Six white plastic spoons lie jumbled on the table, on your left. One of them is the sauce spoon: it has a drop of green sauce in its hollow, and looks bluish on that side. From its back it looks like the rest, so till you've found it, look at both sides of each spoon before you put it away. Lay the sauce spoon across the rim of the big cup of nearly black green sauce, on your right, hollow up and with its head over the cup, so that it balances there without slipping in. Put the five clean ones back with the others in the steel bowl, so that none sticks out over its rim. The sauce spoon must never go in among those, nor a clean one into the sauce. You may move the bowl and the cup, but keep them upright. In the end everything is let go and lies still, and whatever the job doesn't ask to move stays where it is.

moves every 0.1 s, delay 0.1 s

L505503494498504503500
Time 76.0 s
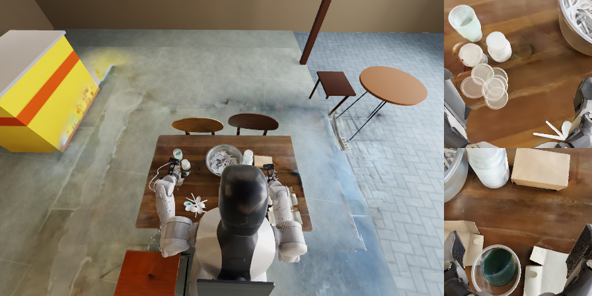C556 R575801397490559580599502511121e587792274 L425792404523556579596499473120e427786281

L510507488497508505500
L518512478494515509500
L524517470492520513500
L527518466491522515500
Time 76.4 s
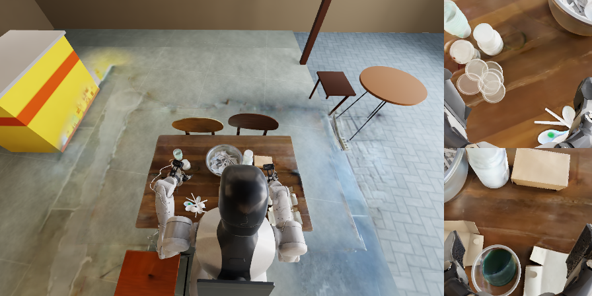C556 R575801397490559580599502511121e587792274 L431796398529563572591506458120e423784279

L529520465491523515500
L529520465491523515500e464479489
L529520464491523515500e459475494
L529521462491524516500
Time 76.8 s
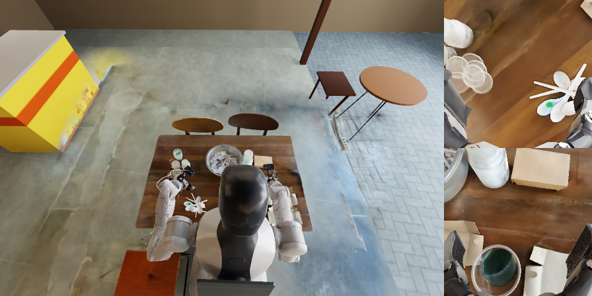C556 R575801397490559580599502511121e587792274 L442804384534578553570517431120e413778275

L530521462490524515500
L531520462490523515500e470477515
L531519463491524515500e470476522
L531521460491525515469
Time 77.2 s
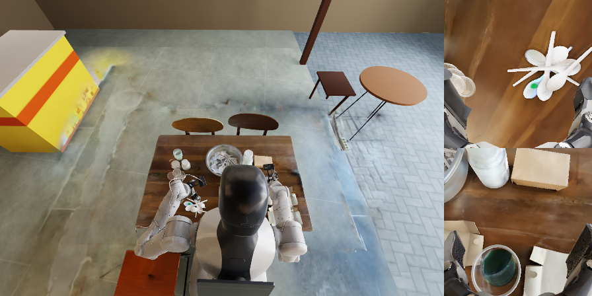C556 R575801397490559580599502511121e587792274 L454812368529591531540518410120e402771279

L533521461491524514469
L535521461491524514460e492491541
L537521460492524514460e485475563
L525524467493523514460
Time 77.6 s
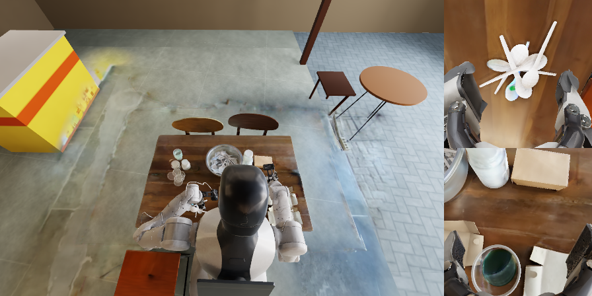C556 R575801397490559580599502511121e587792274 L467822351516598511505510401075e398767292

L520526473493521513462
L511525487495514510477e510488547
L503521498497510507489e509493530
L498512503499505504500
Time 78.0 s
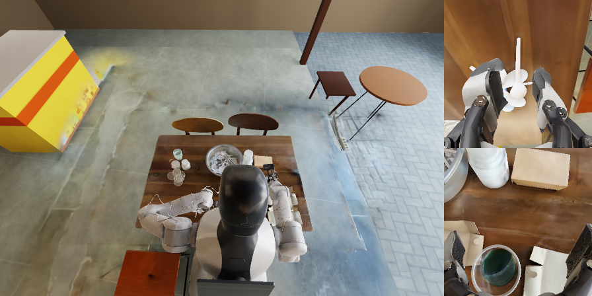C556 R575801397490559580599502511121e587792274 L474832341502600500480501402030e399761312

L500504501
hold
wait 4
L500514500
L500529499
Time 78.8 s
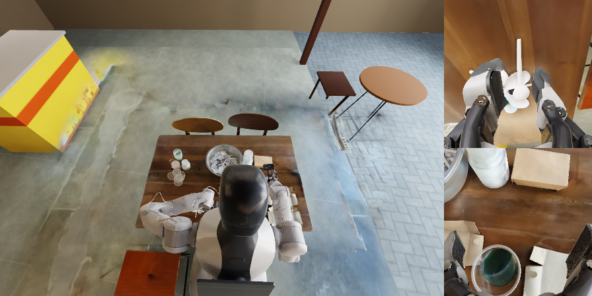C556 R575801397490559580599502511121e587792274 L474835342500600500477500403029e401761315

L499534496
L499531496e503501504
L499518497e501496507
L497507500
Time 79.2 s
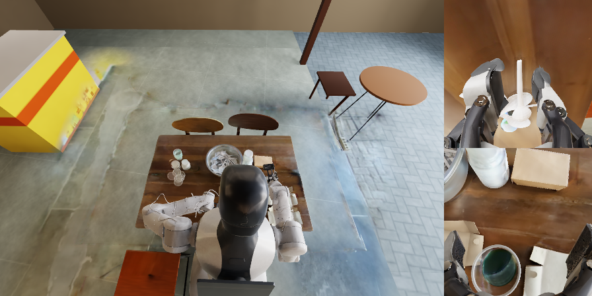C556 R575801397490559580599502511121e587792274 L474846341500600500477500403029e402763314

L499502501
L499503500
L500503500
L500503499e499493508
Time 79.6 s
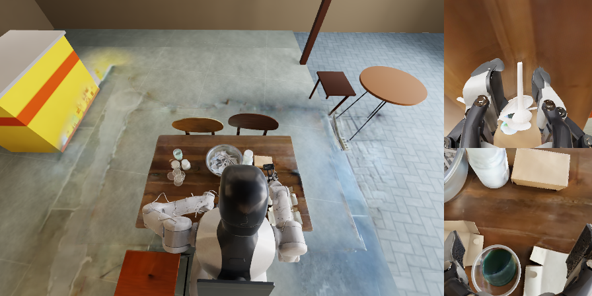C556 R575801397490559580599502511121e587792274 L474848342500600500477500403029e402762316

L500503499e498492509
L498502501
L498502500500500500483
L499501500500500500483
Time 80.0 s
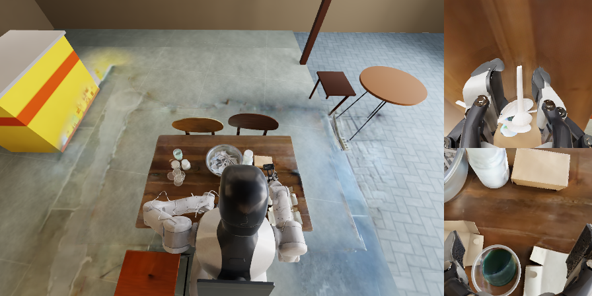C556 R575801397490559580599502511121e587792274 L474849342500600500477500403026e403761318

L498501500500499500477
L498501500500499500486
L498501500500500500495e499495505
Le499495506
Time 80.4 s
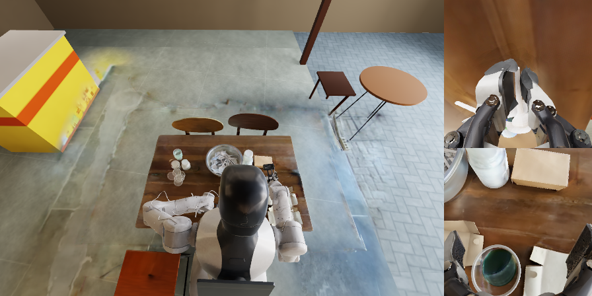C556 R575801397490559580599502511121e587792274 L474849342500600500477500403003e402761318

hold
hold
hold
hold
hold
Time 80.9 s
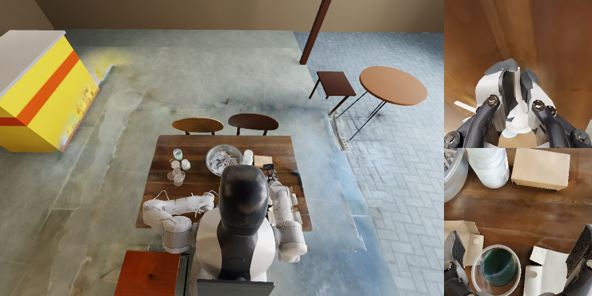C556 R575801397490559580599502511121e587792274 L474849342500600500477500403003e402760319

hold
hold
L500488500500500500508
L500476500
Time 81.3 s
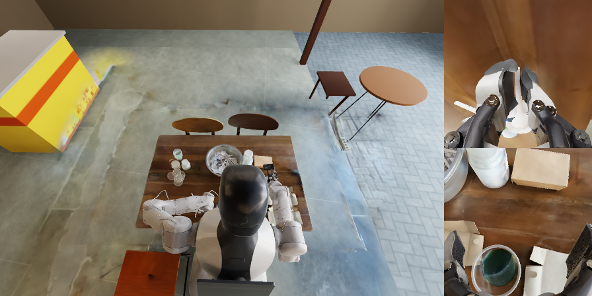C556 R575801397490559580599502511121e587792274 L474849341500600499477499403003e402759319

L503462505
L504455509
L507451520e498477521
L508451527e502473527
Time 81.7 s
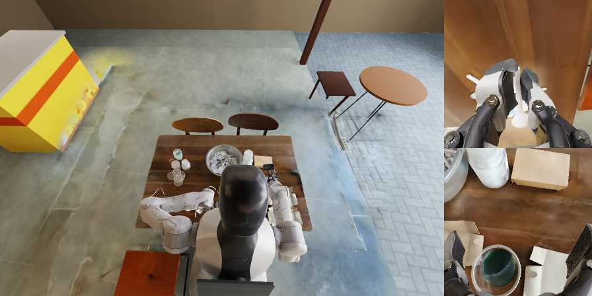C556 R575801397490559580599502511121e587792274 L474834342500600498477498403004e400754322

L506462527
L506474520
L504487509
L502495505e501491507
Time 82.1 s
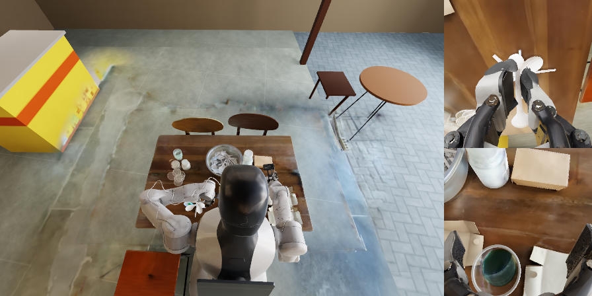C556 R575801397490559580599502511121e587792274 L476821350500600499477499403004e401747329

Le500493505
hold
hold
hold
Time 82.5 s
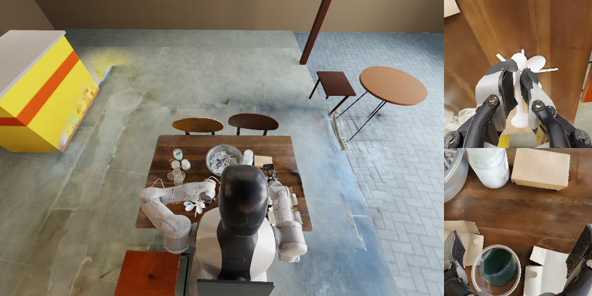C556 R575801397490559580599502511121e587792274 L477820351500600500477500403004e401745330

L502490508501500499500
L505480516502501498500
L510463531505502496500
L514451540506502494500e502466518
L517446548507502493500e504461520
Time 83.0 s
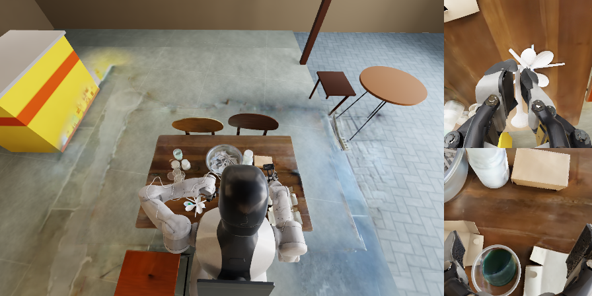C556 R575801397490559580599502511121e587792274 L480811358505600502475503403004e402741333

L515446552508503494500
L518453555508503493500
L521458559508503491500
L523474563507503491500e517485517
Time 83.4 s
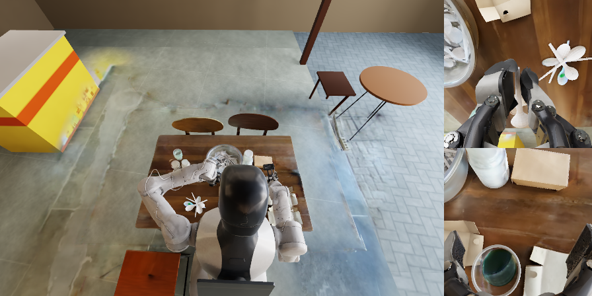C556 R575801397490559580599502511121e587792274 L487791378515598511472515405004e405730340

L524486566508503491500e521491518
L521504566508503492500
L521517563506503492500
L521531557504502492500
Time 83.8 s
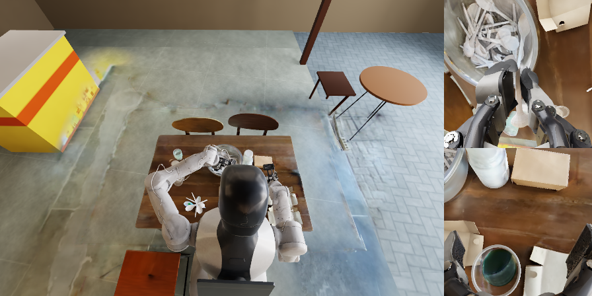C556 R575801397490559580599502511121e587792274 L497787405529593521469530410004e414730346

L521538554504502493500
L517543540503502494500e532514510
L514543529501501495500e528506509
L506542519501500498500
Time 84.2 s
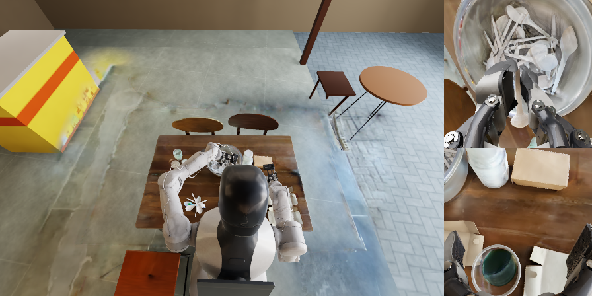C556 R575801397490559580599502511121e587792274 L506802424539588525469538413004e427738350

L505541512501500499500
L505544504
L505544502501501499500
L504537500e516507501
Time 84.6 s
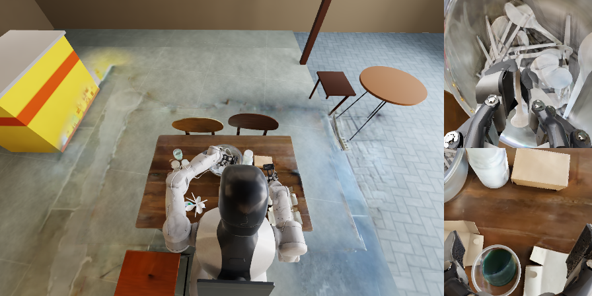C556 R575801397490559580599502511121e587792274 L508818430542587527470541414004e435742351

L501531499e514504501
L501515501500500501522
L501504500500500501522
L501500500500500500515
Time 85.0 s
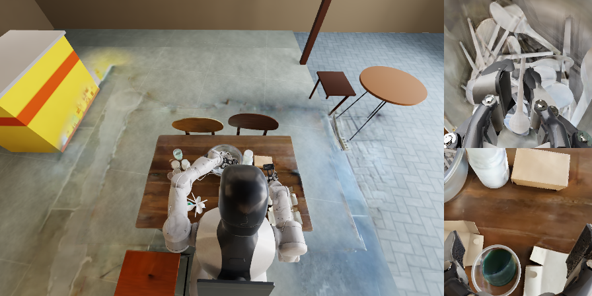C556 R575801397490559580599502511121e587792274 L509827430542587527470541414016e440744351

hold
hold
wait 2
L499487498500501500500
L497474498500502501500
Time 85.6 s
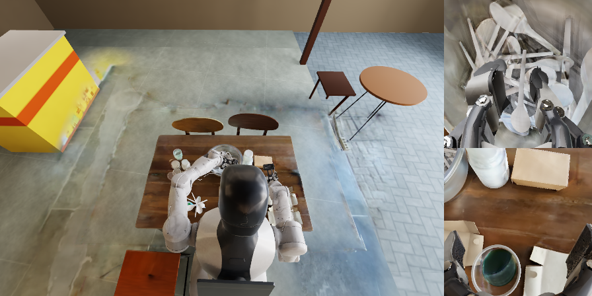C556 R575801397490559580599502511121e587792274 L509827429542587526470541414024e438743351

L487456492500504503500
L480446484499507505500
L465460471499510507500
L456478460499512509500e451467487
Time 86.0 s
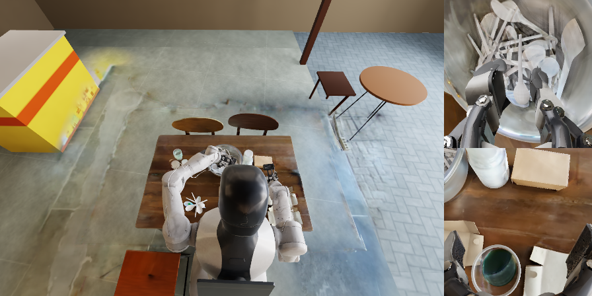C556 R575801397490559580599502511121e587792274 L502812423538590522461537416024e427736350

L448495452498513511500e453468483
L447499452498514511500
L447505452497513511500
L448507452496513511500
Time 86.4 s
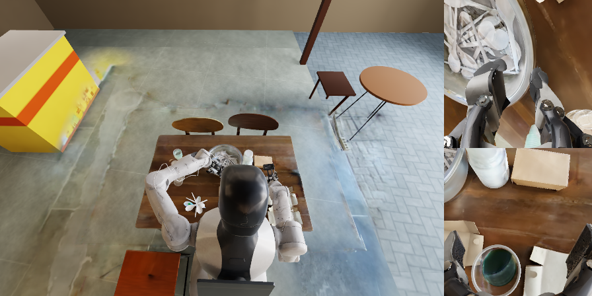C556 R575801397490559580599502511121e587792274 L482809405528595513441528424024e409726344

L450511451497514511500e474473479
L448514453497513511500
L449518452497512511500
L450520453497511510500
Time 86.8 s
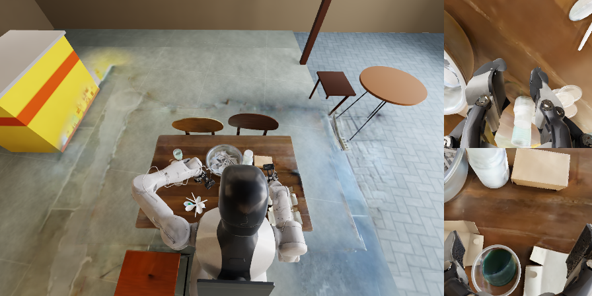C556 R575801397490559580599502511121e587792274 L461815387514599505424514436024e398718335

L459527457496511509500e489489486
L464532464497510508500e497490495
L479529480498508507500
L492526491498504504500
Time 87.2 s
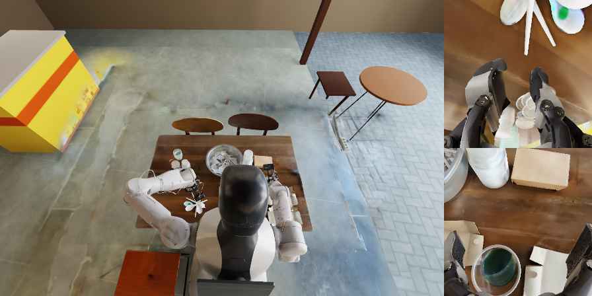C556 R575801397490559580599502511121e587792274 L445826372503600501415503448024e394715330

L500515500
L498506499e504498505
Le503496503
L499499501
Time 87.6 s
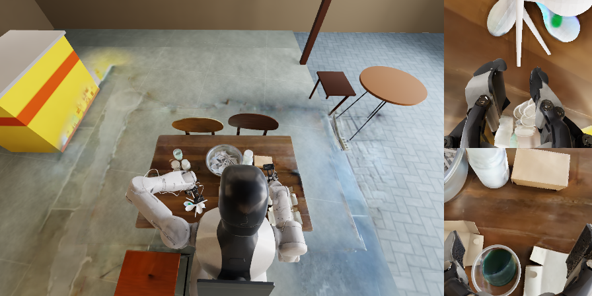C556 R575801397490559580599502511121e587792274 L444831371501600499413500450024e396716333

hold
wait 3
L500508500
L499516501500501500500
L499526499
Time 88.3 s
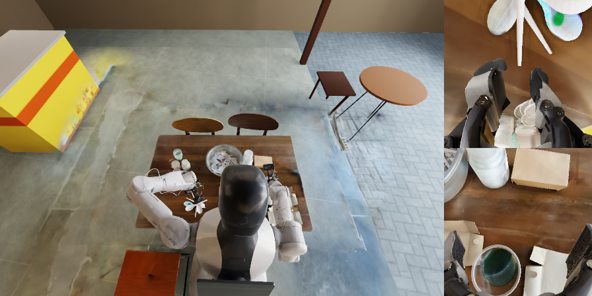C556 R575801397490559580599502511121e587792274 L444833371501600500413501450024e397716334

L498531499500501501500e515509516
L498527498e515506515
L497520498
L498512499
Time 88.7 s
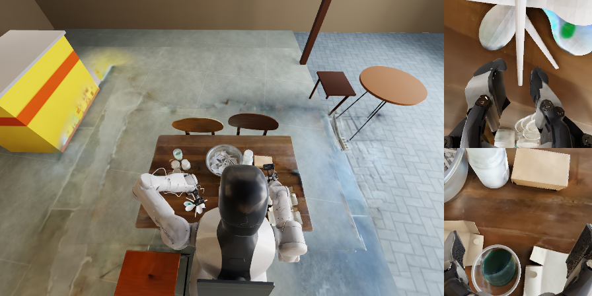C556 R575801397490559580599502511121e587792274 L444843371500600501413500451024e402719338

L499507499
L500503500499500500475
L500502500499500500475
L500502500500500500486
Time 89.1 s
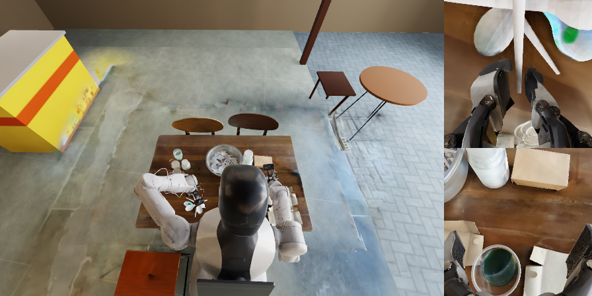C556 R575801397490559580599502511121e587792274 L444845371500600500413500451009e403721339

Le504496503
Le504496503
hold
hold
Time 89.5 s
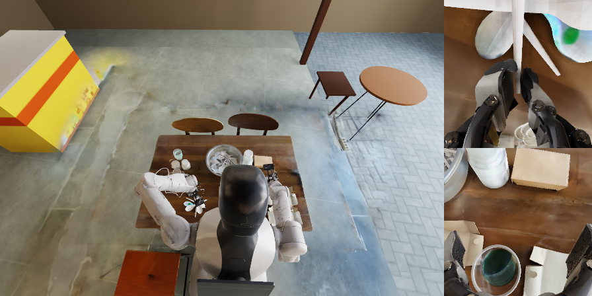C556 R575801397490559580599502511121e587792274 L444845371500600500413500452004e404720340

hold
hold
L500487499500500500508
L500474500
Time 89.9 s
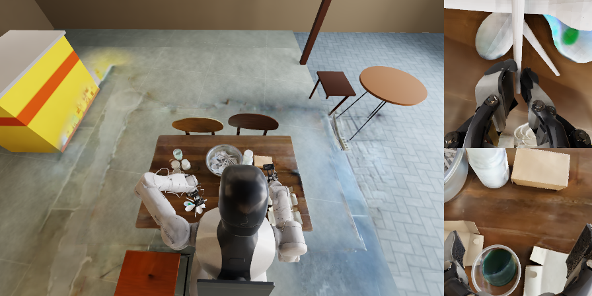C556 R575801397490559580599502511121e587792274 L443845371500600500413499452004e403719340

L504460505500496499500
L507453508500491499500
L513451517502484499500
L517453521502478500500e504477500
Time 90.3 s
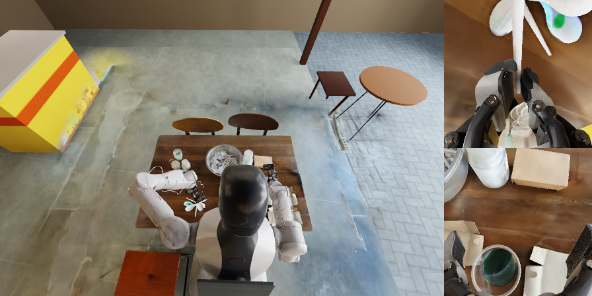C556 R575801397490559580599502511121e587792274 L445830372500600499418499443004e400712337

L516465518501482500500e510477506
L510475516501489501500
L503489507501494501500
L501496504
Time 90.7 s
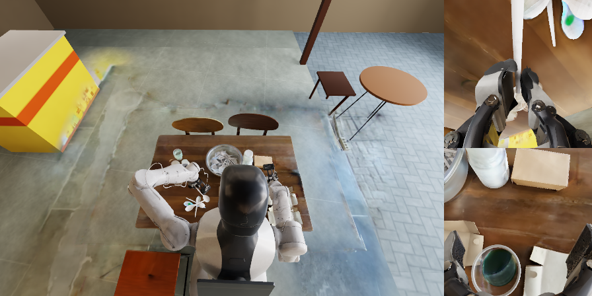C556 R575801397490559580599502511121e587792274 L450817378500600499433499425004e402706337

hold
hold
hold
L506494509502498499500
L512487518504495499500
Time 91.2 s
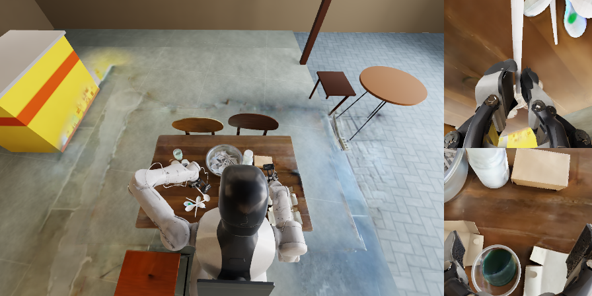C556 R575801397490559580599502511121e587792274 L450817379500600500434500425004e403705338

L522477534509491498500
L529470545512488498500e523480514
L534471552513487498500e531482518
L535475556514487498500
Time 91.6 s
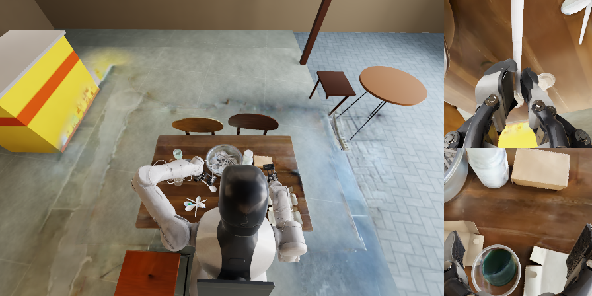C556 R575801397490559580599502511121e587792274 L460808393502599512447512416004e409701341

L537487556514486498500
L538496556513486498500
L538507554512486497500
L538513555512486497500e541534522
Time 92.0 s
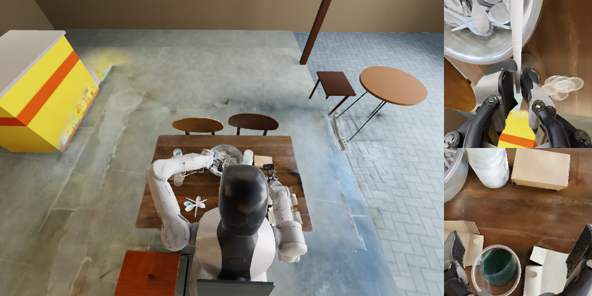C556 R575801397490559580599502511121e587792274 L475803416501595532466530411004e423703349

L534523549510488498500e541542519
L532530543509489498500
L520535530506492499500
L512537519504495499500
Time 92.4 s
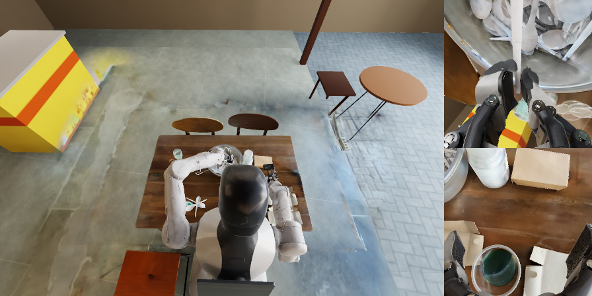C556 R575801397490559580599502511121e587792274 L489811435498589545482544412004e440717356

L503540512503496499500
L500542507502497500500
L499536503
L499528502
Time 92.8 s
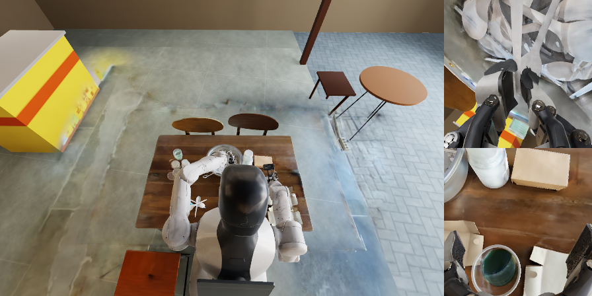C556 R575801397490559580599502511121e587792274 L491826440497587549486548413004e449729356

L499515502500499500521e504516497
L499506500500499500521e499508498
L501501499500499499515
hold
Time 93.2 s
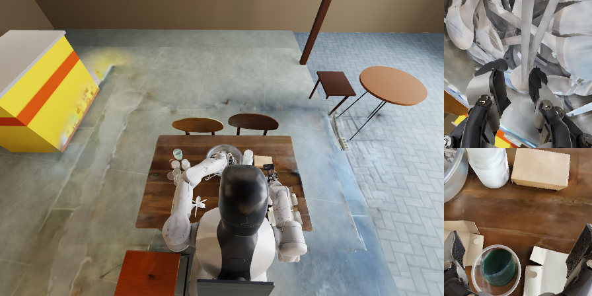C556 R575801397490559580599502511121e587792274 L490831440496587549487548413023e452735355

hold
hold
hold
hold
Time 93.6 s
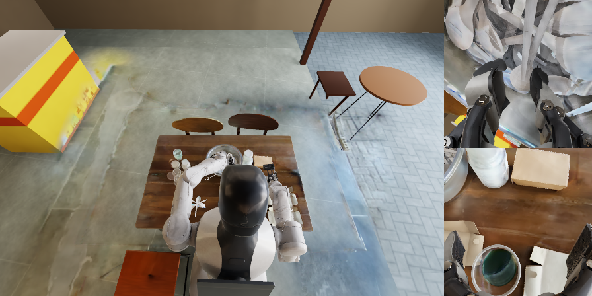C556 R575801397490559580599502511121e587792274 L490831440496587549487548413025e451734355

L500489498
L500477496499499499500
L499459489497497498500
L498448481496496498500
L493458463494494497500
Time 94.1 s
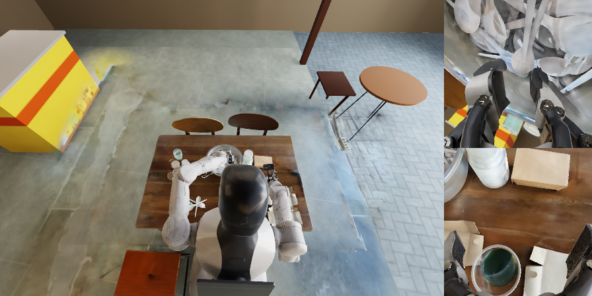C556 R575801397490559580599502511121e587792274 L489821436495589546491545411025e444727355

L487475447492491496500
L483492437490490496500e451497487
L483498437490491496500e453506484
L484506434489490494500
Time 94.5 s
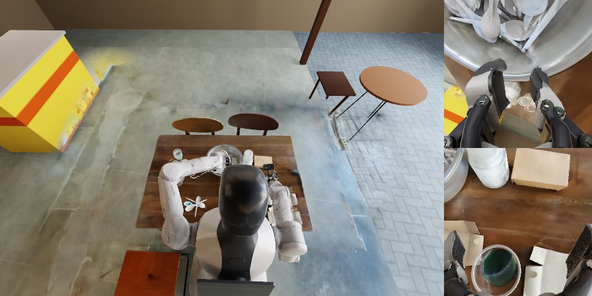C556 R575801397490559580599502511121e587792274 L482812416493594534506535406025e427719353

L483508435489489494500
L482511436489489495500
L481514437489490496500
L481518437489490496500
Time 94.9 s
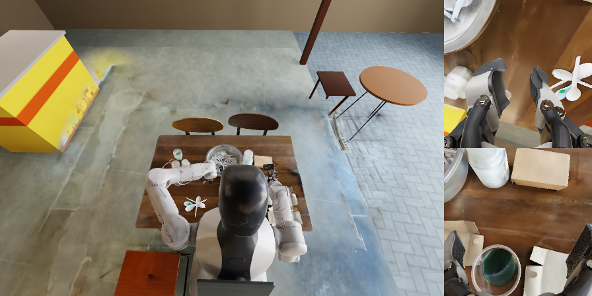C556 R575801397490559580599502511121e587792274 L474815390496598519524519405025e412722346

L481522437489490496500e470517474
L484528447490491497500e477521477
L487533456491492497500
L494530476495495498500
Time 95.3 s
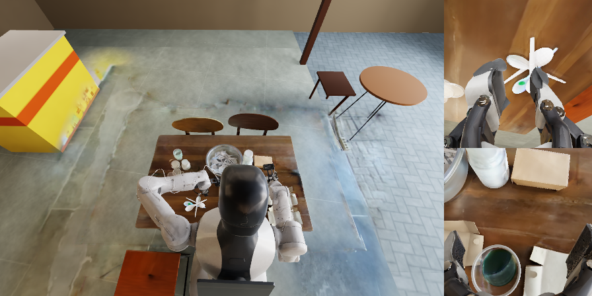C556 R575801397490559580599502511121e587792274 L466825369499600504537504407025e402727338

L497526490497497499500
L500514499
L500505499
hold
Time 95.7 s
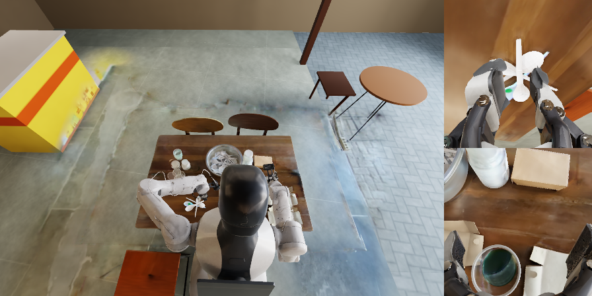C556 R575801397490559580599502511121e587792274 L464833364500600500541500409025e401731336

hold
L501509500
L501516500
L500525499
L500530499
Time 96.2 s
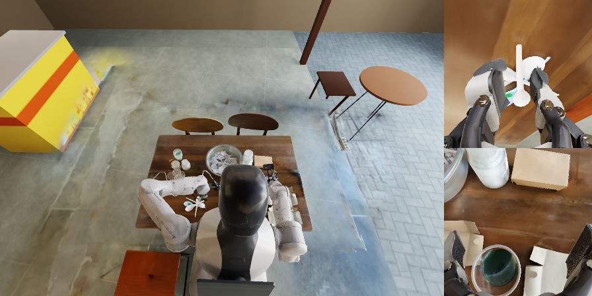C556 R575801397490559580599502511121e587792274 L465837365501600501541500409025e402733337

L499526498
L499520498
L500512499
L500507499
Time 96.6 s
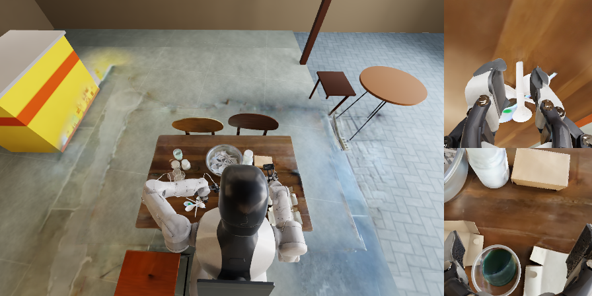C556 R575801397490559580599502511121e587792274 L465846365500600501541500409025e405737338

L500504500
L500504500
L500504499499500500475
L500503499499500500475
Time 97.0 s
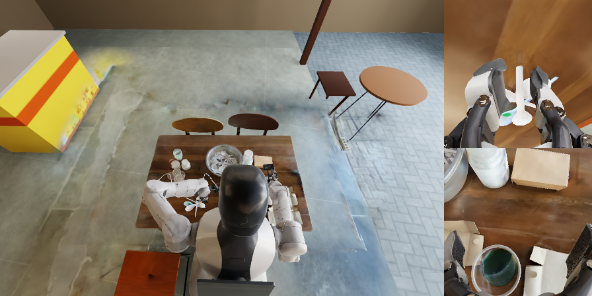C556 R575801397490559580599502511121e587792274 L465847365500600500541500409019e406738338

L500502499500500500486
hold
hold
hold
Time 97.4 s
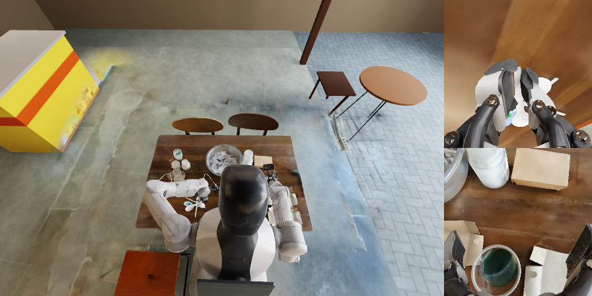C556 R575801397490559580599502511121e587792274 L465848364500600500541500409004e406738338

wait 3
L500488500500501500508
L500476500
L502462506
L504454510
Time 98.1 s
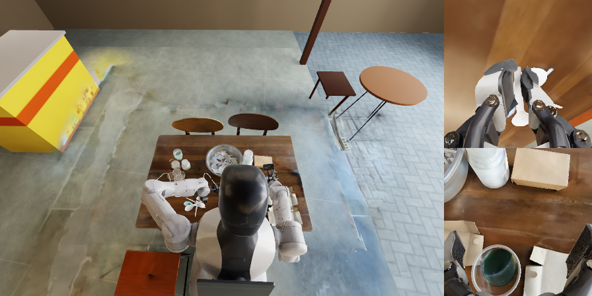C556 R575801397490559580599502511121e587792274 L465842364500600499541499409004e404735338

L508450519
L511451526e501486504
L510462525e503490505
L509474519
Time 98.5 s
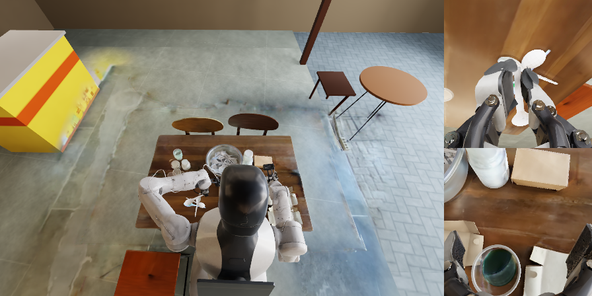C556 R575801397490559580599502511121e587792274 L468824370500600499541499409004e403729338

L504487509
L502494505
hold
hold
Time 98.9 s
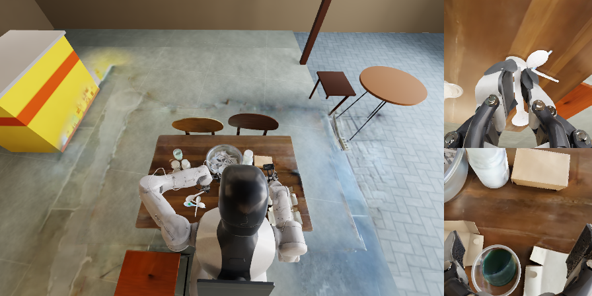C556 R575801397490559580599502511121e587792274 L469819373500600500541500409004e404727339

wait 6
L505491507502500500500
L510482514504500499500
L519466527507500497500
L524456535509500497500
L529452543512501497500
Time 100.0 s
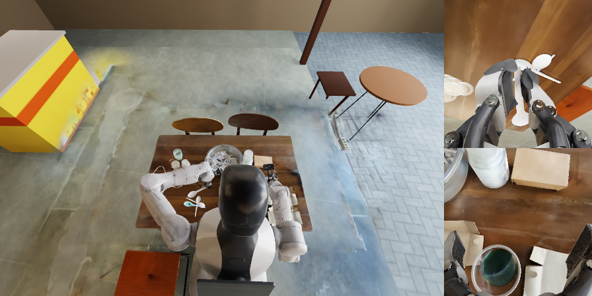C556 R575801397490559580599502511121e587792274 L475810380502600506541505409004e406724342

L531454545512501497500
L534462549513501496500e524482517
L536469553514501496500e528486517
L537483555514500497500
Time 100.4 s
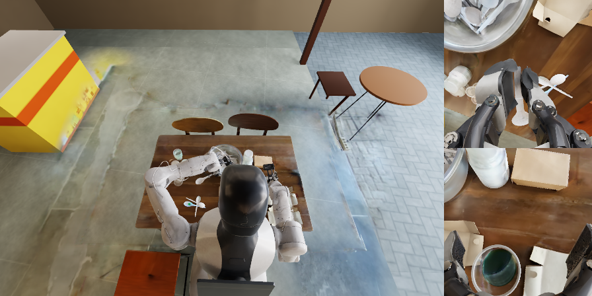C556 R575801397490559580599502511121e587792274 L488793399508597523540518410004e415718347

L539494556513500496500
L538510554512501496500
L536521553512501497500
L530532544509500498500
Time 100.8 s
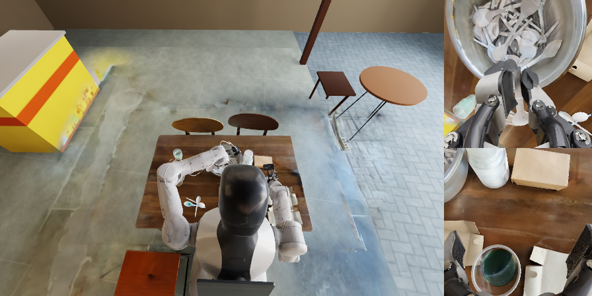C556 R575801397490559580599502511121e587792274 L505791421515590542540533415004e429720353

L525537537507500498500e537532505
L515540525505499499500e528533500
L510543514503499498500
L504543509
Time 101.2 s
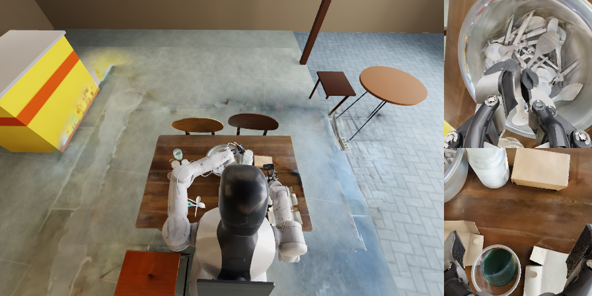C556 R575801397490559580599502511121e587792274 L515804435518584551541541418004e443730355

L500544506501500500500
L499537504
L500531502501500500500
L499517501501499500521
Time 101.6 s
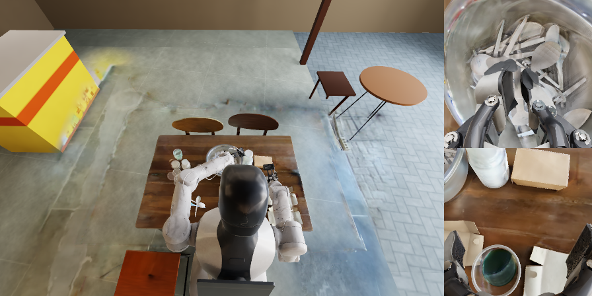C556 R575801397490559580599502511121e587792274 L516819438519583553541542419004e449738354

L499508499500499501521
L499501500500500500515
hold
hold
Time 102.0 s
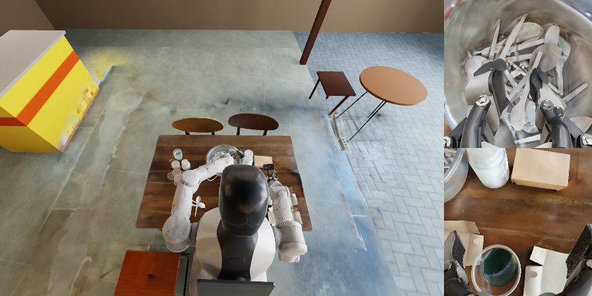C556 R575801397490559580599502511121e587792274 L516822438518583553542542420025e451740353

hold
hold
hold
hold
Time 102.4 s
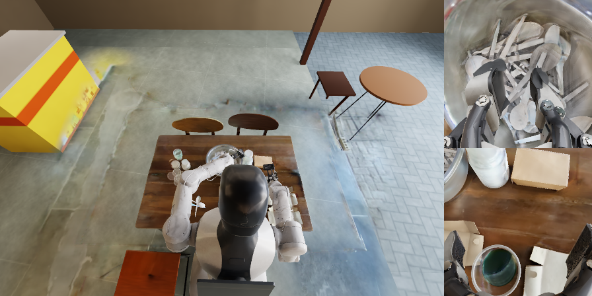C556 R575801397490559580599502511121e587792274 L516822438518583553542542419025e450740353

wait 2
L499488497499499500500
L499476495498497500500
L493460486497493499500
L487454475495490498500
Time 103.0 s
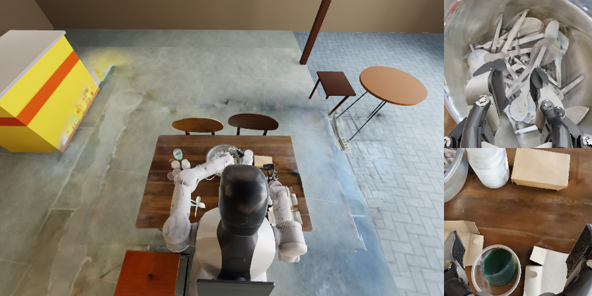C556 R575801397490559580599502511121e587792274 L514816435516584551545540420025e446737354

L476473460493488497500
L469494450493487497500
L463510443491486498500e454514483
L464513442491486497500e458517480
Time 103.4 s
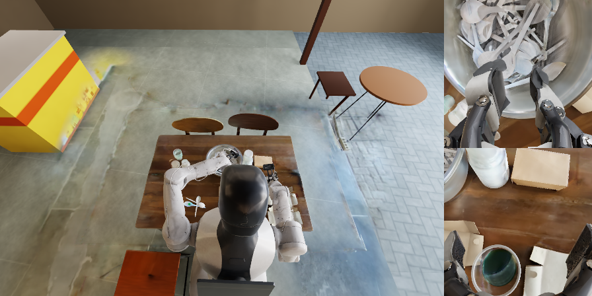C556 R575801397490559580599502511121e587792274 L502809419509589546560532427025e430733352

L466514442490485496500
L464513442490484497500
L464512444490484497500
L463513443490484497500
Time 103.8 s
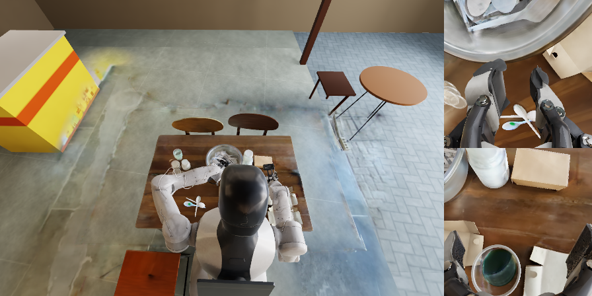C556 R575801397490559580599502511121e587792274 L486814397503594535577520440025e414738344

L463513443490484498500
L463513442490484498500
L463513443490484497500
L463513443490484497500
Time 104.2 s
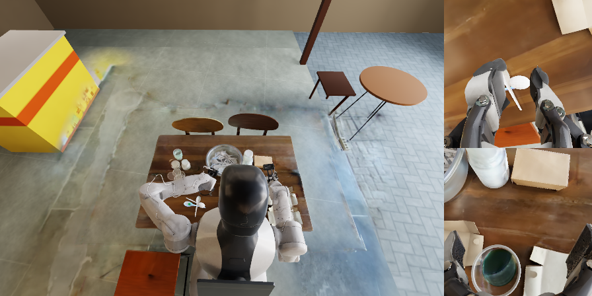C556 R575801397490559580599502511121e587792274 L470819375499598522590510458025e400739332

L462513443490485498500
L462513443491485498500e471499451
L466517449491485498500e477500453
L471522453491485498500
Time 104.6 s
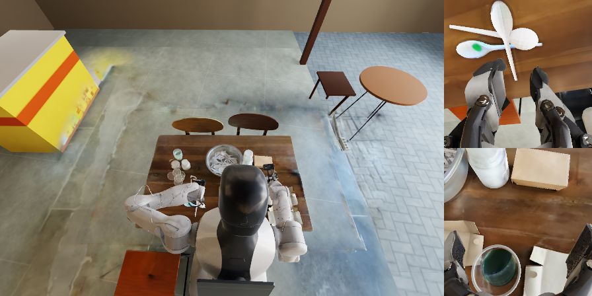C556 R575801397490559580599502511121e587792274 L454825353499600509597503478025e388738316

L483524473493489498500
L493524489495492499500
L499514500498496500500
L501505499
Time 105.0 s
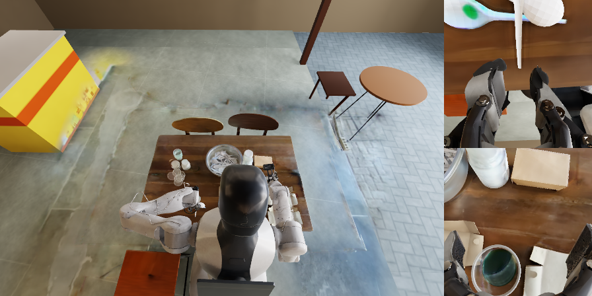C556 R575801397490559580599502511121e587792274 L448833344500600501600500491025e385739308

hold
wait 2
L501508500
L500516500
L500525499
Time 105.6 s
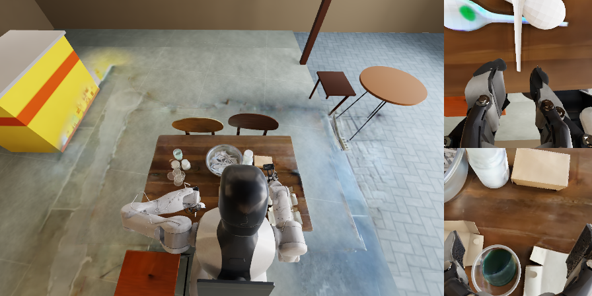C556 R575801397490559580599502511121e587792274 L448836344500600501600500492025e386741308

L500531499
L500526498
L500520498
L500511500
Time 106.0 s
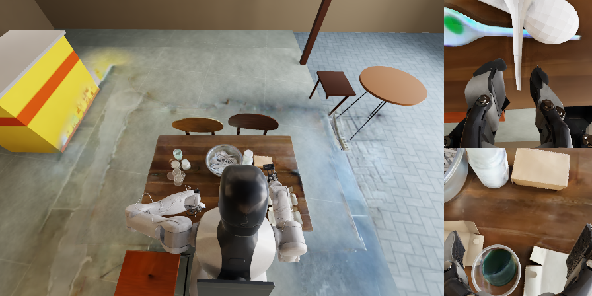C556 R575801397490559580599502511121e587792274 L448847344500600500600500492025e388746309

L500506499
L500503500
L500503500
L500503500e501505495
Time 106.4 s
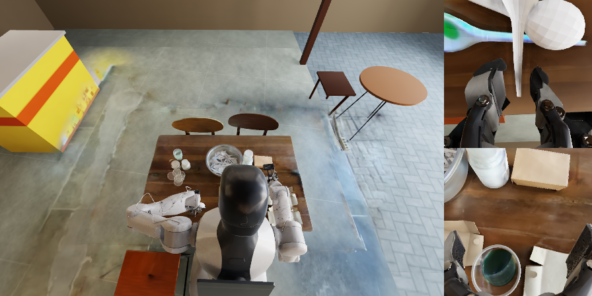C556 R575801397490559580599502511121e587792274 L448848344500600500600500492025e389748309

L500503500e501505495
L501502499
L500502500
L500502501500500499486
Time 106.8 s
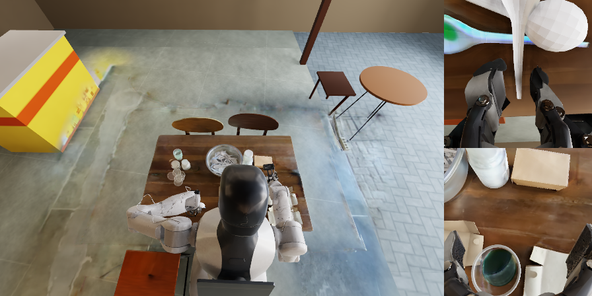C556 R575801397490559580599502511121e587792274 L448849343500600500600500492025e389749308

L501502501500500499486
L500501500500500500479
L500500500500500500486
L500500500500500500495
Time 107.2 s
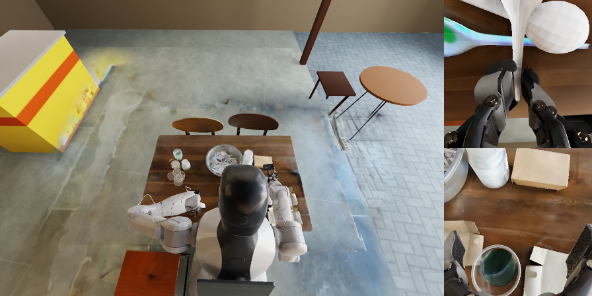C556 R575801397490559580599502511121e587792274 L448850344500600500600500492005e389749308

L500500500500500500495
L500500500500500500495
hold
L500487500500500500508
L500474500
L502460507500504500500
L505453511501509500500
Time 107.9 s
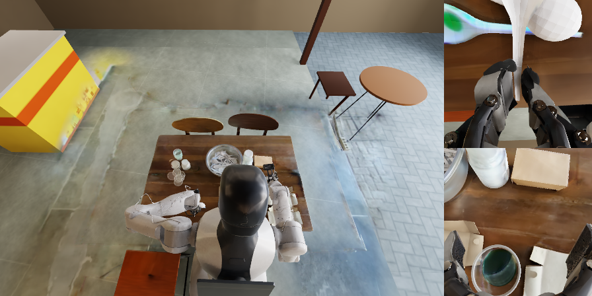C556 R575801397490559580599502511121e587792274 L448843343500600499600500491006e388746308

L509451520502517500500
L511454524501524500500
L510465523502520500500
L507476518502513500500
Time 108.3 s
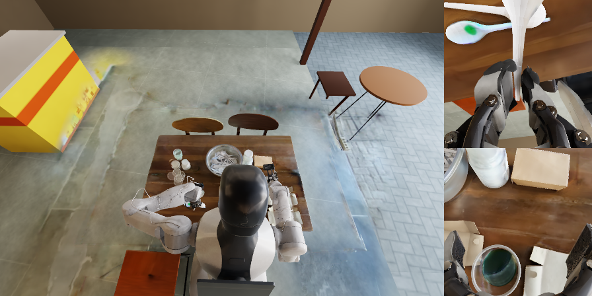C556 R575801397490559580599502511121e587792274 L452826350500600499594500466006e387739313

L504489508501506500500
L501496504
hold
hold
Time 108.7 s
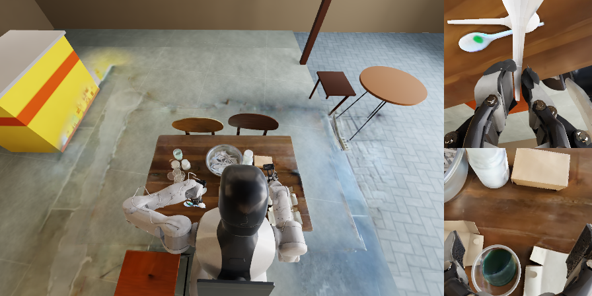C556 R575801397490559580599502511121e587792274 L453821353500600500591500459006e388738316

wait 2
L504497511502503501500
L509493521503507502500
L517488539506512505500
L522484552508515507500
L527483559509517506500e532492547
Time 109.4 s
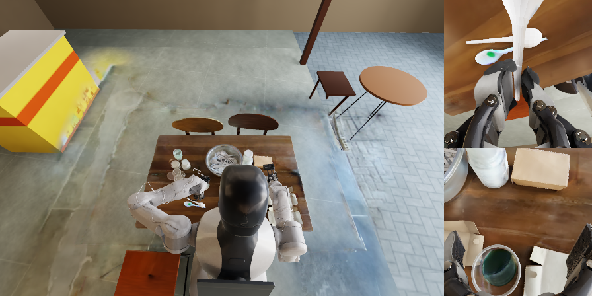C556 R575801397490559580599502511121e587792274 L458818363495600506585507448006e393739323

L526484560509517507500e533486545
L525486562510517508500
L526488562510516508500
L526492561509516507500
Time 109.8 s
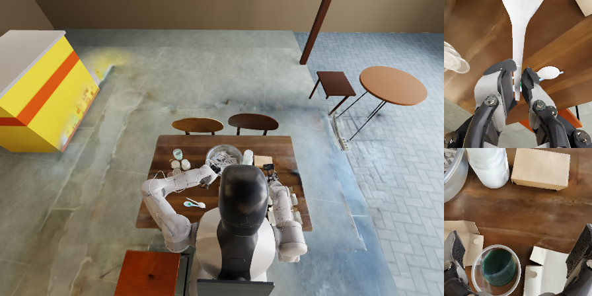C556 R575801397490559580599502511121e587792274 L469812387489597522568523430006e407736339

L526495562508516507500
L526498561508515507500e543488526
L526499561508515507500e544488523
L523502561508514508500
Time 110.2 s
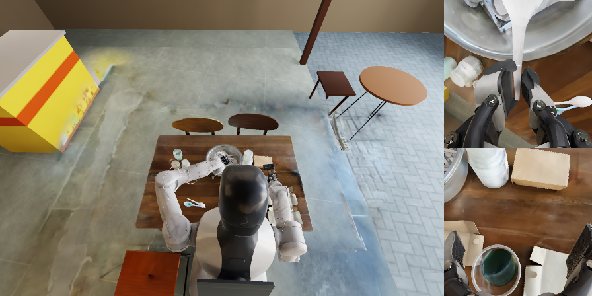C556 R575801397490559580599502511121e587792274 L481810412488592536547537420006e423734349

L522506559508513507500
L517516545506510505500
L509524533505507504500
L502535518503505504500
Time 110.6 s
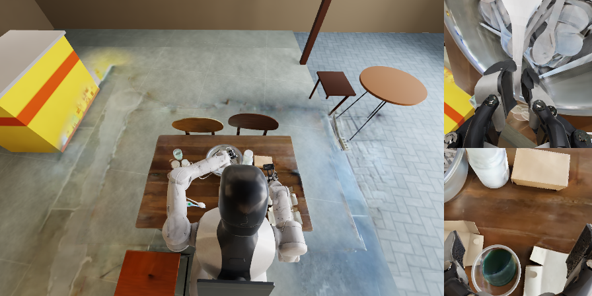C556 R575801397490559580599502511121e587792274 L491814433488587548529549418006e440734354

L499540509501504503500
L497535504
L497527503500501501500
L498514501501501501520
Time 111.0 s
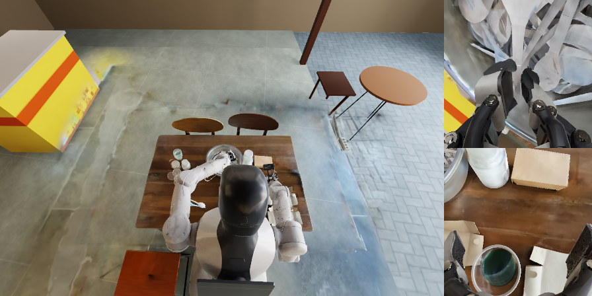C556 R575801397490559580599502511121e587792274 L491827438489585551524552418006e448740353

L499506499500500501520
L500501499500500500514
hold
hold
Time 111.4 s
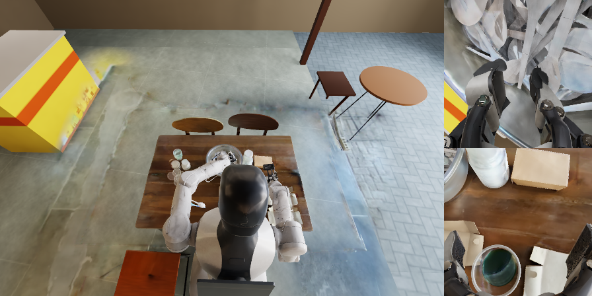C556 R575801397490559580599502511121e587792274 L491829438488585552523553418025e449742352

hold
hold
L501489498499501500500
L501478496
L498459490497504499500
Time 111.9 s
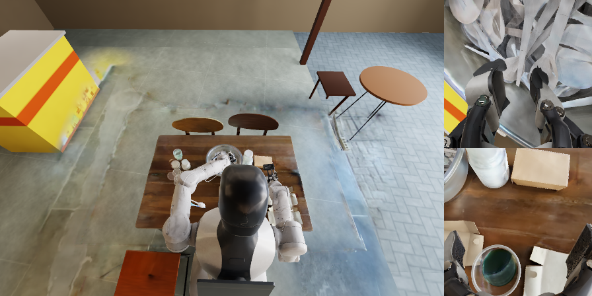C556 R575801397490559580599502511121e587792274 L491827437488585551522552418025e446740353

L494448482495506498500
L478458471494510498500
L467476459492513498500
L457492451490513498500e434493474
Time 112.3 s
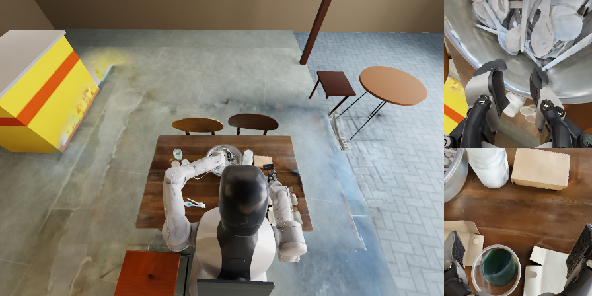C556 R575801397490559580599502511121e587792274 L485812427495590544514544411025e429731352

L458496451490513497500e440497468
L458503450489512497500
L457505450489513498500
L457509450489513498500
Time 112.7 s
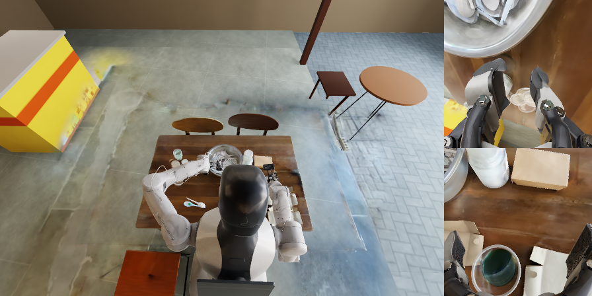C556 R575801397490559580599502511121e587792274 L467812408505595530497530405025e406728340

L456511452490513498500
L456514452490513498500e468499460
L456517451489512498500
L458520451489511497500
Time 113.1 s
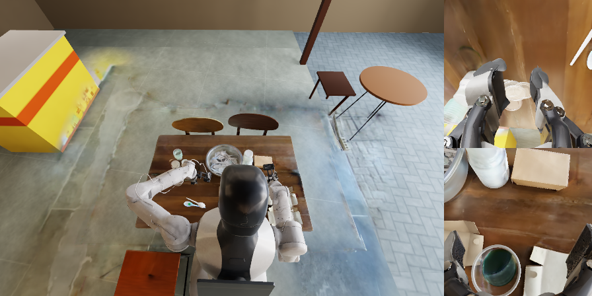C556 R575801397490559580599502511121e587792274 L449816388512598514478516404025e391726326

L458522452490511498500
L464528458490510499500
L472533465491509499500
L485530481494506499500
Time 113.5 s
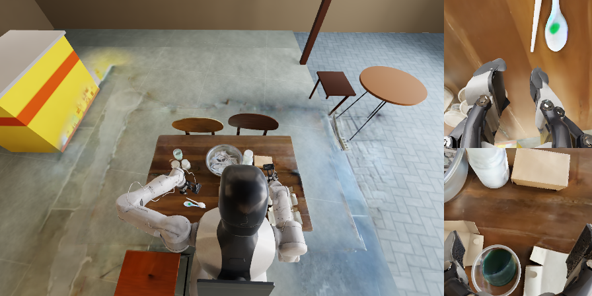C556 R575801397490559580599502511121e587792274 L434826372515599498463504407025e385726315

L493525492495503499500
L500513500e505499512
L500505500e503495507
hold
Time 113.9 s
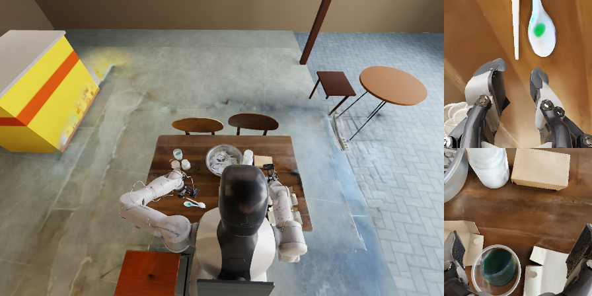C556 R575801397490559580599502511121e587792274 L431834368516598492459499409025e386727317

hold
hold
hold
L501508501
L501517501
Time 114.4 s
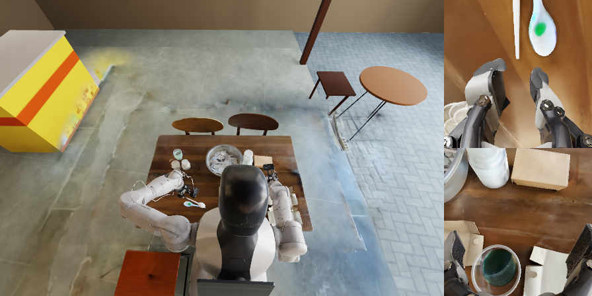C556 R575801397490559580599502511121e587792274 L431835369516598492459500409025e386727318

L501527499500500501488
L501533499500500501488
L500528498499501500492e510507515
L499521497e508502513
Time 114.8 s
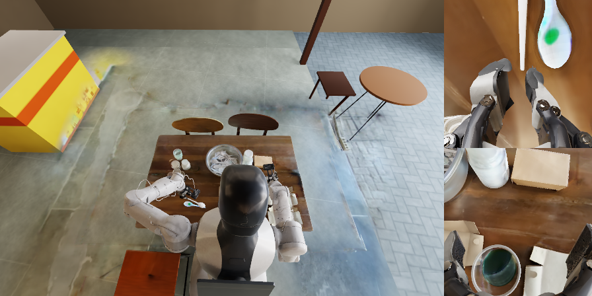C556 R575801397490559580599502511121e587792274 L432845369516598493459500409014e389731322

L498511500
L500506499
L500503499
L500503498
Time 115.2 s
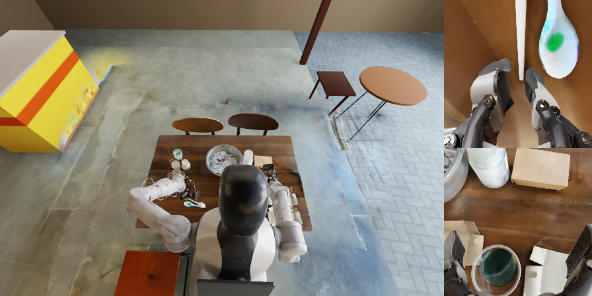C556 R575801397490559580599502511121e587792274 L432849369516598493458500409014e391731325

L500503499e503495506
L500503499e503494507
L499502500
L499502500
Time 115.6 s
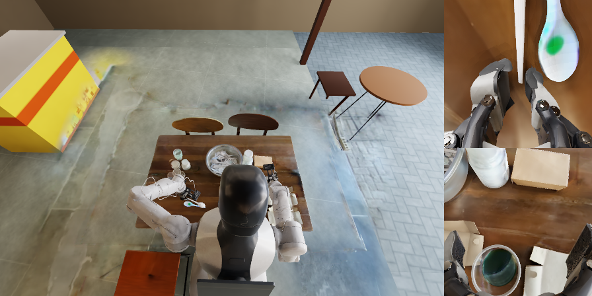C556 R575801397490559580599502511121e587792274 L432850369516598492458500409014e392730326

L499503500
L499503499
L499503499500500501487
L499503499500500501487e503495506
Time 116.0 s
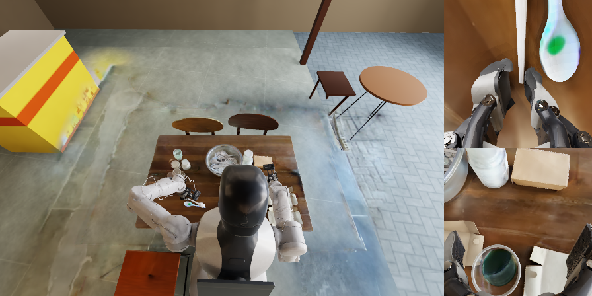C556 R575801397490559580599502511121e587792274 L432850369516598492458500409008e393730327

L498501498500500501495e503495506
L498500499
L498500499
hold
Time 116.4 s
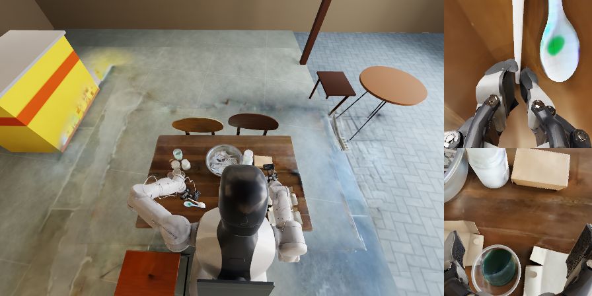C556 R575801397490559580599502511121e587792274 L432850369516598493458500409003e393728328

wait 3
L499488499500500500508
L499476499
L504462504
L508455508
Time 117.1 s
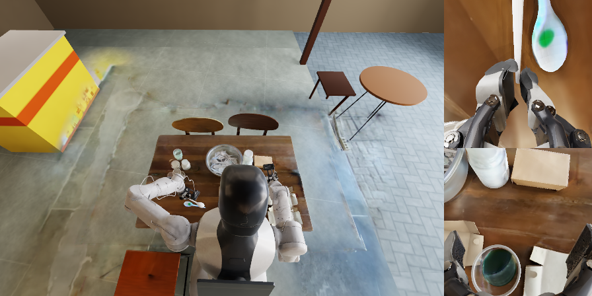C556 R575801397490559580599502511121e587792274 L431844368515599492458499409003e391726326

L515451516
L519451521
L518462520e505479509
L513474515e507480510
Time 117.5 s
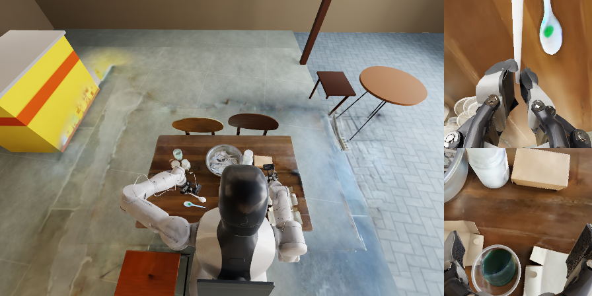C556 R575801397490559580599502511121e587792274 L437826373516598492459499409003e389719324

L505487507
L502495503
hold
hold
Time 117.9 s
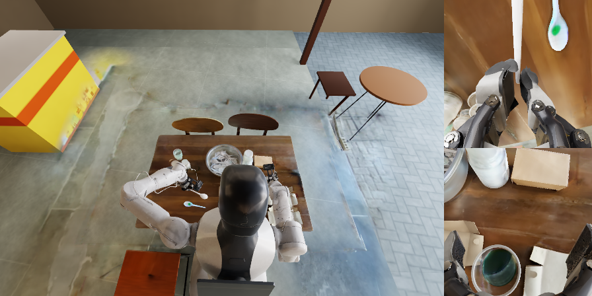C556 R575801397490559580599502511121e587792274 L439821376515599493459500409003e391714326

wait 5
L508494510503498500500
L515488520505496501500
L527478536510494501500
L535471546513492502500
L540471552515492502500e524484527
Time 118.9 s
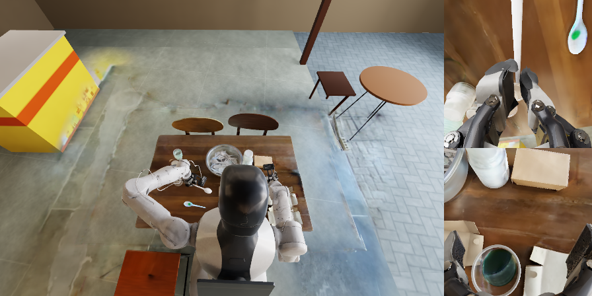C556 R575801397490559580599502511121e587792274 L446816385514599503466508406003e394713330

L542474554515492502500e529488529
L540481556515491503500
L543486557515491502500
L544495555514491502500
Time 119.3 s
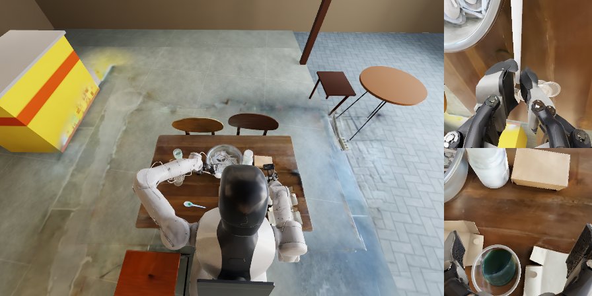C556 R575801397490559580599502511121e587792274 L464806408510596526478528406003e407710341

L543499556514491502500
L543507555513491502500e549528527
L542512554512491502500e554535523
L532524541509493501500
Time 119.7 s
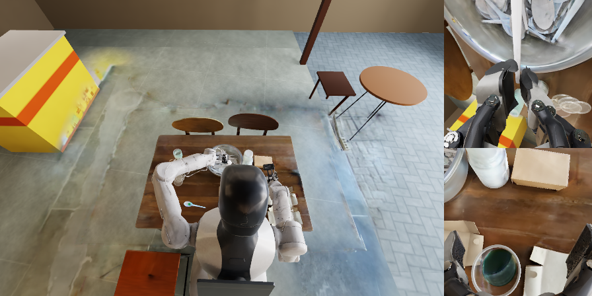C556 R575801397490559580599502511121e587792274 L481805430502589546489546412003e425716352

L522531531507495501500
L507539520504496501500
L502543511503497501500
L496538506502497501500
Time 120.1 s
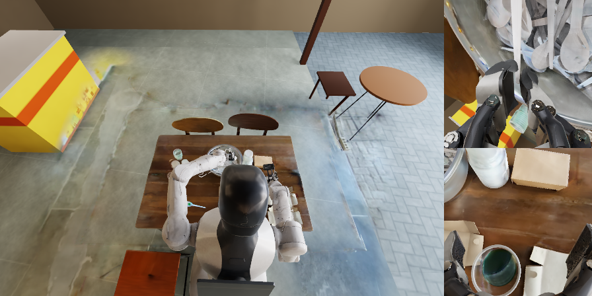C556 R575801397490559580599502511121e587792274 L490817442499584554494554416003e442728355

L498531504
L497516503501499500523
L497506501500499500523e500508498
L498501500500500500515
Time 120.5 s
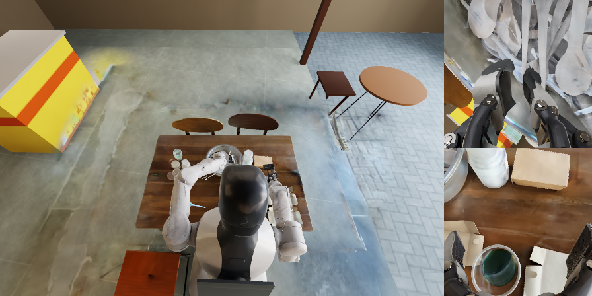C556 R575801397490559580599502511121e587792274 L490827443498583556495555417016e447735354

L498502500
L498502500
hold
hold
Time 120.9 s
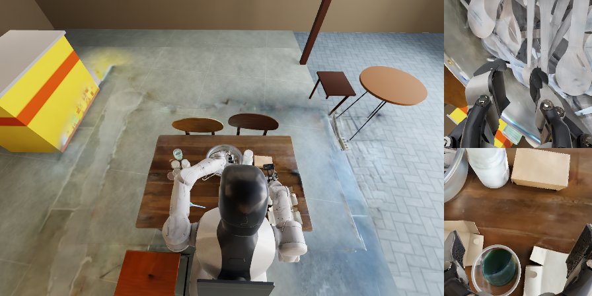C556 R575801397490559580599502511121e587792274 L490827443498583555495555417024e446736354

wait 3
L500488498
L500476496499500501500
L499458487497501501500
L498448477495501501500
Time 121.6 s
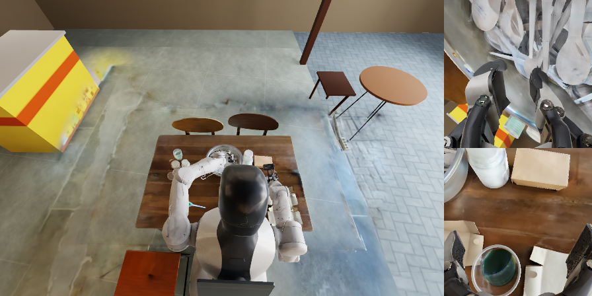C556 R575801397490559580599502511121e587792274 L489821441496584554495554416024e442732354

L492459460493502501500
L488477445492503502500
L483493436490503503500e456496486
L483498435490503503500e460503484
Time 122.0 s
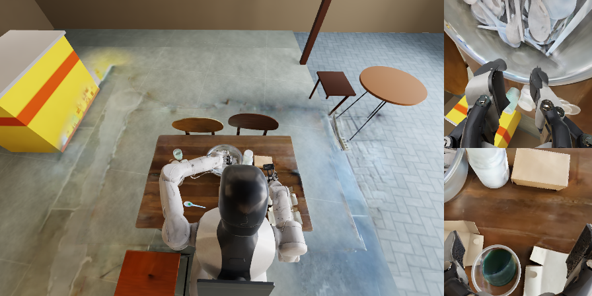C556 R575801397490559580599502511121e587792274 L483809424494589545492544411024e428722353

L484505434489503502500
L484507433489503502500
L482510435489502503500
L481513435489502503500
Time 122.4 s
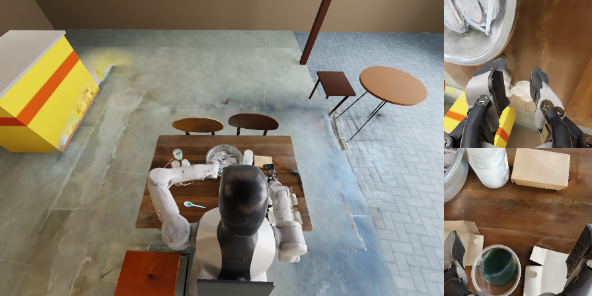C556 R575801397490559580599502511121e587792274 L476811398491595531487530405024e414722347

L481517436489503503500
L481520435489503503500
L482522436489502503500
L482524436490502503500
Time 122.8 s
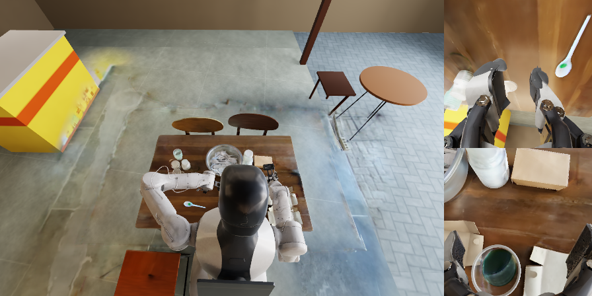C556 R575801397490559580599502511121e587792274 L467818373488598517483515403024e406723342

L484530446491502503500
L486534454490502503500
L492531474493501502500
L497526490496501502500
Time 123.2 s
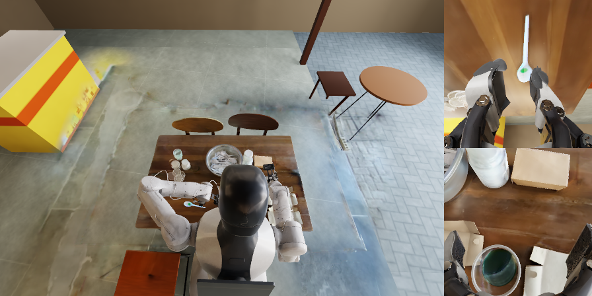C556 R575801397490559580599502511121e587792274 L461829354484599506481503402024e403728339

L500514498
L500505499
hold
hold
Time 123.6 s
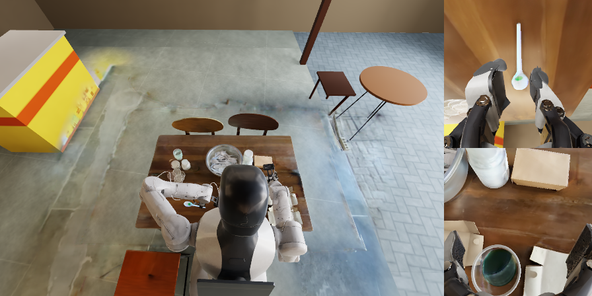C556 R575801397490559580599502511121e587792274 L461834353483598504480500402024e405731339

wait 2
L500509499
L500517499
L500527498
L500533498
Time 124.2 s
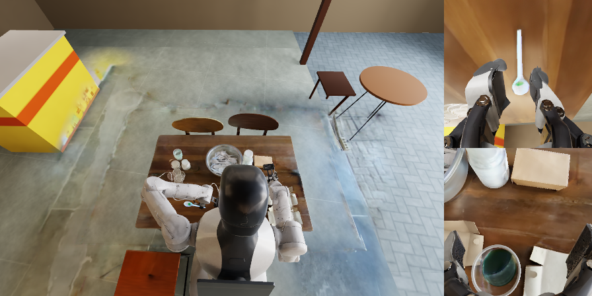C556 R575801397490559580599502511121e587792274 L461839353483598504480501402024e406733340

L499528498
L498521498
L499512499
L499506499
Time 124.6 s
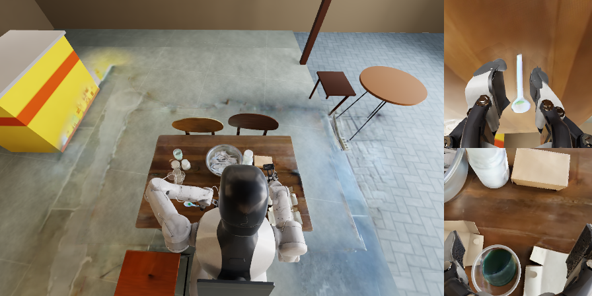C556 R575801397490559580599502511121e587792274 L461849352483598504480500402024e409738341

L500502500
L500502500
L500502500
L500502500
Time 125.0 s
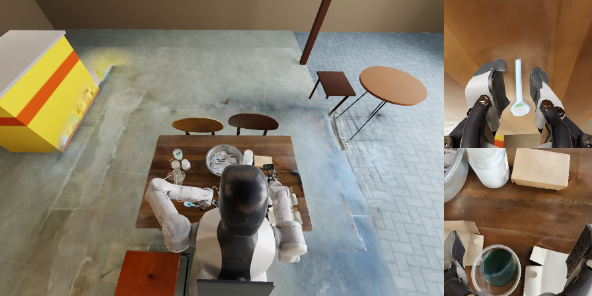C556 R575801397490559580599502511121e587792274 L461850352483598504480500402024e410739341

L500502500500500499487
L500502500500500499487
L500502498499500500479
L499502497499500501486
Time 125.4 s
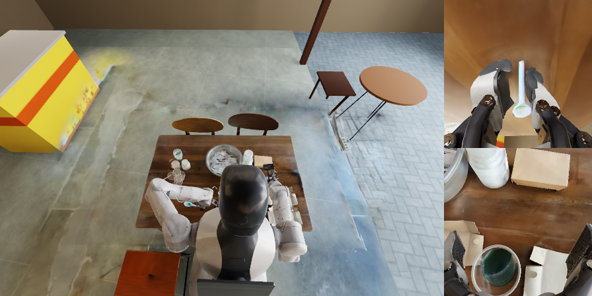C556 R575801397490559580599502511121e587792274 L461850353484599504480501402009e410739341

L499501498499500500495
L499500498
L499500498
L499500498
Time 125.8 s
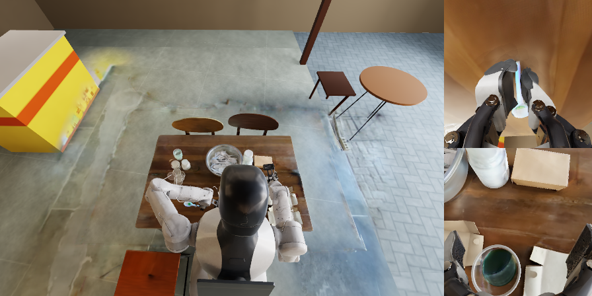C556 R575801397490559580599502511121e587792274 L461850353484599504480500402004e410739341

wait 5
L500488499500500500508
L500476499
L505462505
L509454507
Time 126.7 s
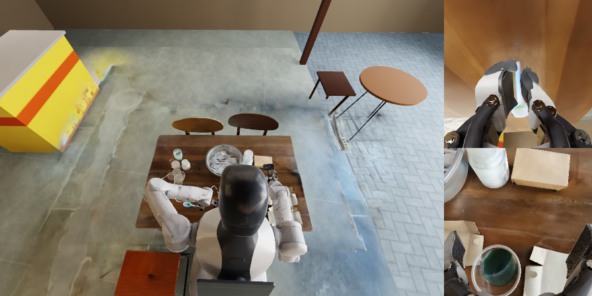C556 R575801397490559580599502511121e587792274 L460845351483598502480498402004e408736340

L519450511
L526451512
L525462512
L519473510
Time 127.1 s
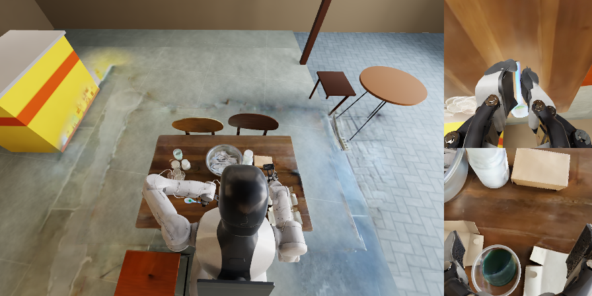C556 R575801397490559580599502511121e587792274 L468825353483599502480498402004e408728343

L510486507e509486508
L505494505e506489506
L500498504
L501499502
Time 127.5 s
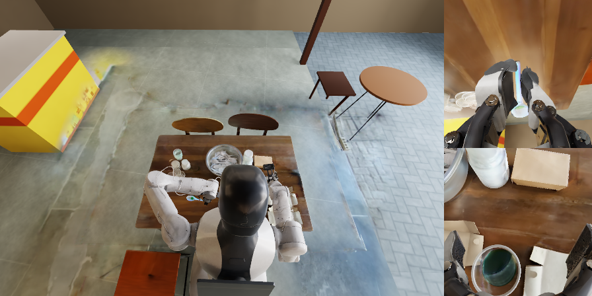C556 R575801397490559580599502511121e587792274 L470822354483599502480499402004e410725345

L502499502
L502498502
L501499502
L501499502
hold
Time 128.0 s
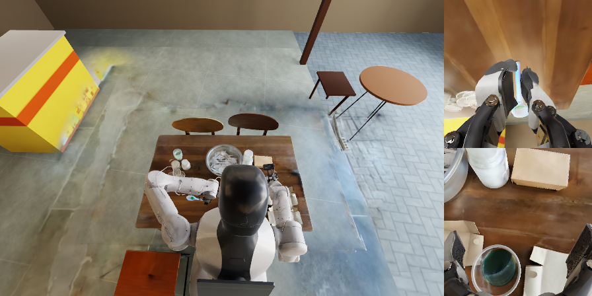C556 R575801397490559580599502511121e587792274 L470822354483599503480500402004e411724345

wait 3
R505500499 L506499501500505500500
R509499497 L513498502500510500500
R518498495 L524496504500519500500
R524498493 L531495506500526500500e531485518
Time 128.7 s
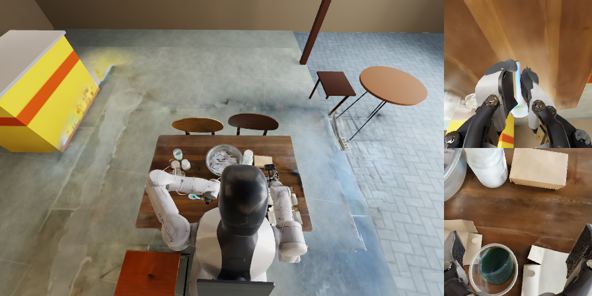C556 R577801396489559580599502511121e588792273 L474821355484599505469499405004e414724347

R533498491 L536494506501529500500e535483519
R537497490 L533493508501530501500
R537497491 L535494507500529500500
R534497491 L536493507501529500500
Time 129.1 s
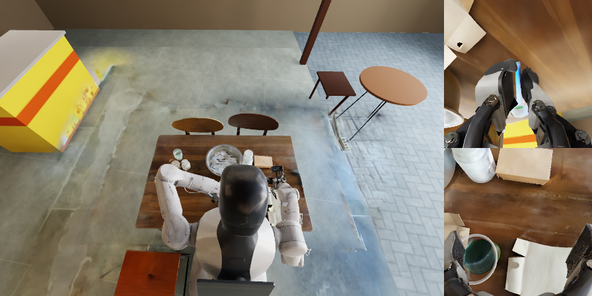C556 R588800393489559580599503512121e592790269 L489819356487599511433499426004e427720353

R528498492 L537493506501529500500
R524499494 L538493506500529500500
R517500496 L538493507500529500500e528492506
R513500496 L538494506500529500500e531486505
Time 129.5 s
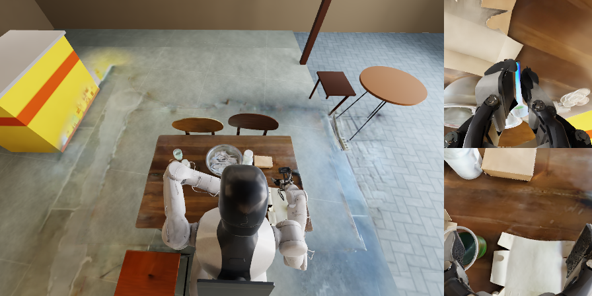C556 R598799390490559580599502511121e595789267 L504816358493599515408500460004e438718355

R506500498 L537493507500529500500
R503500499 L537493507500528500500
L536492510501529501500e543467496
L537493510502529502500e542472493
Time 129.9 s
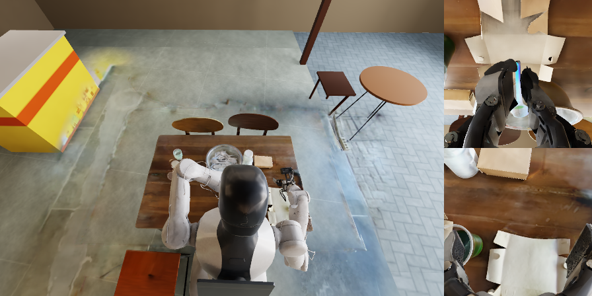C556 R601799389490559580599502511121e596788266 L521813359502599515400501502004e452709356

L538492511502529501500
L540492509501529501500
L539493510501528501500e543479484
L540494510501528501500e539488485
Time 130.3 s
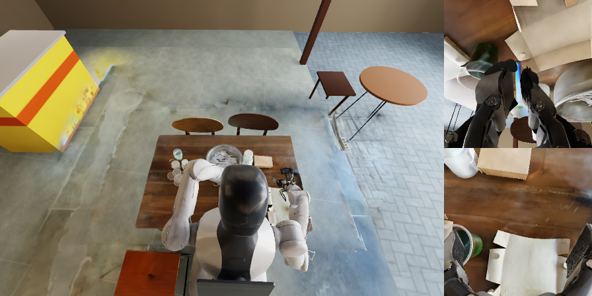C556 R601799389490559580599502511121e596788266 L537811360508599513410501544004e468700352

L532502511502526501500
L526510508501524500500
L511519504500517500500
L502522503500511500500e499523506
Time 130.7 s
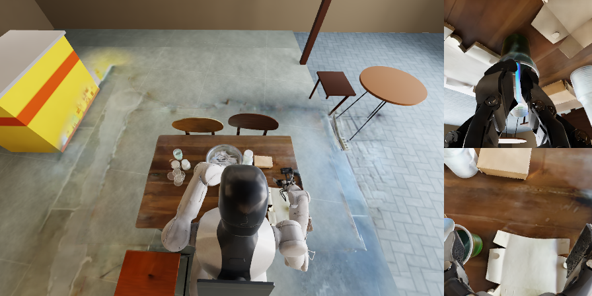C556 R601799389490559580599502511121e596788266 L550812362513599511433501574004e480699347

L498515501500505501500e495518507
L500506497
hold
hold
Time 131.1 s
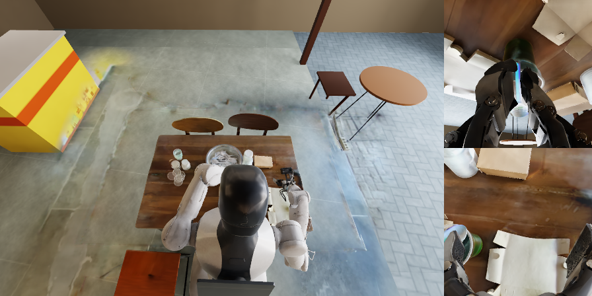C556 R601799389490559580599502511121e596788266 L550817363513599510438500578004e480704348

hold
L499508500
L499515500
L499517499
L499514499e493520506
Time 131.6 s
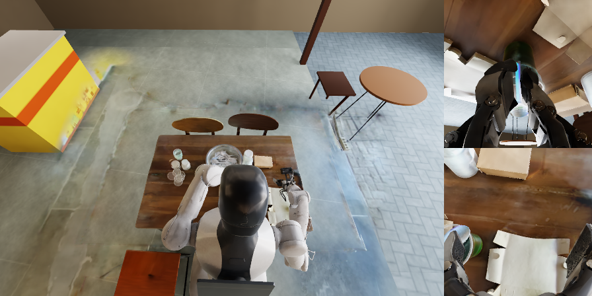C556 R601799389490559580599502511121e596788266 L550820363513599510438500578004e480707349

L500511500e491521506
L501510498
L501506498499500499515
L499502500500500500515
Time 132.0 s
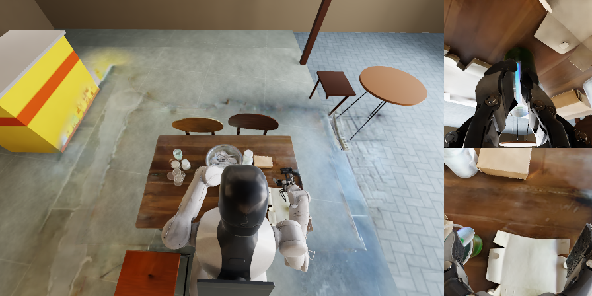C556 R601799389490559580599502511121e596788266 L550824363513599510438500578006e479713350

L499501500500500500511
Le494506503
Le494506503
hold
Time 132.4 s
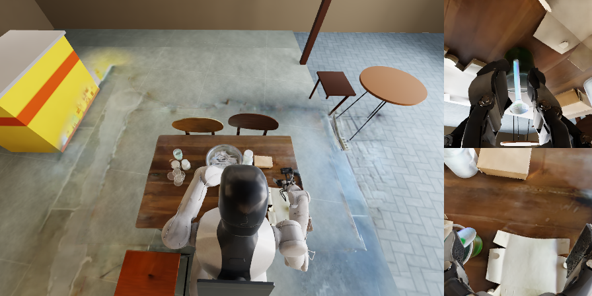C556 R601799389490559580599502511121e596788266 L550825363513599510438500579018e478714351

hold
hold
hold
hold
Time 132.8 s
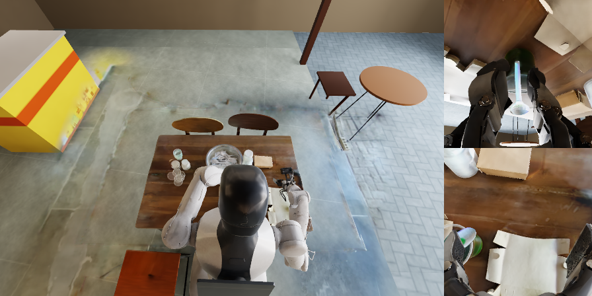C556 R601799389490559580599502511121e596788266 L550825363513599510438500578019e478714351

hold
hold
hold
L500487500
L500474500
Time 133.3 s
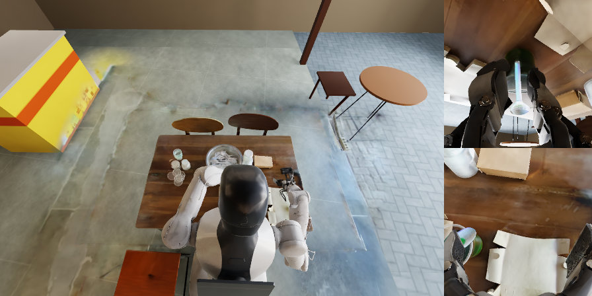C556 R601799389490559580599502511121e596788266 L549824362513599510438500578019e476713351

L490456501
L479445499
L457458497e450467505
L441476493e440476504
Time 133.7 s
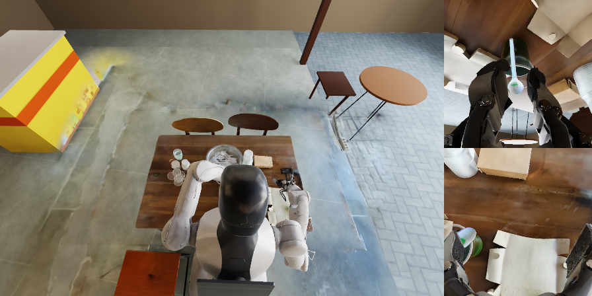C556 R601799389490559580599502511121e596788266 L543808362513599510438500578019e467702352

L432487489
L431487489
L435489490500500500529
L439490491500500500529
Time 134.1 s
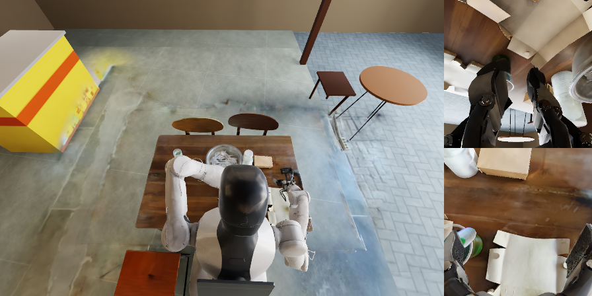C556 R601799389490559580599502511121e596788266 L517802359513599510438500578024e444693352

L455492494500500500530
L469494496500499501515
L486497498500500500508
L495499499
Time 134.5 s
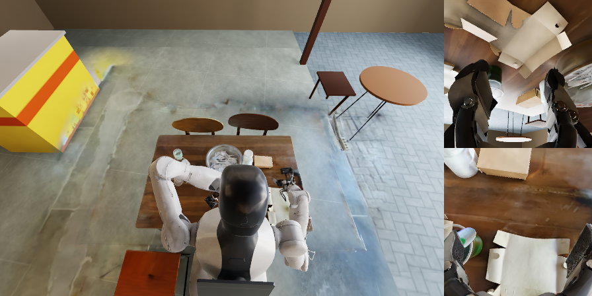C556 R601799389490559580599502511121e596788266 L500799357513599510438500578058e429688347

hold
hold
hold
hold
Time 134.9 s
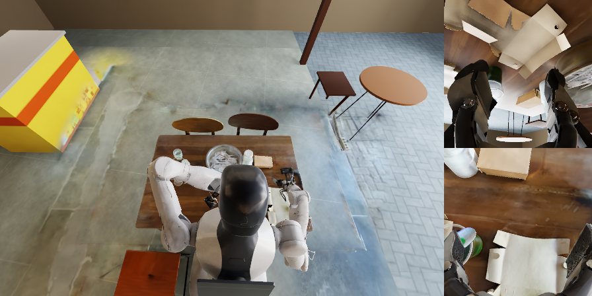C556 R601799389490559580599502511121e596788266 L500799357513599509438501578058e428688347

hold
hold
hold
hold
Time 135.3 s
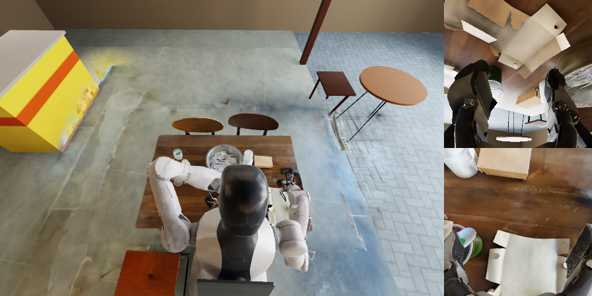C556 R601799389490559580599502511121e596788266 L500799357513599510438501578058e428688346

hold
hold
hold
hold
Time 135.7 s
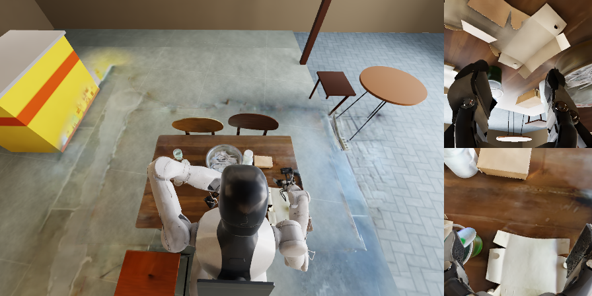C556 R601799389490559580599502511121e596788266 L500799357513599510438501578058e428688346

hold
hold
hold
hold
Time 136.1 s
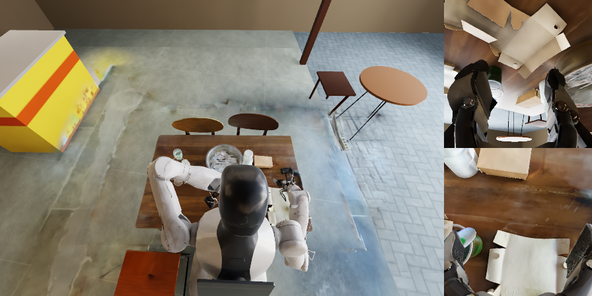C556 R601799389490559580599502511121e596788266 L500799357513599510438501578058e428688346

done
